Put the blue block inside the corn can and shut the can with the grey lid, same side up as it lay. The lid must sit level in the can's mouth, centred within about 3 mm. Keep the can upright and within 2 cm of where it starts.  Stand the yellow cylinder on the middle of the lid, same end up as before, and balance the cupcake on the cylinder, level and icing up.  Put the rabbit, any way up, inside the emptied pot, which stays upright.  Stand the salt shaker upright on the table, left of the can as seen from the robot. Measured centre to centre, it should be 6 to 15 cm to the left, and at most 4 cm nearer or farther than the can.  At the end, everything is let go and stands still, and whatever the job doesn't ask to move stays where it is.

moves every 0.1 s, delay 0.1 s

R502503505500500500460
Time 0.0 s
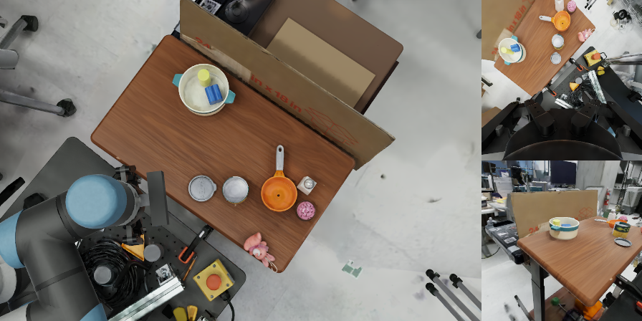C583 R449765263502600502513501401085

R503506511500501500460
R508515525501504500460
R511522538501507499490
R517533557503517498474
R521543572505526497490
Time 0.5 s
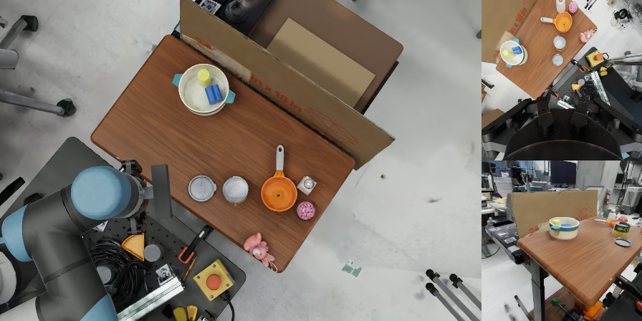C583 R452770271503600503506502400045

R525551584507539495500
R527556593508549493500
R528559597508559491500
R528560599508565489500
R528561600507567487500
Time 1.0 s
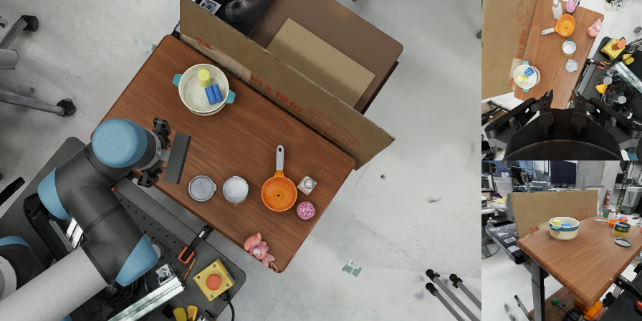C583 R460784295512599506463510408042

R528561600506568486500
R527561596504562487500
R526561592503556488500
R523559581502544490500
R519556571501533492500
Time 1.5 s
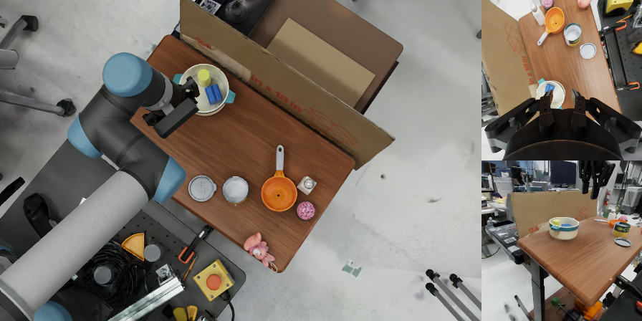C583 R469801323526597498417521448042

R515550556500522495500
R511545544500513497500
R508536531499507498500
R505528522499504499500
R503519514
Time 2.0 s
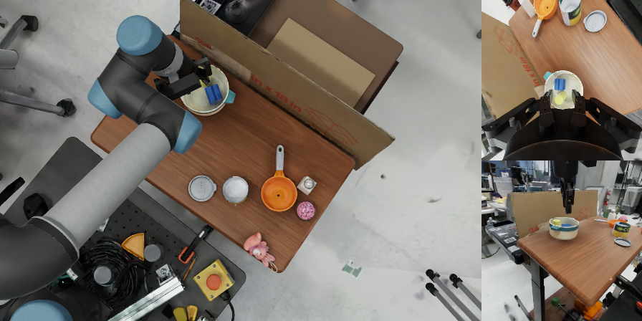C583 R473814338530595493410525464042

R501512508
R500507504
R499504502
R499503501
R499502501
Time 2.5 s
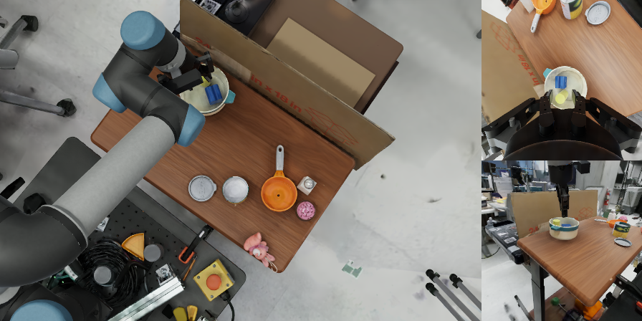C583 R474816340530595492410525465042

R499502500
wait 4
R503504499
R506508499
R511518498500499500500
R515527497
R516534496
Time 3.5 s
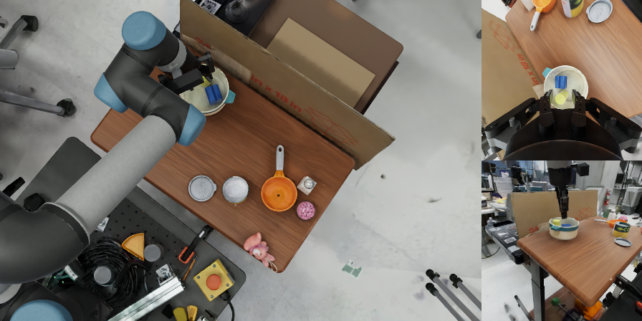C583 R476820340530595492410526464042

R516539495
R515538495
R513536495
R511530496
R509524497
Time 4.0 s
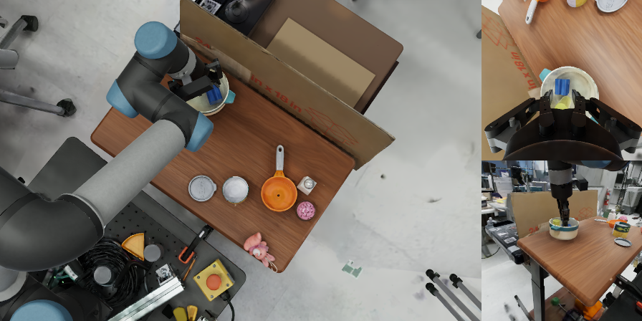C583 R479831339530595492410526464042

R506516497
R504510498
R503505498500500501460
R502503498500500501460
R501502498500500501460
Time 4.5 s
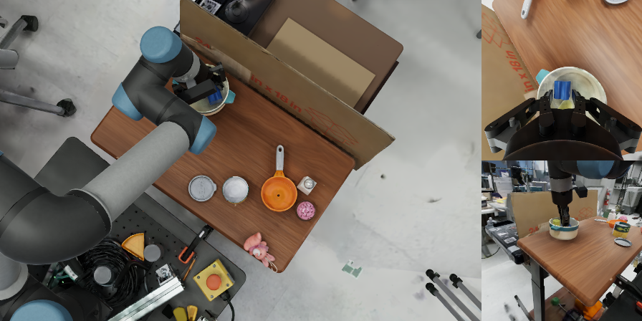C583 R480833339530595492410526464037

R501501498
R501501498500500500467
R501501498500500500467
R501501498500500500467
R501501498
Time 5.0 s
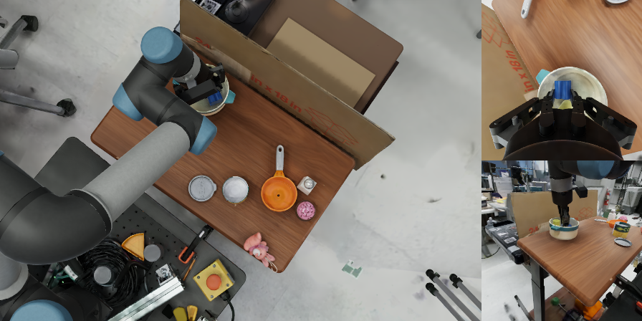C583 R481833339530595493411526463033

R501501498
R500501498
R500501498
R500501498
R500501498
R500501498
R500501498
R499495498
R497490499
R493476500
R489462501
R489452502
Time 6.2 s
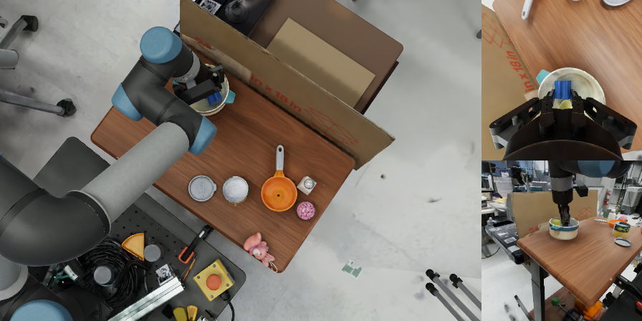C583 R480831338530595492410525463033

R491446503
R495449498
R498454494
R504464478500500501490
R509473463
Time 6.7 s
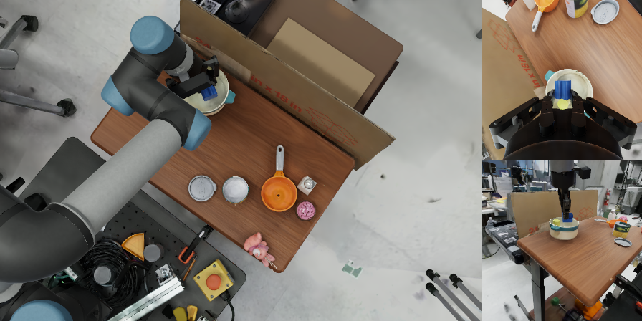C583 R478817337530595492410525463033

R517482441499500504490
R521489424498500507490
R525493411497499509490
R527495402496499510490
R526496403496499510490
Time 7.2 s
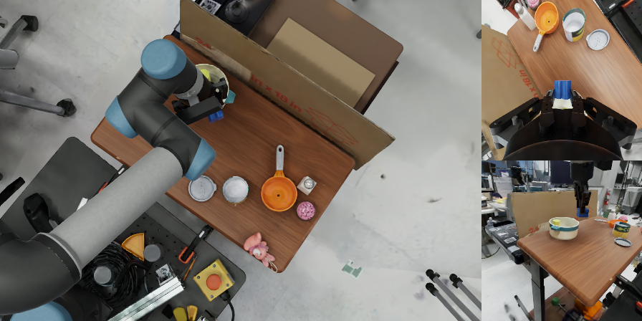C583 R484814318524597490409519462033

R524497406497499510490
R521498415498500508490
R519498424498500506490
R516498436499500504490
R514498446
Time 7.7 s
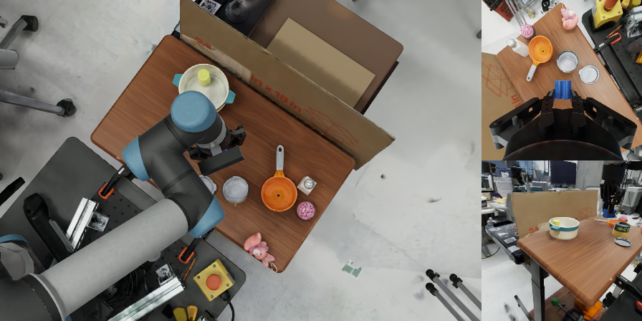C583 R491813290515598487408509461033

R510498459
R508498470
R505498481
R503498488
R502498494
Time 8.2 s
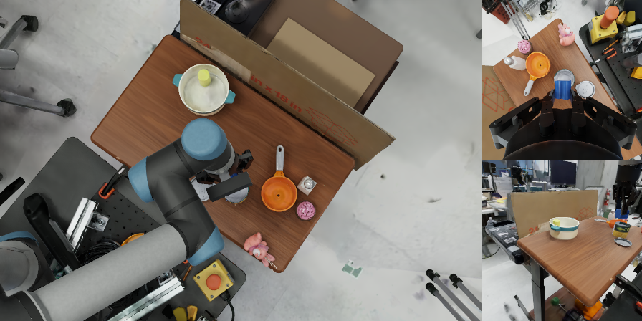C583 R493813282514598487408508461032

R501498497
R501498498
R500498499
R500498499
hold
hold
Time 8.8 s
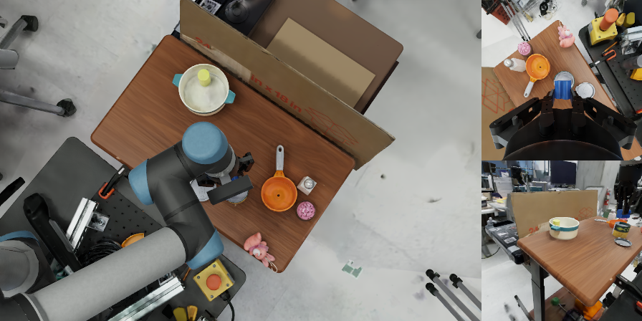C583 R493813281515598487408509461033

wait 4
R502505496
R505509491
R505517489500499500490
R505525488
R504528491
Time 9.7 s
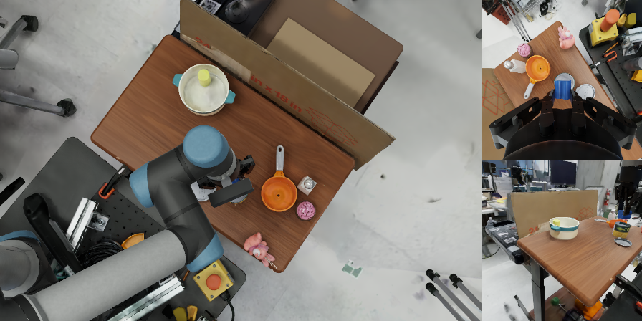C583 R494815279515598488408509461033

R502530494
R501526497
R500522498
R500516499
R500511500
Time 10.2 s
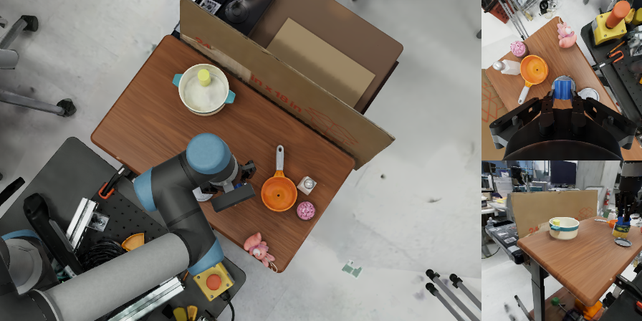C583 R495822278515598488409509461032

R500507500500499501514
R500504500500499501507
R500503500500499501507
R500502500499500501507
hold
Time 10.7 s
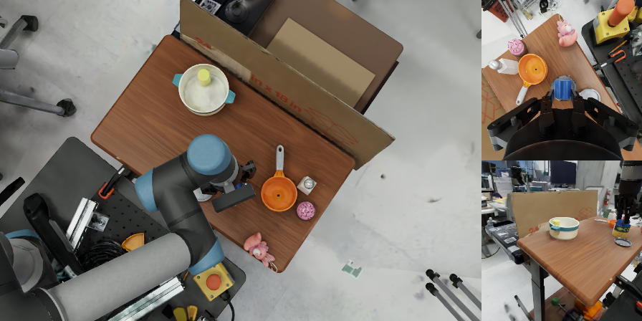C583 R495823278515598488409509460040

hold
hold
hold
hold
hold
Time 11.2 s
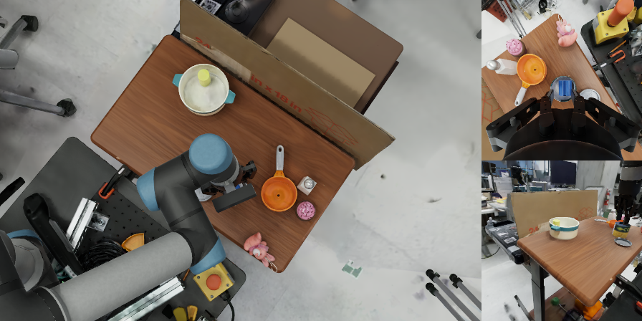C583 R495824278514598487409508460039

R500493500
R500487500
R492474500502496500540
R485464500502492501540
R470461500504483504540
R458462499505476507540
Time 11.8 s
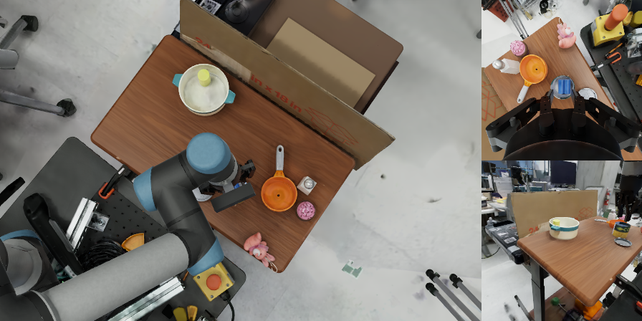C583 R492817278514598489411507455063

R451482499506470510525
R449502499507466511509
R455525499506466512500
R463542499505466512500
R473547499504474509500
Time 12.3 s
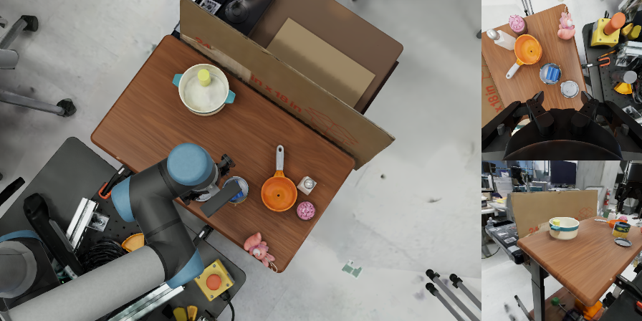C583 R479817278505600497428502431080

R480547499503480507500
R487539499502488504500
R491531498501493502500
R495521498501497501500
R497513499
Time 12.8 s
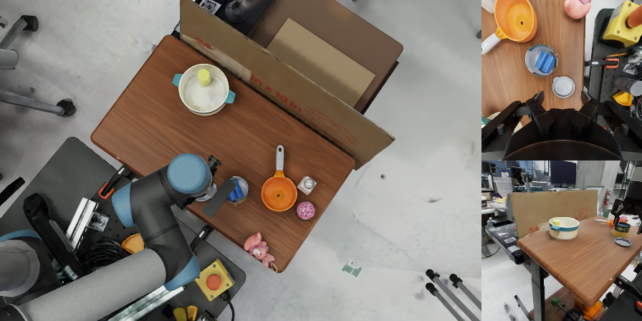C583 R474828278500600499441500420080

R498508499
R499504499
R499503499
hold
hold
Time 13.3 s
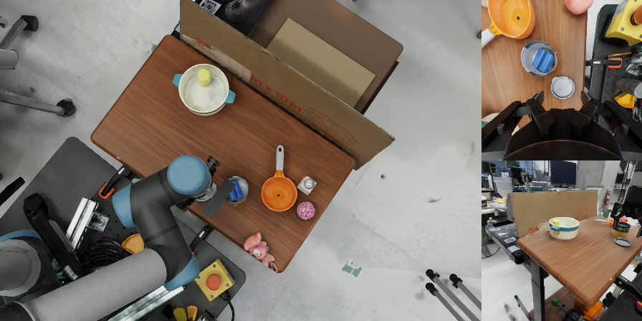C583 R474830277500600500441500419080

hold
hold
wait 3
R500506500
R500513500
R500523500
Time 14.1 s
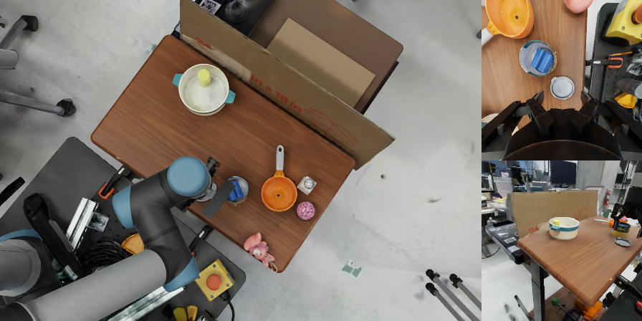C583 R474831277500600500441500419080

R500531499
R500530499
R500527499
R500519500
R500512500
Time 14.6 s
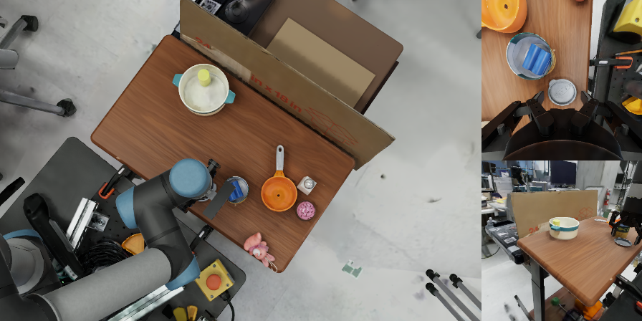C583 R474839277500600500441500419080

R500507500
R500503500
R500501500500500500460
R500500500500500500460
R500500500500500500460
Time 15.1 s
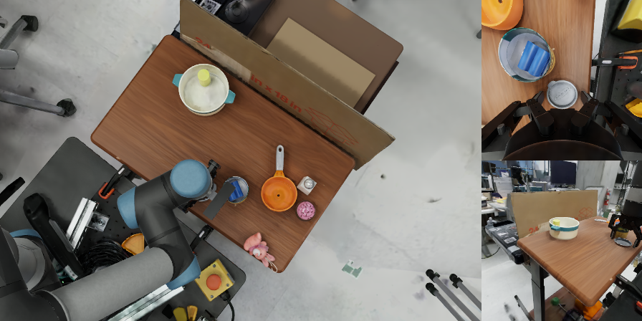C583 R474841277500600500441500419071

hold
R500499500500500500460
R497497498500500500460
R498497499500500500460
R498497499
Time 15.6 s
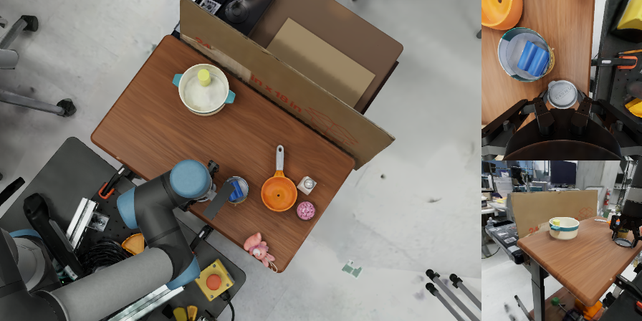C583 R474841277500600500441500419063

R498497499
R499497499
R499498500
hold
hold
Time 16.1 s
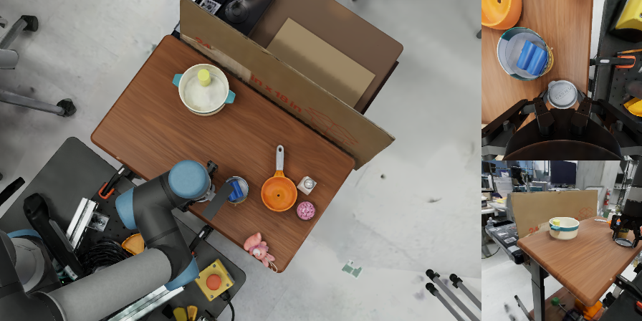C583 R473840277500600500441500419063

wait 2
R500494500
R500488500
R501472500
R501458500
R502441501
R502429501
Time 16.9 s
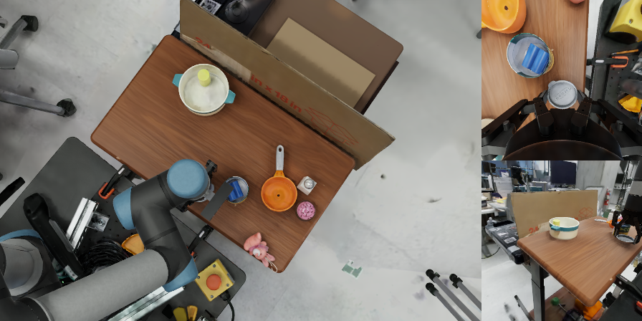C583 R473831277500600500441500419063

R504427502
R506428503
R510440505
R514451507
R521474511
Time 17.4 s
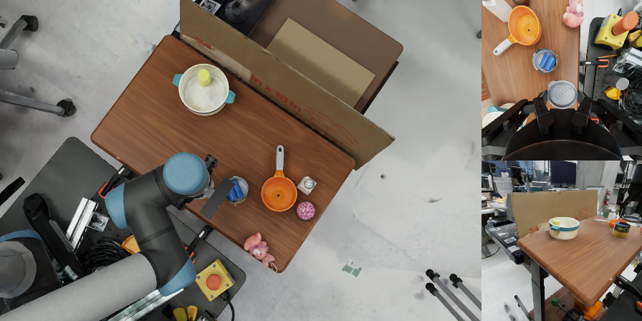C583 R475813277500600500441500419063

R527493514
R529509514
R529520514
R523522512
R518520509
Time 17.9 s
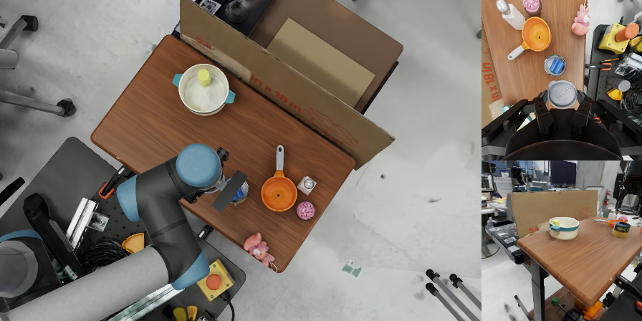C583 R482813281500600500441500420063

R513515506
R508509504
R505505503
R504503502
R503502502
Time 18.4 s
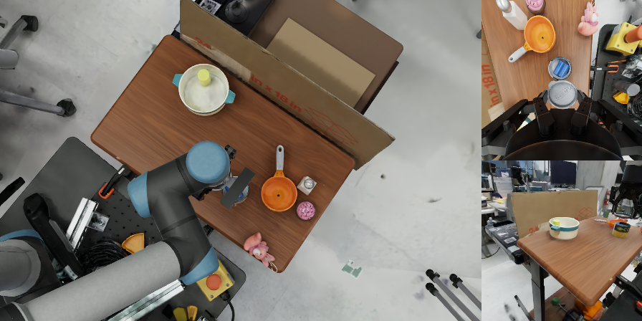C583 R484816282500600500441500420063

R503501501
R502501501
hold
hold
hold
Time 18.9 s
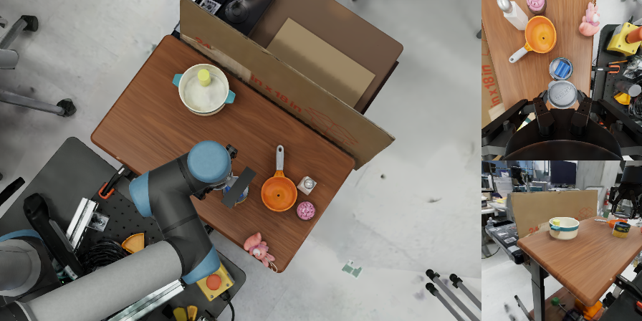C583 R485816283500600500441500419063

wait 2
R505502496
R510505493
R521510485
R530514479
R532519478
R530522479
R522522485
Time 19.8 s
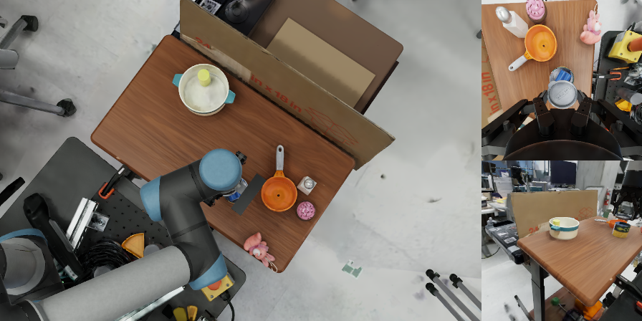C583 R492820278500600500441500419063

R514521490
R507517494
R503515497
R500510498
R500507498
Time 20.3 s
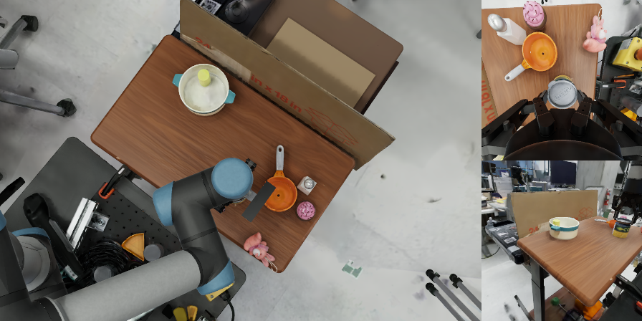C583 R496825276500600500441500419063

R499504499500500500514
R499502499500500500512
R499502499500500501512
R499502499500500501512
R499501499500500501508
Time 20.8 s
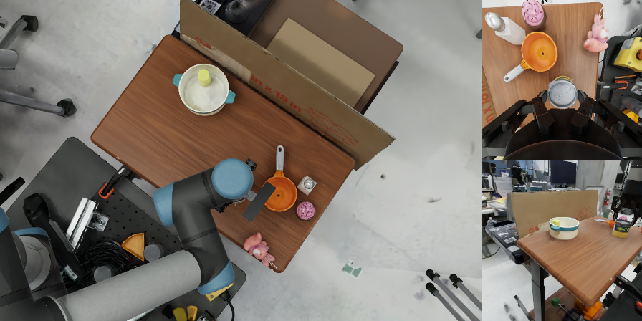C583 R496826276500600500441500419074

R499501499
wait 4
R500494500
R500489500
R499481505500501499464
R498473510500502499464
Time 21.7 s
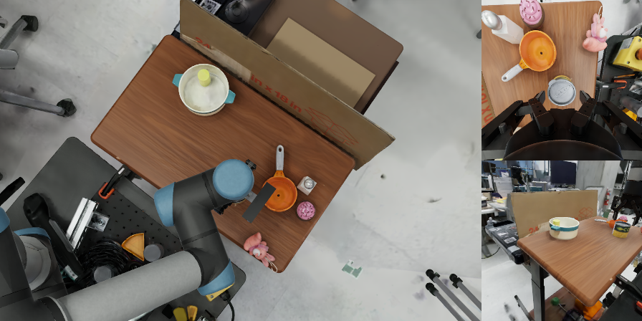C583 R495825275499600500441500420074

R494474527500506499464
R489477543500509499490
R483482564500519499481
R478486580500527499500
R475490593500537499500
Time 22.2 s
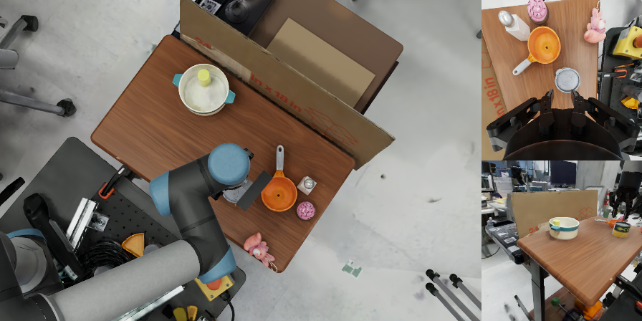C583 R492819289499600500430500429039

R472492600500544499500
R471493604500548500500
R470494604500549500500
R471494599500544500500
R472494594500539500500
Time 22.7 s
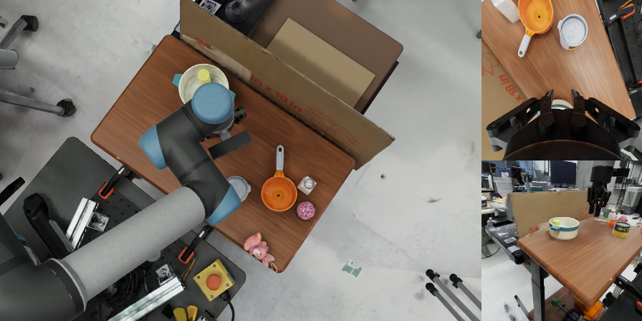C583 R484817316499600500406500465039

R475495584500530500500
R478495575500523500500
R481496563500515499500
R484497553500509499500
R487497541500505499500
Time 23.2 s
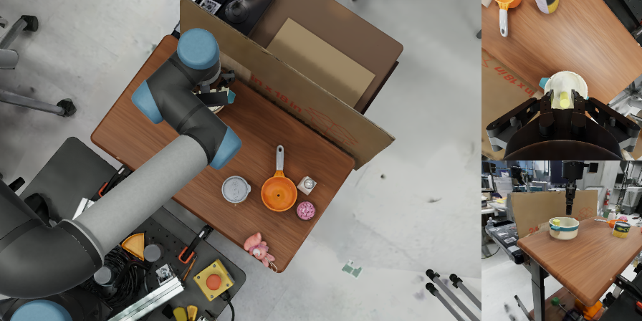C583 R478816338500600500400500491039

R490498531
R494498521
R496498513
R498499508
R499499505
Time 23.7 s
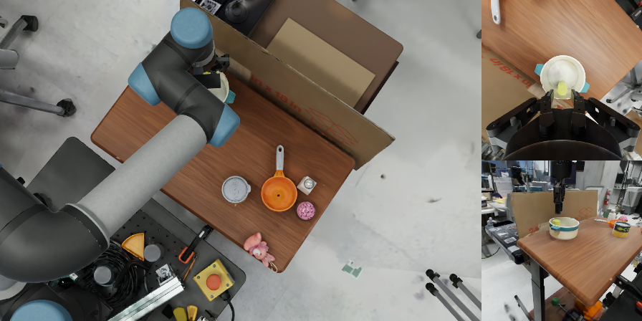C583 R476816345500600500400500494039

R499499503
R499499502
R499499502
hold
hold
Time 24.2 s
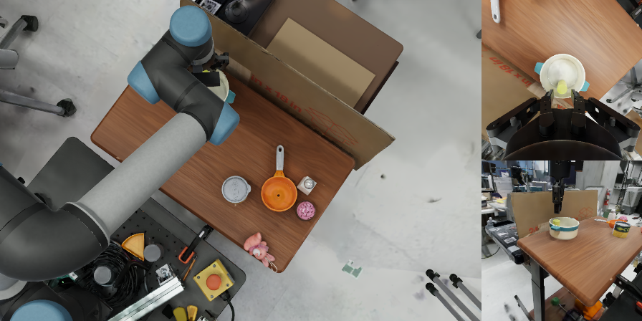C583 R475816346500600500400500493039

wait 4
R501504500
R501509500
R501518500
R500526500
R500530500
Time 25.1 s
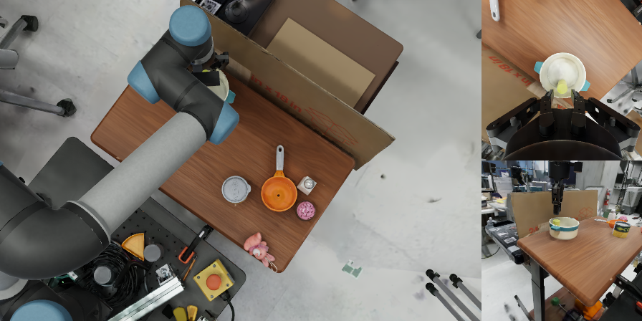C583 R476819346501600500400501493039

R500531499
R500526499
R499521499
R499515499
R499509499
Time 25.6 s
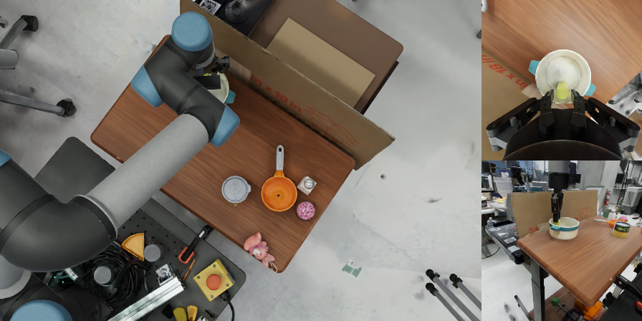C583 R476826347501600500400501493039

R499506499500500501461
R499503499500500501461
R499502499500500501461
R499502499
R499500498499500500472
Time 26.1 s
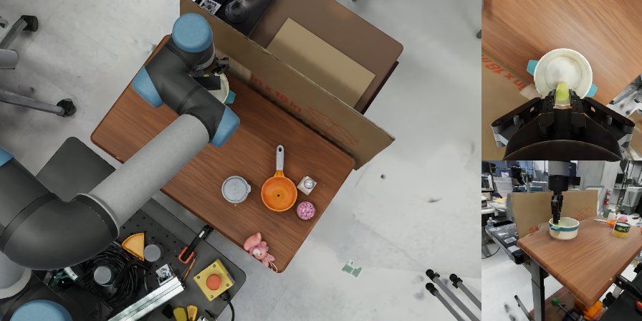C583 R476826347500600500400500493028

R499500498499500500472
R499500498499500500472
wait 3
R500494499
R500487499
R500472499
R500457499
R500448500
R500443500
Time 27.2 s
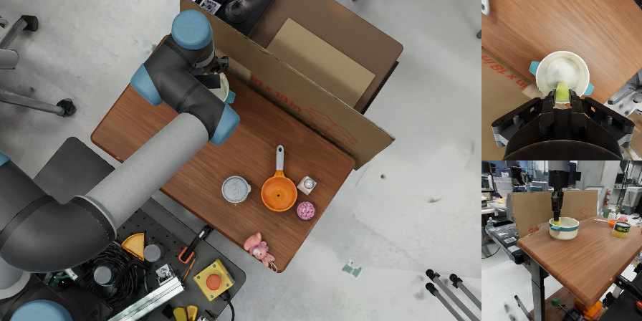C583 R475820346500600499400500493028

R503448490
R506455480
R513467459
R519477440
R525486420
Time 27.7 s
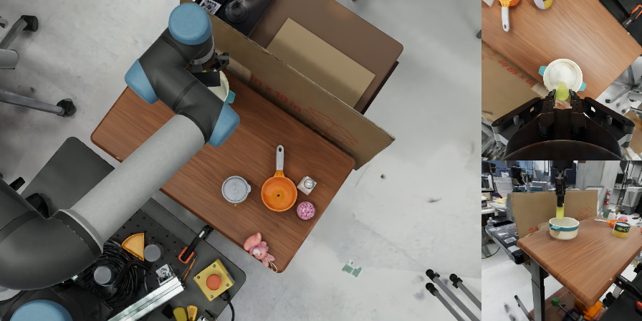C583 R478807338500600499400500493028

R528491405
R531494396
R532495391
R531496394
R529496398
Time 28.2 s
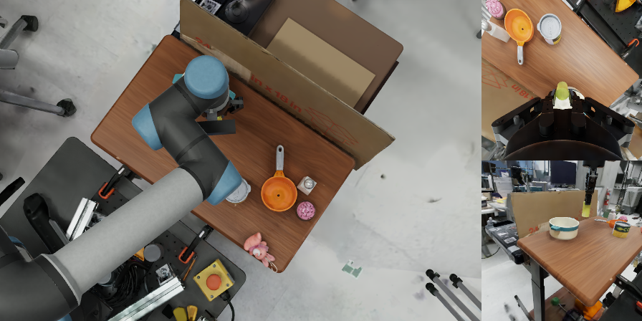C583 R486806311500600499400500493027

R526497409
R523497418
R519497431
R517497442
R513497456
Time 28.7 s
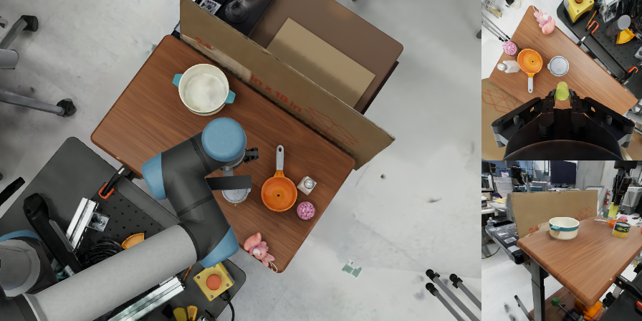C583 R493805287500600499400500493027

R510498467
R507498478
R504498486
R503498492
R502498496
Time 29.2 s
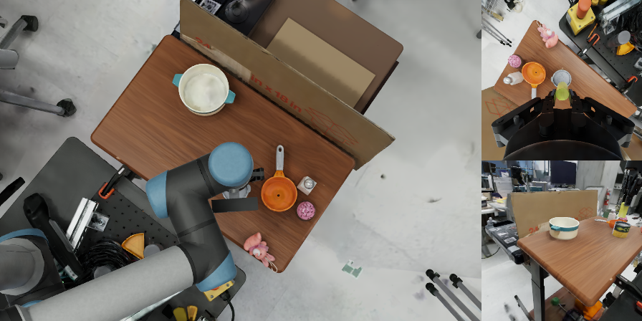C583 R495805279500600499400500493027

R501498497
R501498498
R501499498
hold
hold
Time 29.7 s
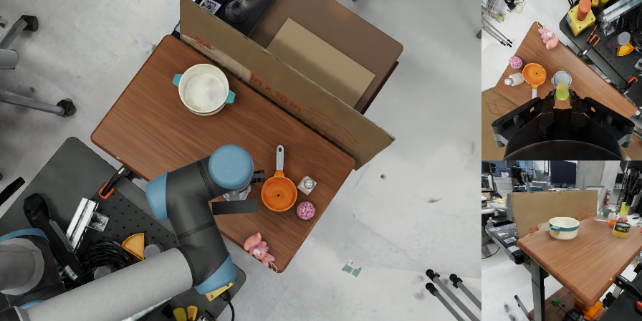C583 R495805278500600500400500493027

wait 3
R500505497
R500510493
R501518491
R501524491
R501525493
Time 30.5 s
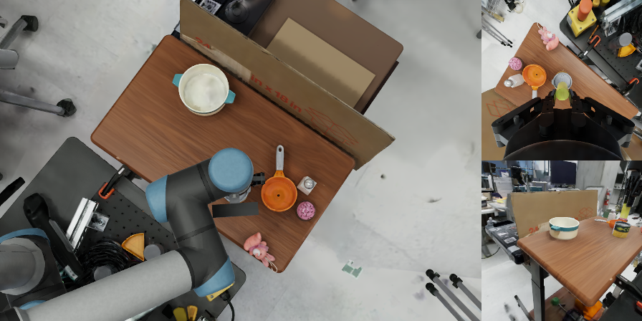C583 R496808276501600500400501493027

R500524495
R500520497
R500516499
R500511500
R500507500
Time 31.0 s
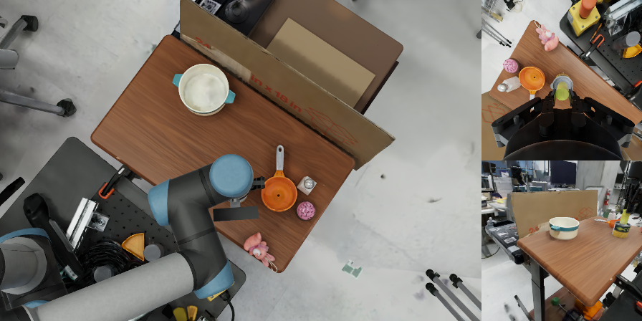C583 R496813275501600500400501493027

R499505500500500501516
R499503500500500501516
R499502500500500501516
R500501500500500501516
R500500500500500500510
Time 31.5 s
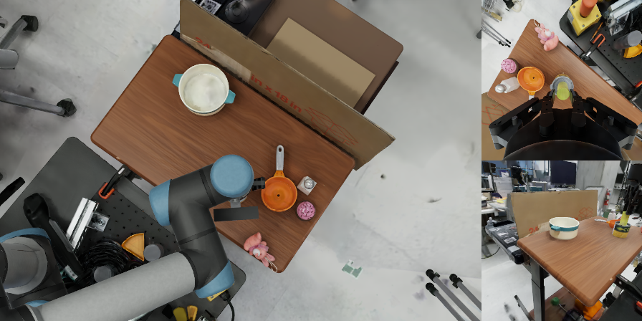C583 R496814275500600500400500493043

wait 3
R500494500
R500488500
R502480497500499500519
R503473493499499500519
R509474478497494500519
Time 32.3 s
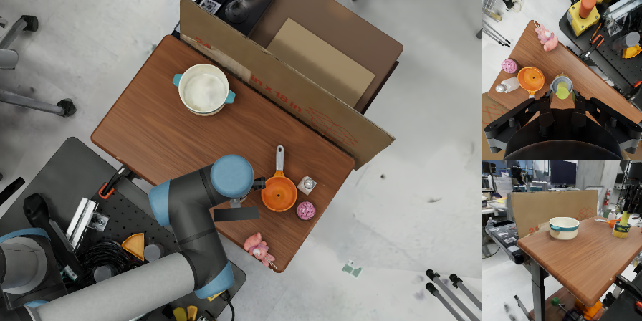C583 R496811275500600499400500493044

R515477463494490499518
R522485444489481498500
R528493429484473496500
R530505424482469495500
R530515424481468494500
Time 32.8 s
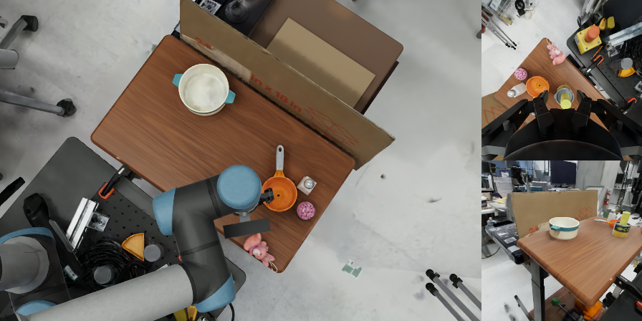C583 R502807258504599488404500473062

R525525434484472494500
R521532444486477495500
R516534457490484496500
R512535467493489497500
R508529477496494498500
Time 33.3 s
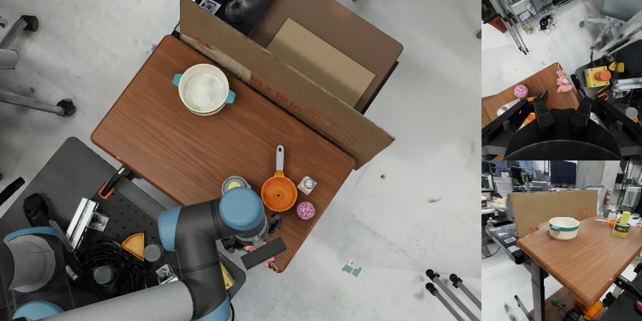C583 R508815244512597478412500452062

R505524484498497499500
R502516490
R501510494
R500505497
R500503498
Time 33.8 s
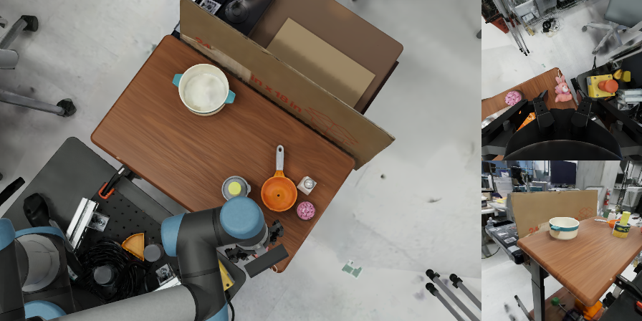C583 R510820240514596476413500450062

R500502499
hold
hold
hold
hold
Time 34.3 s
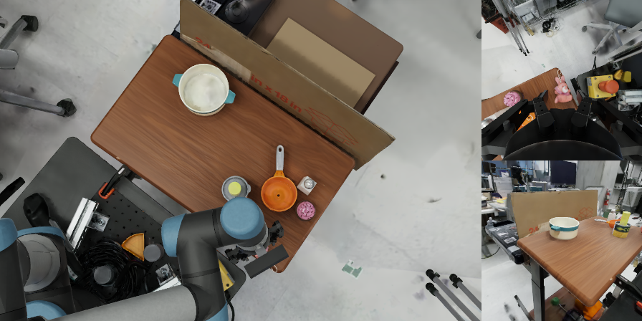C583 R510821239514596476413500450062

hold
R501506499
R502512497500498500500
R503524494
R505534492500497500500
R506539491
R506541491
R505535492
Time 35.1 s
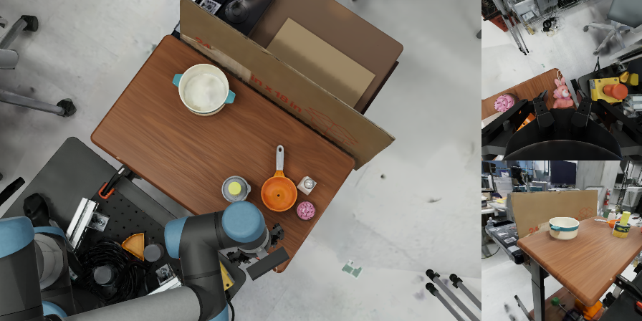C583 R511831237514596476415500448062

R504529494
R502519496
R501512498
R501506499500500500460
R500502500500500500460
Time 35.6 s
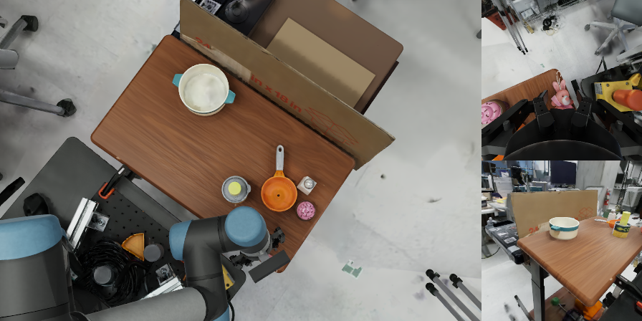C583 R512836236514596476415500448062

R500501500500500500460
hold
R500500500500500500460
R500500500500500500470
R500500500500500500478
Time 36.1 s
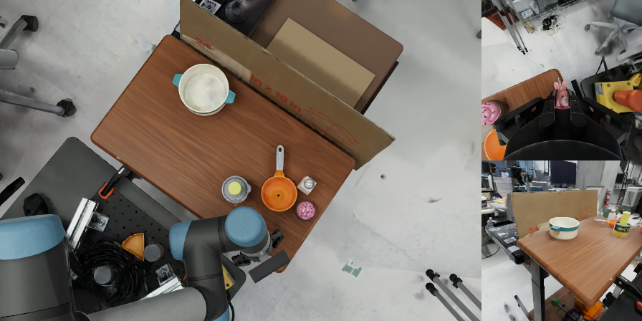C583 R512837236514596476415500448022

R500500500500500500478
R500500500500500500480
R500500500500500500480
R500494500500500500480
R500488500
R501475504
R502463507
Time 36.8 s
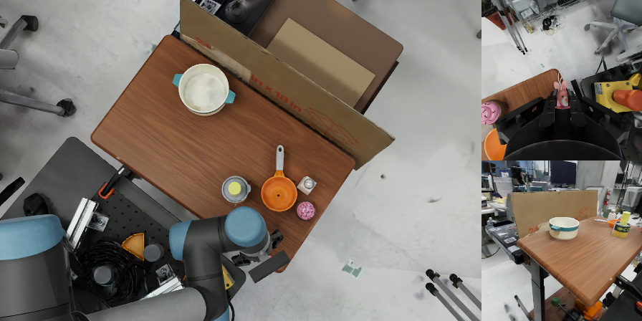C583 R512835236514596476415499448019

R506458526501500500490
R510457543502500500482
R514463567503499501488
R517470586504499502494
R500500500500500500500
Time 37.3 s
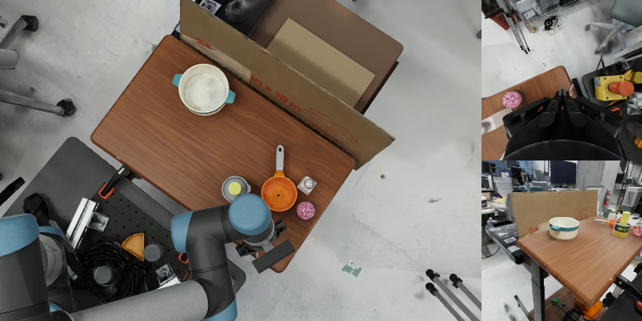C583 R514824247513597478415500448001

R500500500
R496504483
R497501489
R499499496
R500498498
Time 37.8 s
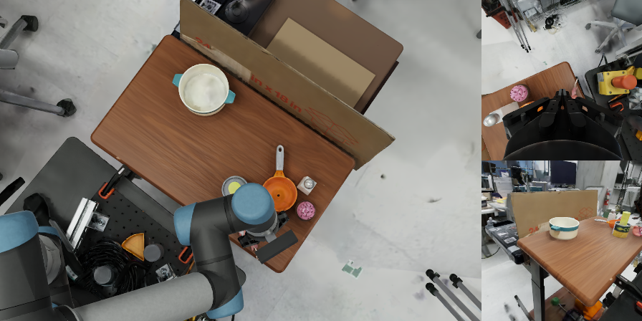C583 R514825247513596477415499448001

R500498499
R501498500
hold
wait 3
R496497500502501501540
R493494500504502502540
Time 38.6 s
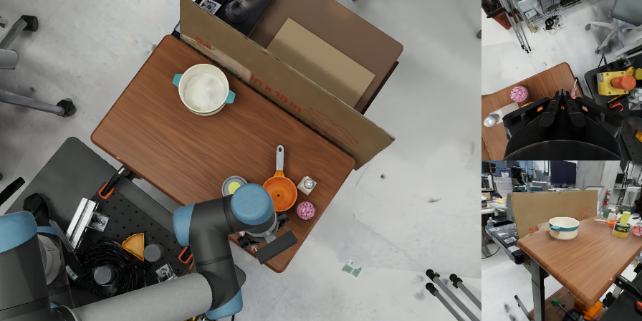C583 R514824247514596477415499448001

R485490500510507505540
R479487500517511509540
R475485500520514510540
R473484501522515510530
R477486501517512508521
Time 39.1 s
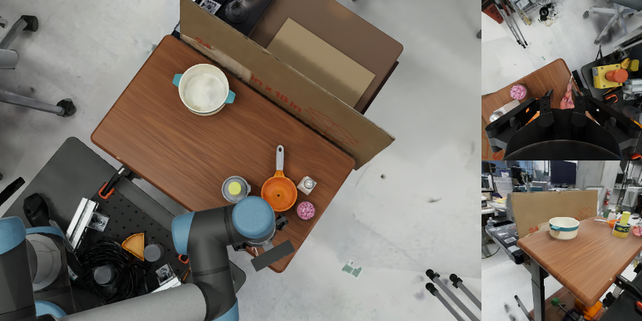C583 R510821246506599489410501456042

R480489501513508506520
R486493500508505504506
R491497500504503502500
R494499500
R496501500
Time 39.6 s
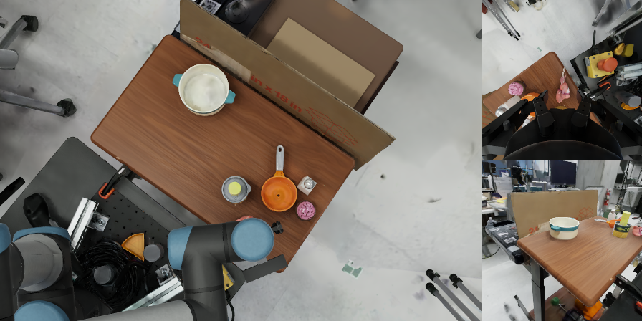C583 R505818247501600500407501463062

R497501500
R498501500
R498501500
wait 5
R496502500501501498492
R492504500502503495492
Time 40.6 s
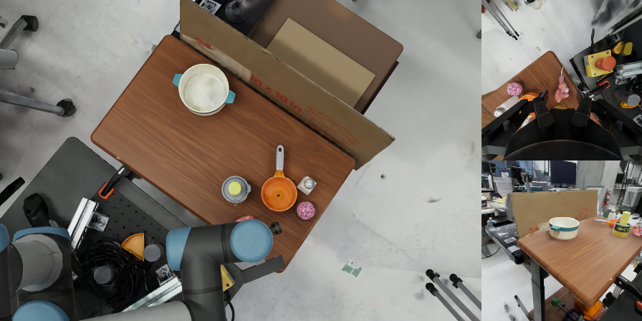C583 R504818246501600500407501463062

R487506500505508487492
R484508500507513480490
R483511500508516473500
R483512500508519469500
R488518500507518470500
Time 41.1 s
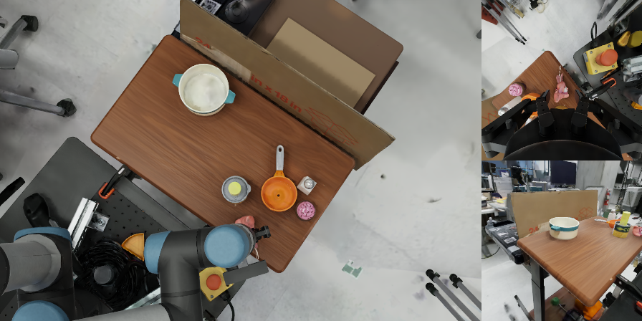C583 R500821246522598505405522476052

R492524500506517473500
R499528501504512480500
R505532502503507487500
R509532502501504493500
R511532502501502496500
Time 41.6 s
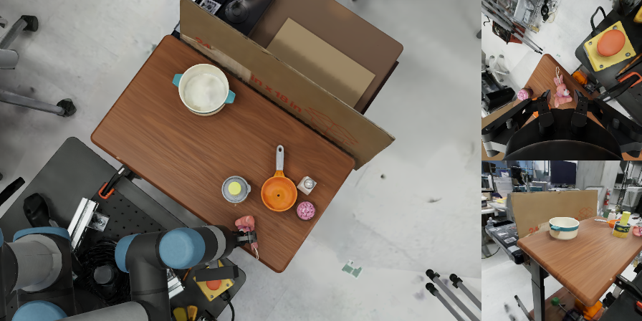C583 R500830247541591505410541489052

R510527502
R509522502
R506515502
R504509501
R503504501499499500460
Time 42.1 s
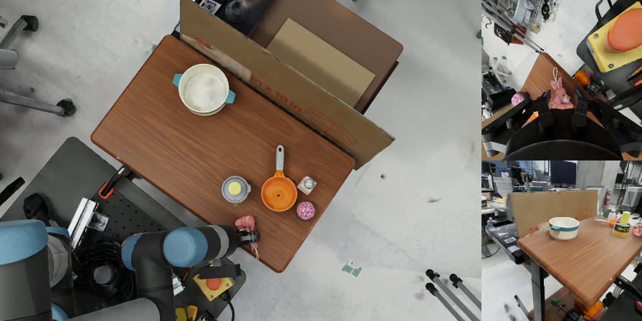C583 R502836247542591505410542490052

R502501501499499500460
R501500501500499500460
hold
R501500501500500500464
R501500501500500500477
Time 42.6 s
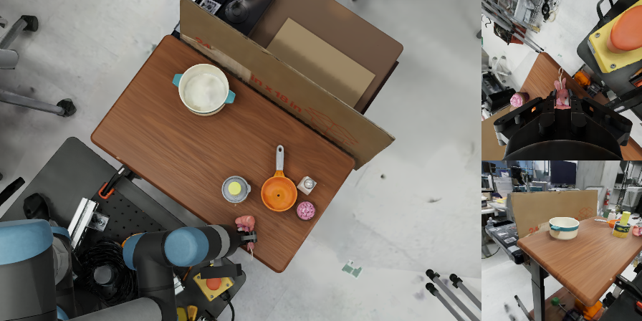C583 R502836247542591505410542489021

R501500501500500500479
R500500500500500500480
R500500500500500500480
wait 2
R499494500
R499487500
R500470501
R501454502
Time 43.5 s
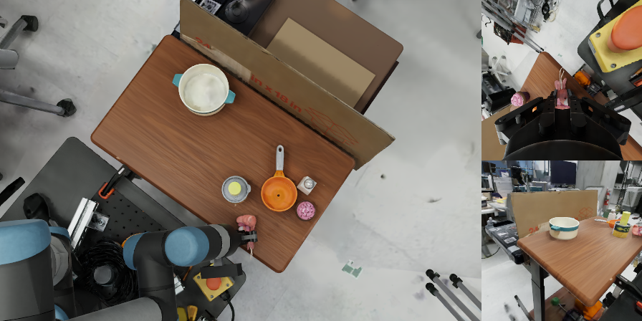C583 R502834247542591505410542489020

R508439515500500502490
R514430527499500503490
R525435550499500506490
R534443569499500509490
R532456588498500511490
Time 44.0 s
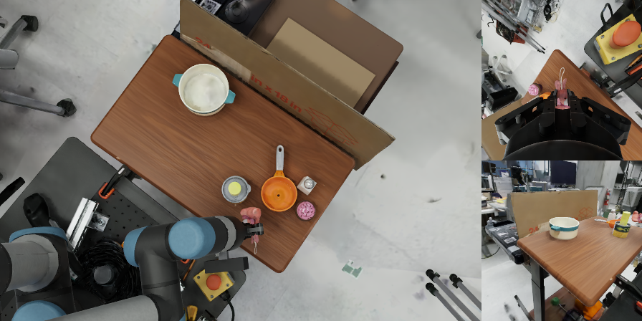C583 R508815257537593505408537489020

R528468601498500514490
R509479609498500516490
R492486613498500517490
R470492612497500518490
R454496609497500518490
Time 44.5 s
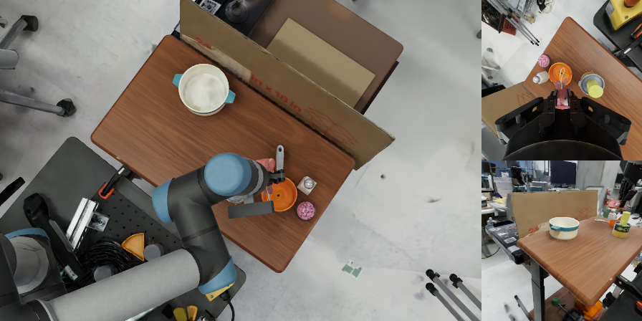C583 R510809289521598503403522488020

R440499604497500517490
R431501600498500517490
R429502593498500514490
R430504587498500513490
R437507577499500510490
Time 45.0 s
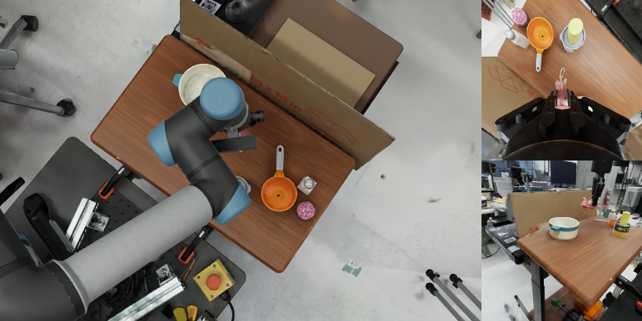C583 R491809319505600501401505488020

R443511568499500507490
R453515556499500505490
R461517546500500503490
R471517534
R479515525
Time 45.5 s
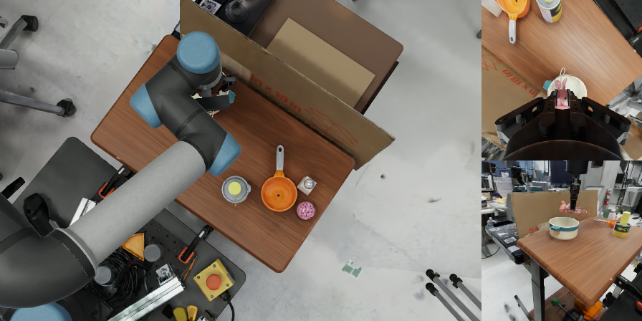C583 R478813334500600500401500488020

R487511516
R493507510
R497504506
R499502504
R500500502
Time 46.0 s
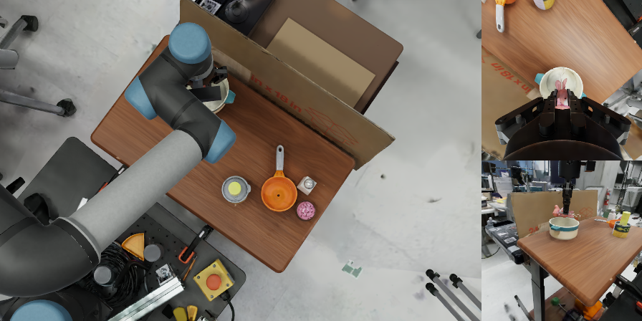C583 R475816338500600500401500488020

hold
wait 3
R501505500
R502511501
R501521501
R501530501
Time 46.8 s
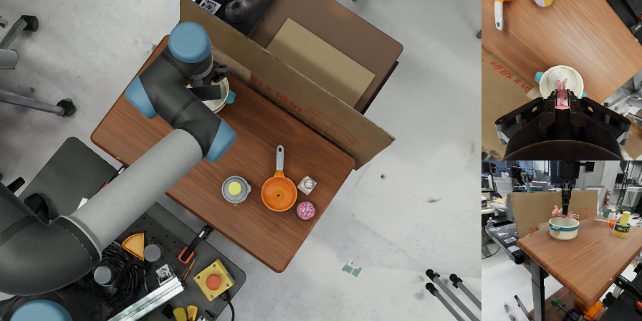C583 R475817339500600501401500488020

R500536500
R500540499
R499539499
R499537498
R499531498
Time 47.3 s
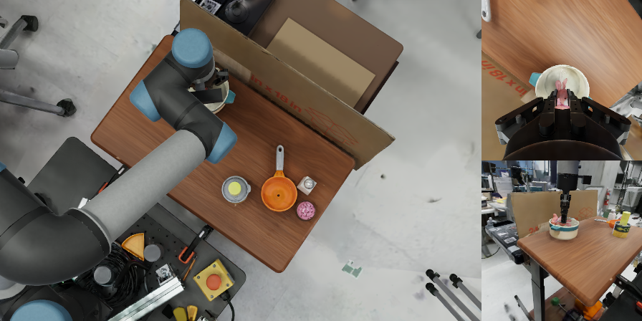C583 R476827339500600501401500488019

R499525498
R499517498
R499512498
R499507498499500500525
R499504498499500500525
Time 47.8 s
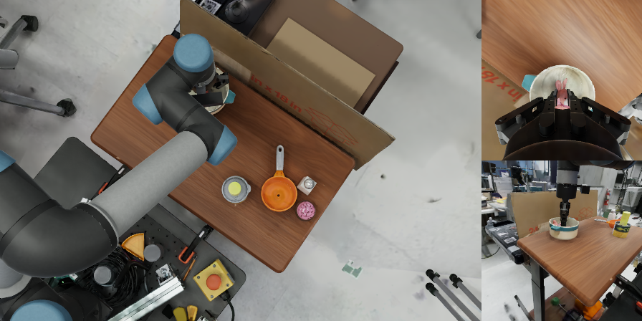C583 R476832339500600501401500488019

R499503498499500500525
R499503498499500500525
R499502499499500500516
R499502499
hold
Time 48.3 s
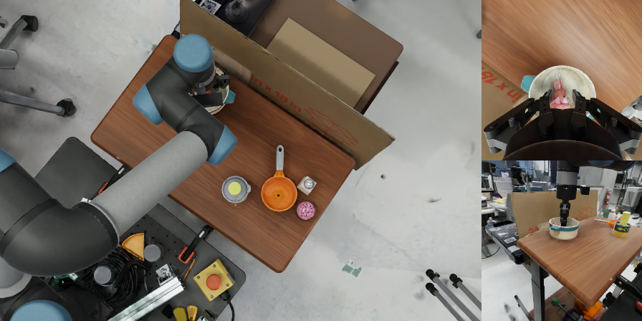C583 R476833339500600500401500488044

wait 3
R500494500
R500488500
R500474500
R501461501
R503455499501501500506
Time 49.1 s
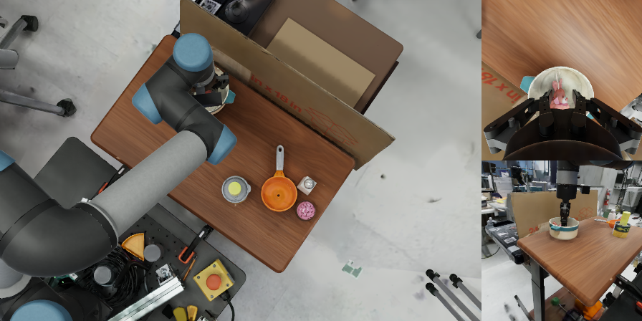C583 R475829338500600499401500488045

R506452497501501500506
R518459486501503500506
R530466475501505500506
R548474459501511500500
R561479447501517499500
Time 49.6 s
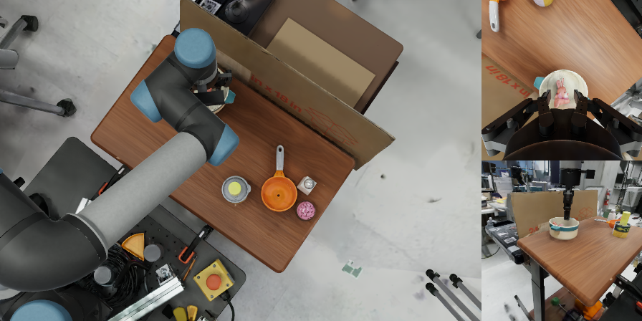C583 R479820334499600499400499491050

R572483436501524499500
R578485429501530499500
R582487425501535499500
R583487423501538500500
R583488422501538500500
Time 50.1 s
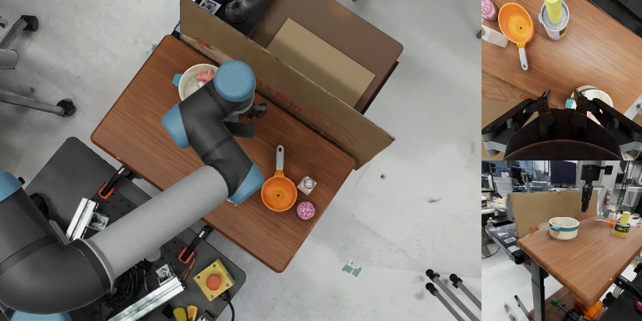C583 R504816312499600500403500523051

R583487422500538500500
R579487427500533499500
R575488431500529499500
R567490438500522499500
R560491444501517499500
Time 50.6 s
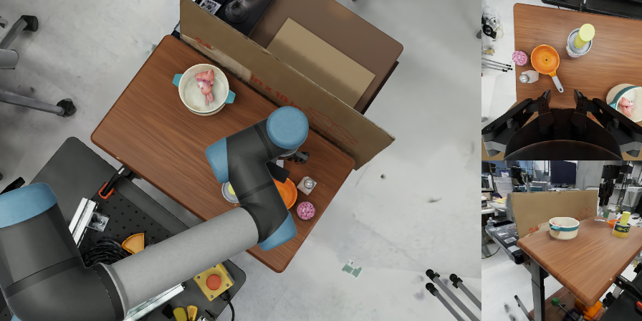C583 R524813293499600499414500551051

R551493453501511500500
R543494460501507500500
R533495470500504500500
R525496477
R517497485
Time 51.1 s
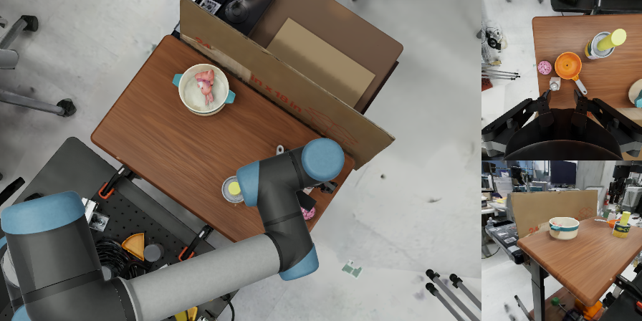C583 R537812281499600500419500559051

R511497491
R507498494
R505498496
R504498497
R503498498
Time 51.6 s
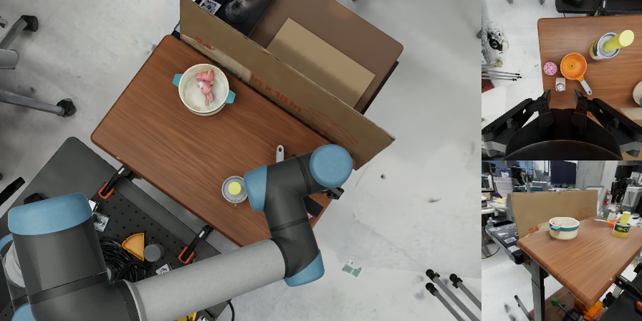C583 R539811279499600499419500559051

R503498498
R502499499
hold
hold
hold
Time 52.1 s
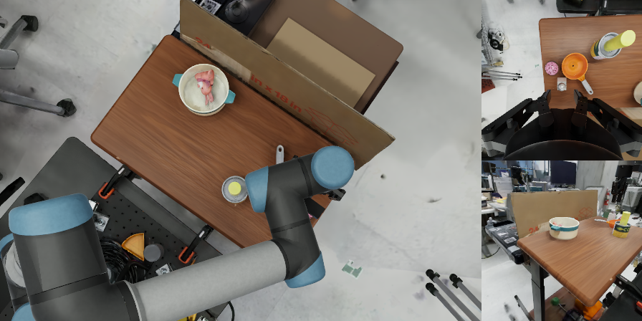C583 R540811279500600500420500559051

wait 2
R500505500
R501510500
R501520499501501500500
R501529499
R500536499
R500540499
R499539499
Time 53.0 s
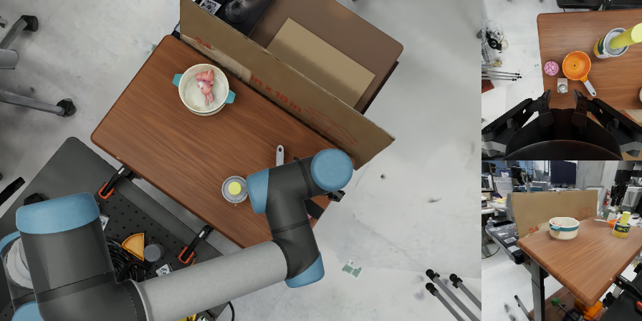C583 R540819278500600500420500560051

R499537499
R499530500
R499524500
R499516500
R499510500
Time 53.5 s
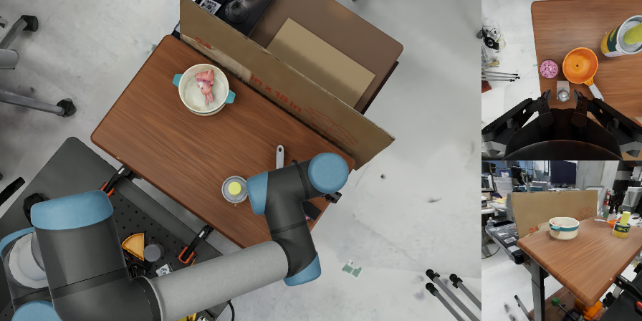C583 R541827278500600500420500560051

R499505500500501500460
R499503500500501500460
R499501500500501500460
hold
R499500500500500500466
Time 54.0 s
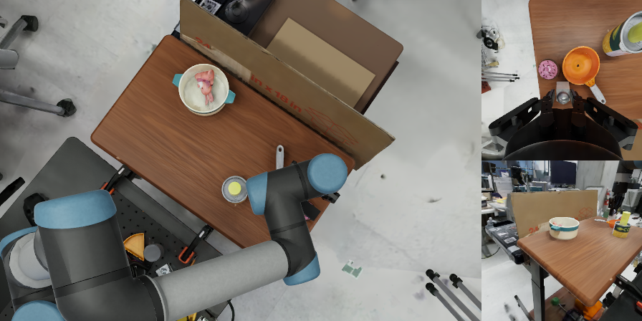C583 R540828278500600500420500561028

R499500500500500500472
R499500500500500500472
R499494500500500500472
R499488500
R499474500
R500461500
R497454502
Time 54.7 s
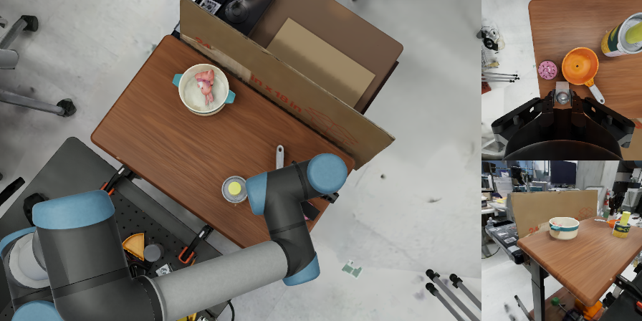C583 R540826278500600500421500561028

R495451504
R480456514
R467462523
R446468534
R429473542
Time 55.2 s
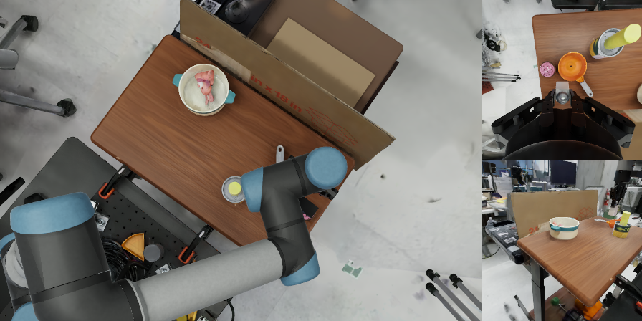C583 R535814281500600500421500561028

R413476541
R402478539
R396479527
R392481516
R397491506
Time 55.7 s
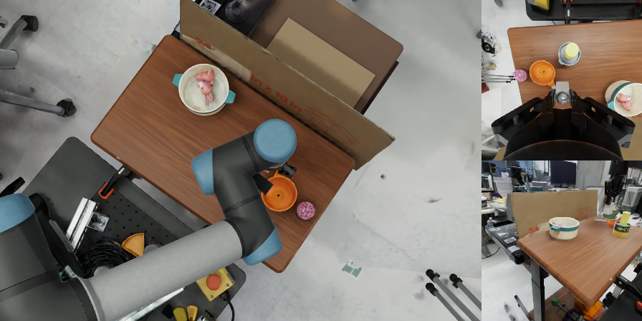C583 R505808292500600500421500561028

R403501500
R418515498
R432526498
R449531500
R461533501
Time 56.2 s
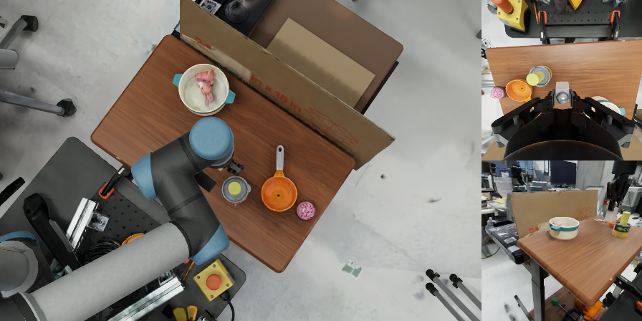C583 R481813292500600500421500561028

R474527502
R482522502
R489514502
R493508502
R496503502
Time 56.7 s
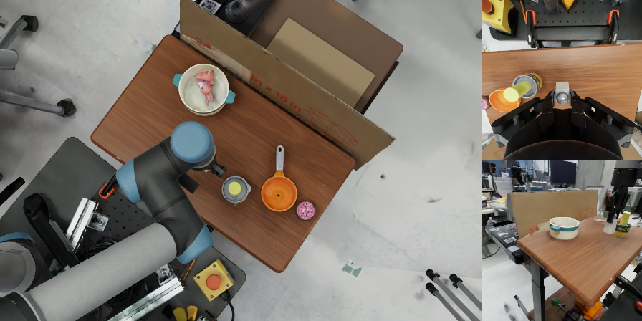C583 R476820292500600500421500561028

R498501501
hold
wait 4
R501505500
R500511500
R500518500
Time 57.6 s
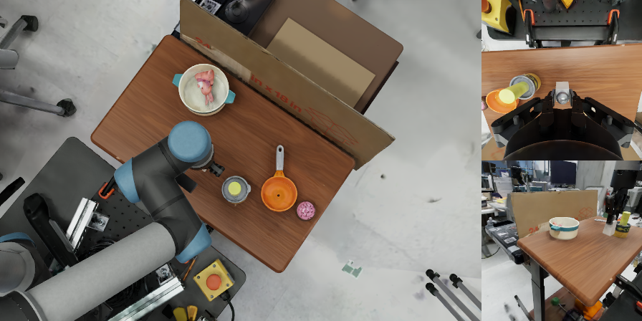C583 R476821293500600500420500561028

R500523500
R500522500
R500520500
R500514499
R500509499
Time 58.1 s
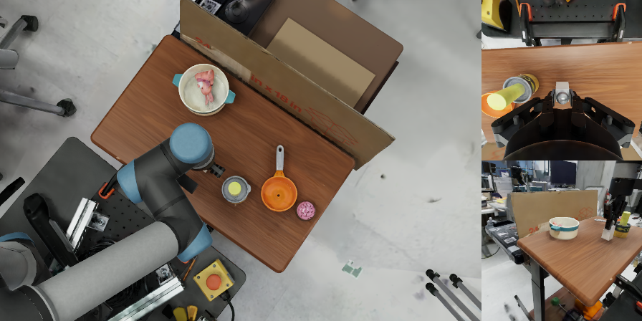C583 R476826293500600500420500561028

R500505499499500500518
R500503499499500500518
R500502500500500500518
R500501500500500500518
R500500500500500500512
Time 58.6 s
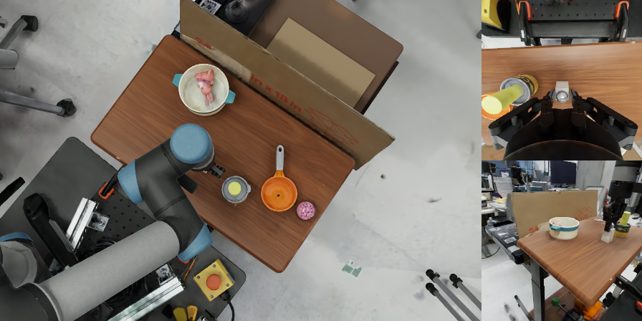C583 R476828292500600500420500561046

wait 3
R500493500
R500486500
R500469500500500500525
R501453500500500500525
R511442496500504500525
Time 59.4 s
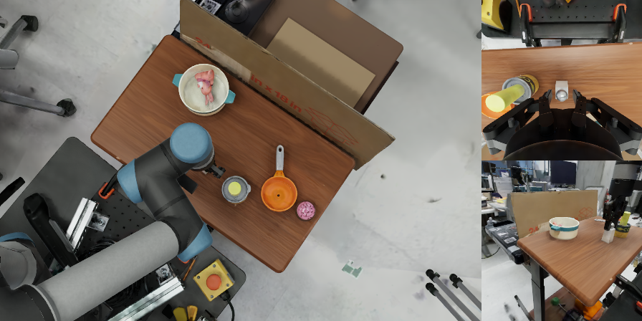C583 R475822292500600500420500561054

R521436491500509500524
R545443480500521500509
R566451470501532500500
R585464461501547499500
R598474454501558499500
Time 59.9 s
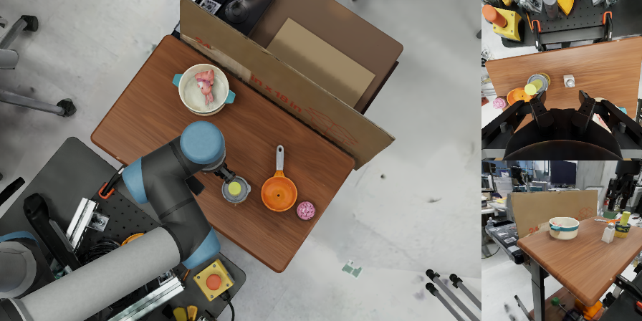C583 R487808288499600500433500574071

R605483450500567499500
R609489448500571500500
R605499450500567500500
R601508451500561500500
R587521458500549500500
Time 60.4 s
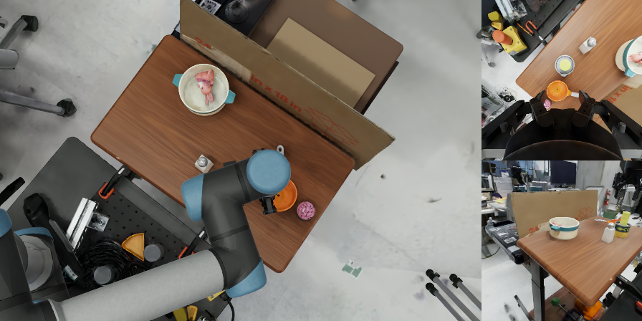C583 R517804274500600500495500600071

R575531463500538500500
R557536472500526500500
R544539478500517500500
R531533485500510500500
R521527489500506500500
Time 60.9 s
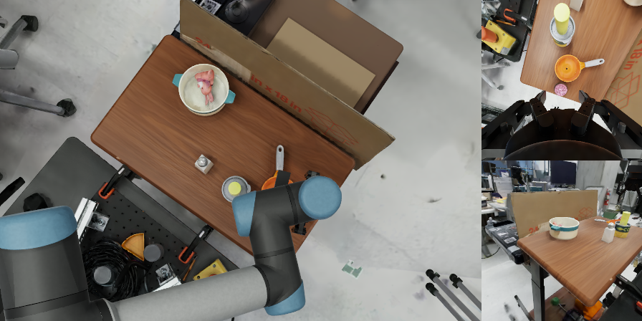C583 R536815264499600500527500596071

R514518493500503499500
R509510495
R506505497
R503502498
R502501498
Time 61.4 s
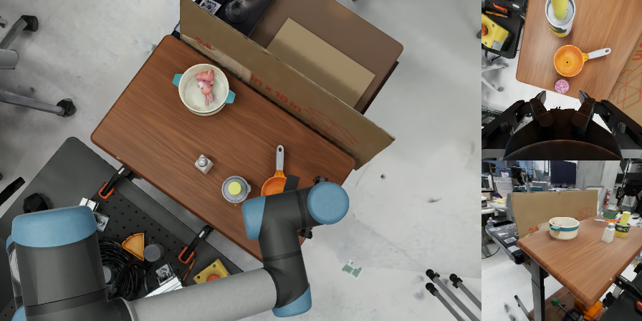C583 R539818263500600500529500596071

R501501498
R501501498
hold
hold
hold
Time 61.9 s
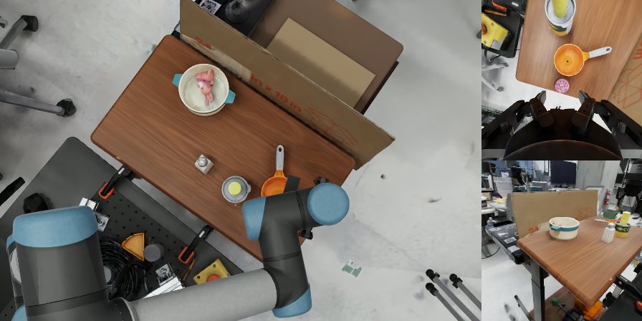C583 R539819263500600500529500596071

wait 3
R500506500
R499512500
R499525500
R499535500
R500540500
R500541500
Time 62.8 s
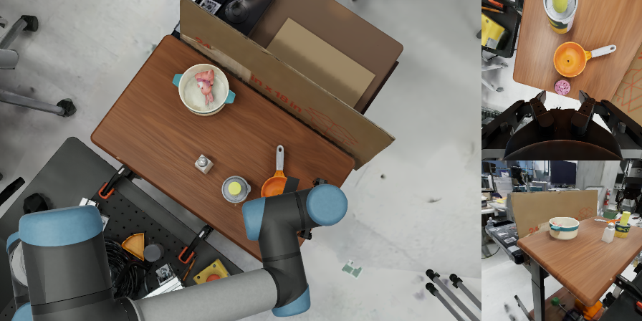C583 R539826263500600500529500596071

R500535500
R500528500
R500519500
R500511500
R500506500500500500460
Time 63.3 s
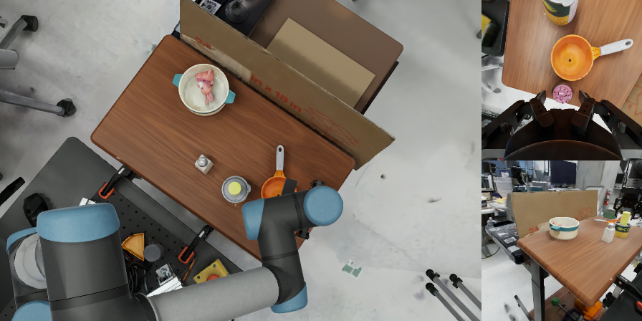C583 R539834263500600500529500596071

R500502500500500500460
R500501500500500500460
hold
R500500500500500500460
R500498500500500500460
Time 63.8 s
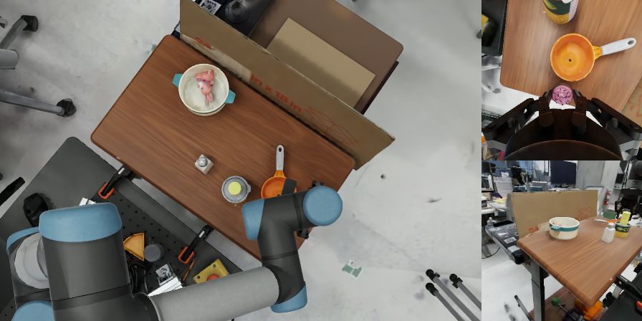C583 R539834263500600500529500596047

R500498500500500500460
R500498500500500500460
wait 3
R500493500
R500487500
R500471500
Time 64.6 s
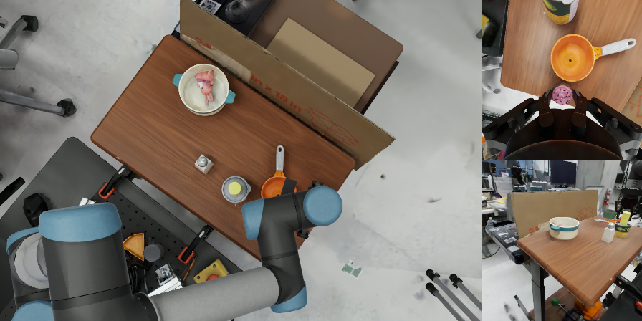C583 R539834263500600500529500596047

R500458501
R490441504
R480428507
R459426513
R441428518
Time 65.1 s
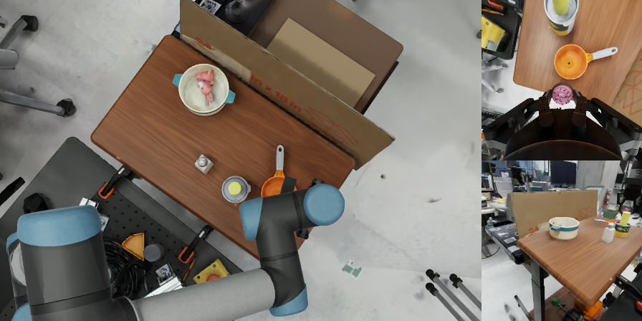C583 R536819263500600500530500595047

R429440522
R422452524
R424464523
R429473522
R439479519
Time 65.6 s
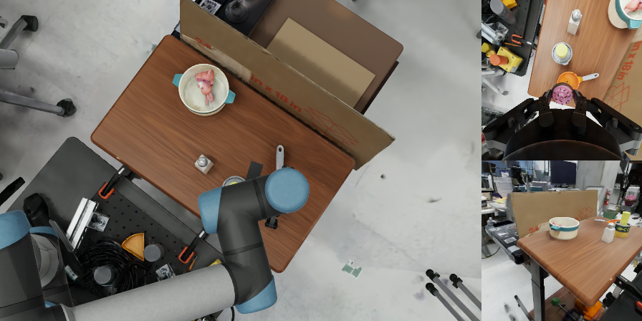C583 R515803270500600500530500595047

R448484516
R460488512
R469491509
R480495507
R487497505
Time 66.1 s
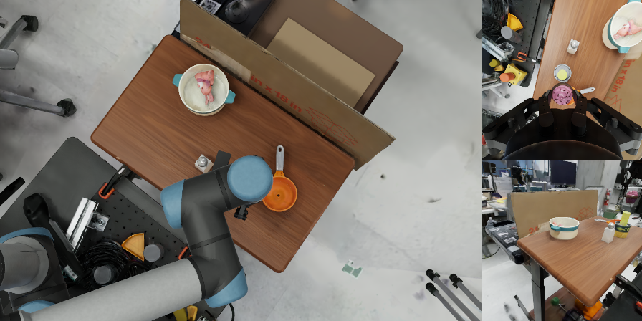C583 R502798273500600500530500595047

R493499503
R496499502
R497500502
R498500502
R498500502
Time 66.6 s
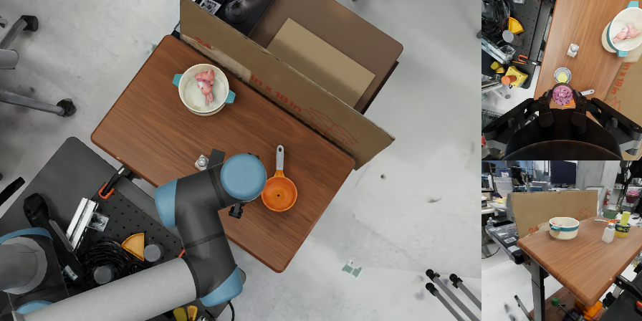C583 R500798274500600500530500595047

hold
hold
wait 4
R496504501
R491508502
R487515503
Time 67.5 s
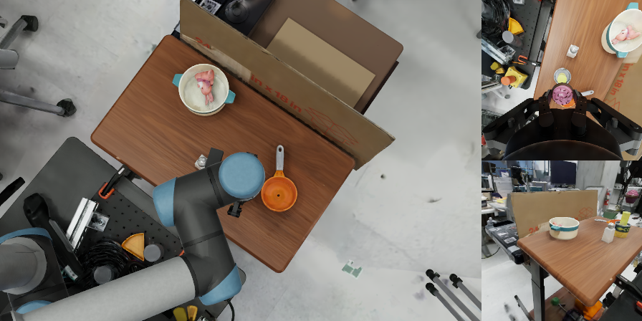C583 R499799274500600500529500596047

R484521504
R487522503
R491521502
R495518501
R498515501
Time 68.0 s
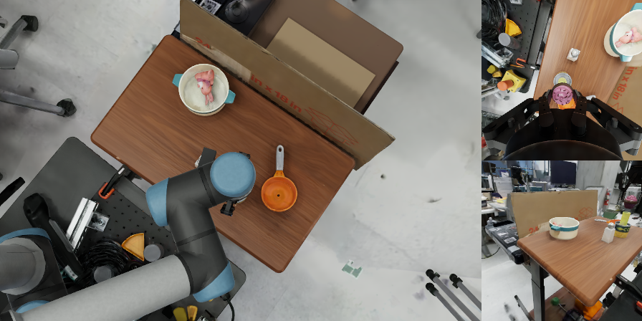C583 R496804275501600500529500596047

R499511500
R499507500
R500504500500500501518
R500503500500500501518
R500502500500500501518
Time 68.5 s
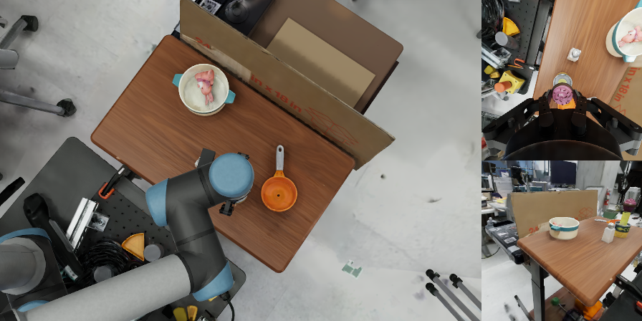C583 R496806275500600500529500596047

R500502500500500501518
R500501500500500501512
hold
hold
R501493500
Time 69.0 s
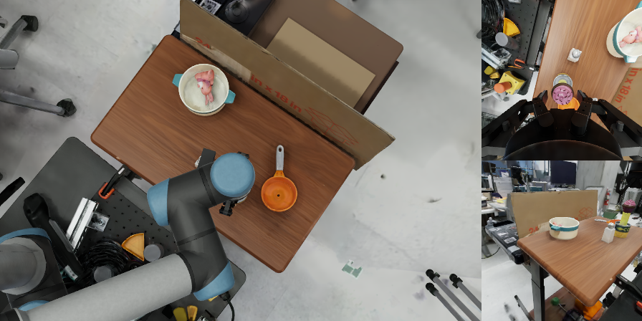C583 R495807275499600500529500596065

R501487500
R502474499500500499520
R502462499500500499520
R506452498500500499520
R508445497500500499520
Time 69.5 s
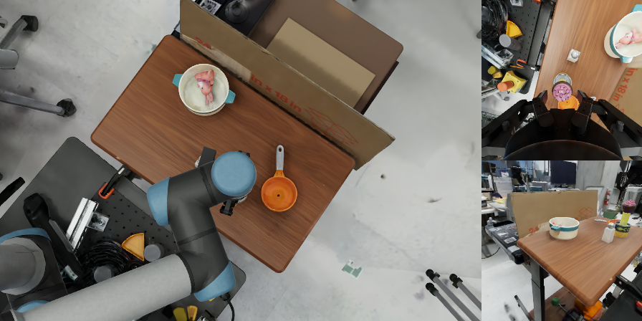C583 R496799275499600500529500596082

R510447496500500499505
R510451496
R508461496
R507469497
R504479497
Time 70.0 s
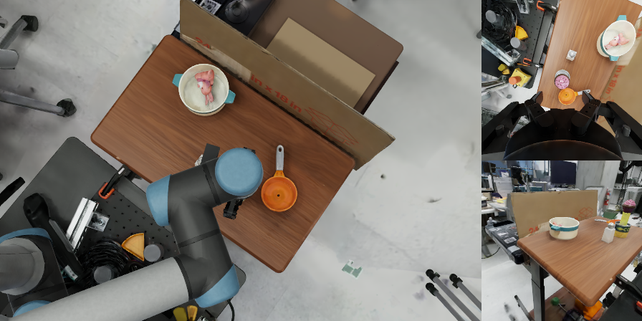C583 R499787275499600500529500596085

R503486498
R502492498
R501495499
R501496499
R500497499
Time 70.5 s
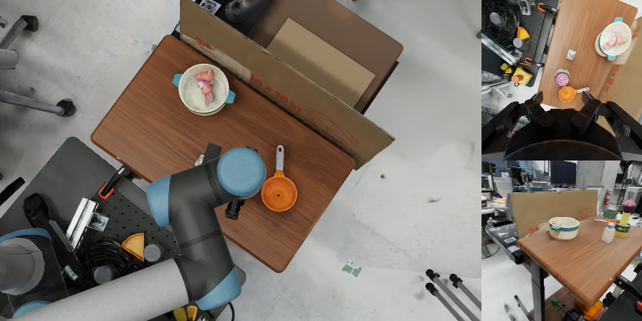C583 R499784274499600500529500596085

R500497499
R500498499
hold
hold
hold
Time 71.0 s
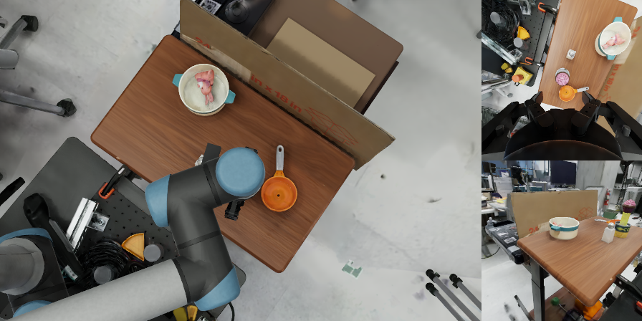C583 R499784274500600500529500596085

hold
hold
hold
hold
hold
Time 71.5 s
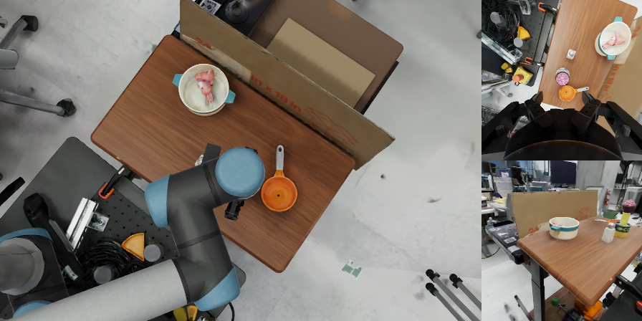C583 R499784274500600500529500596085

hold
hold
hold
hold
hold
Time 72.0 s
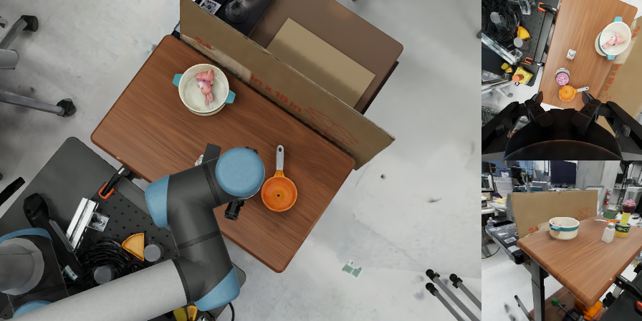C583 R499783274500600500529500596085

hold
hold
hold
hold
hold
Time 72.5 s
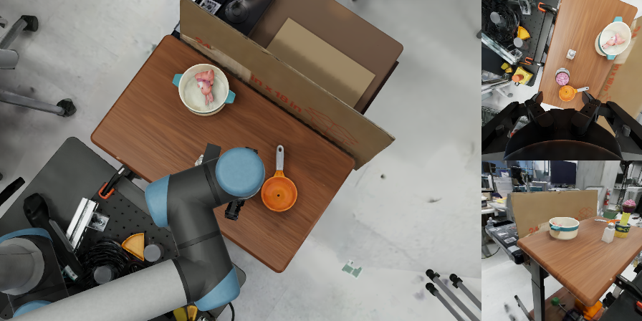C583 R499784274500600500529500596085

done
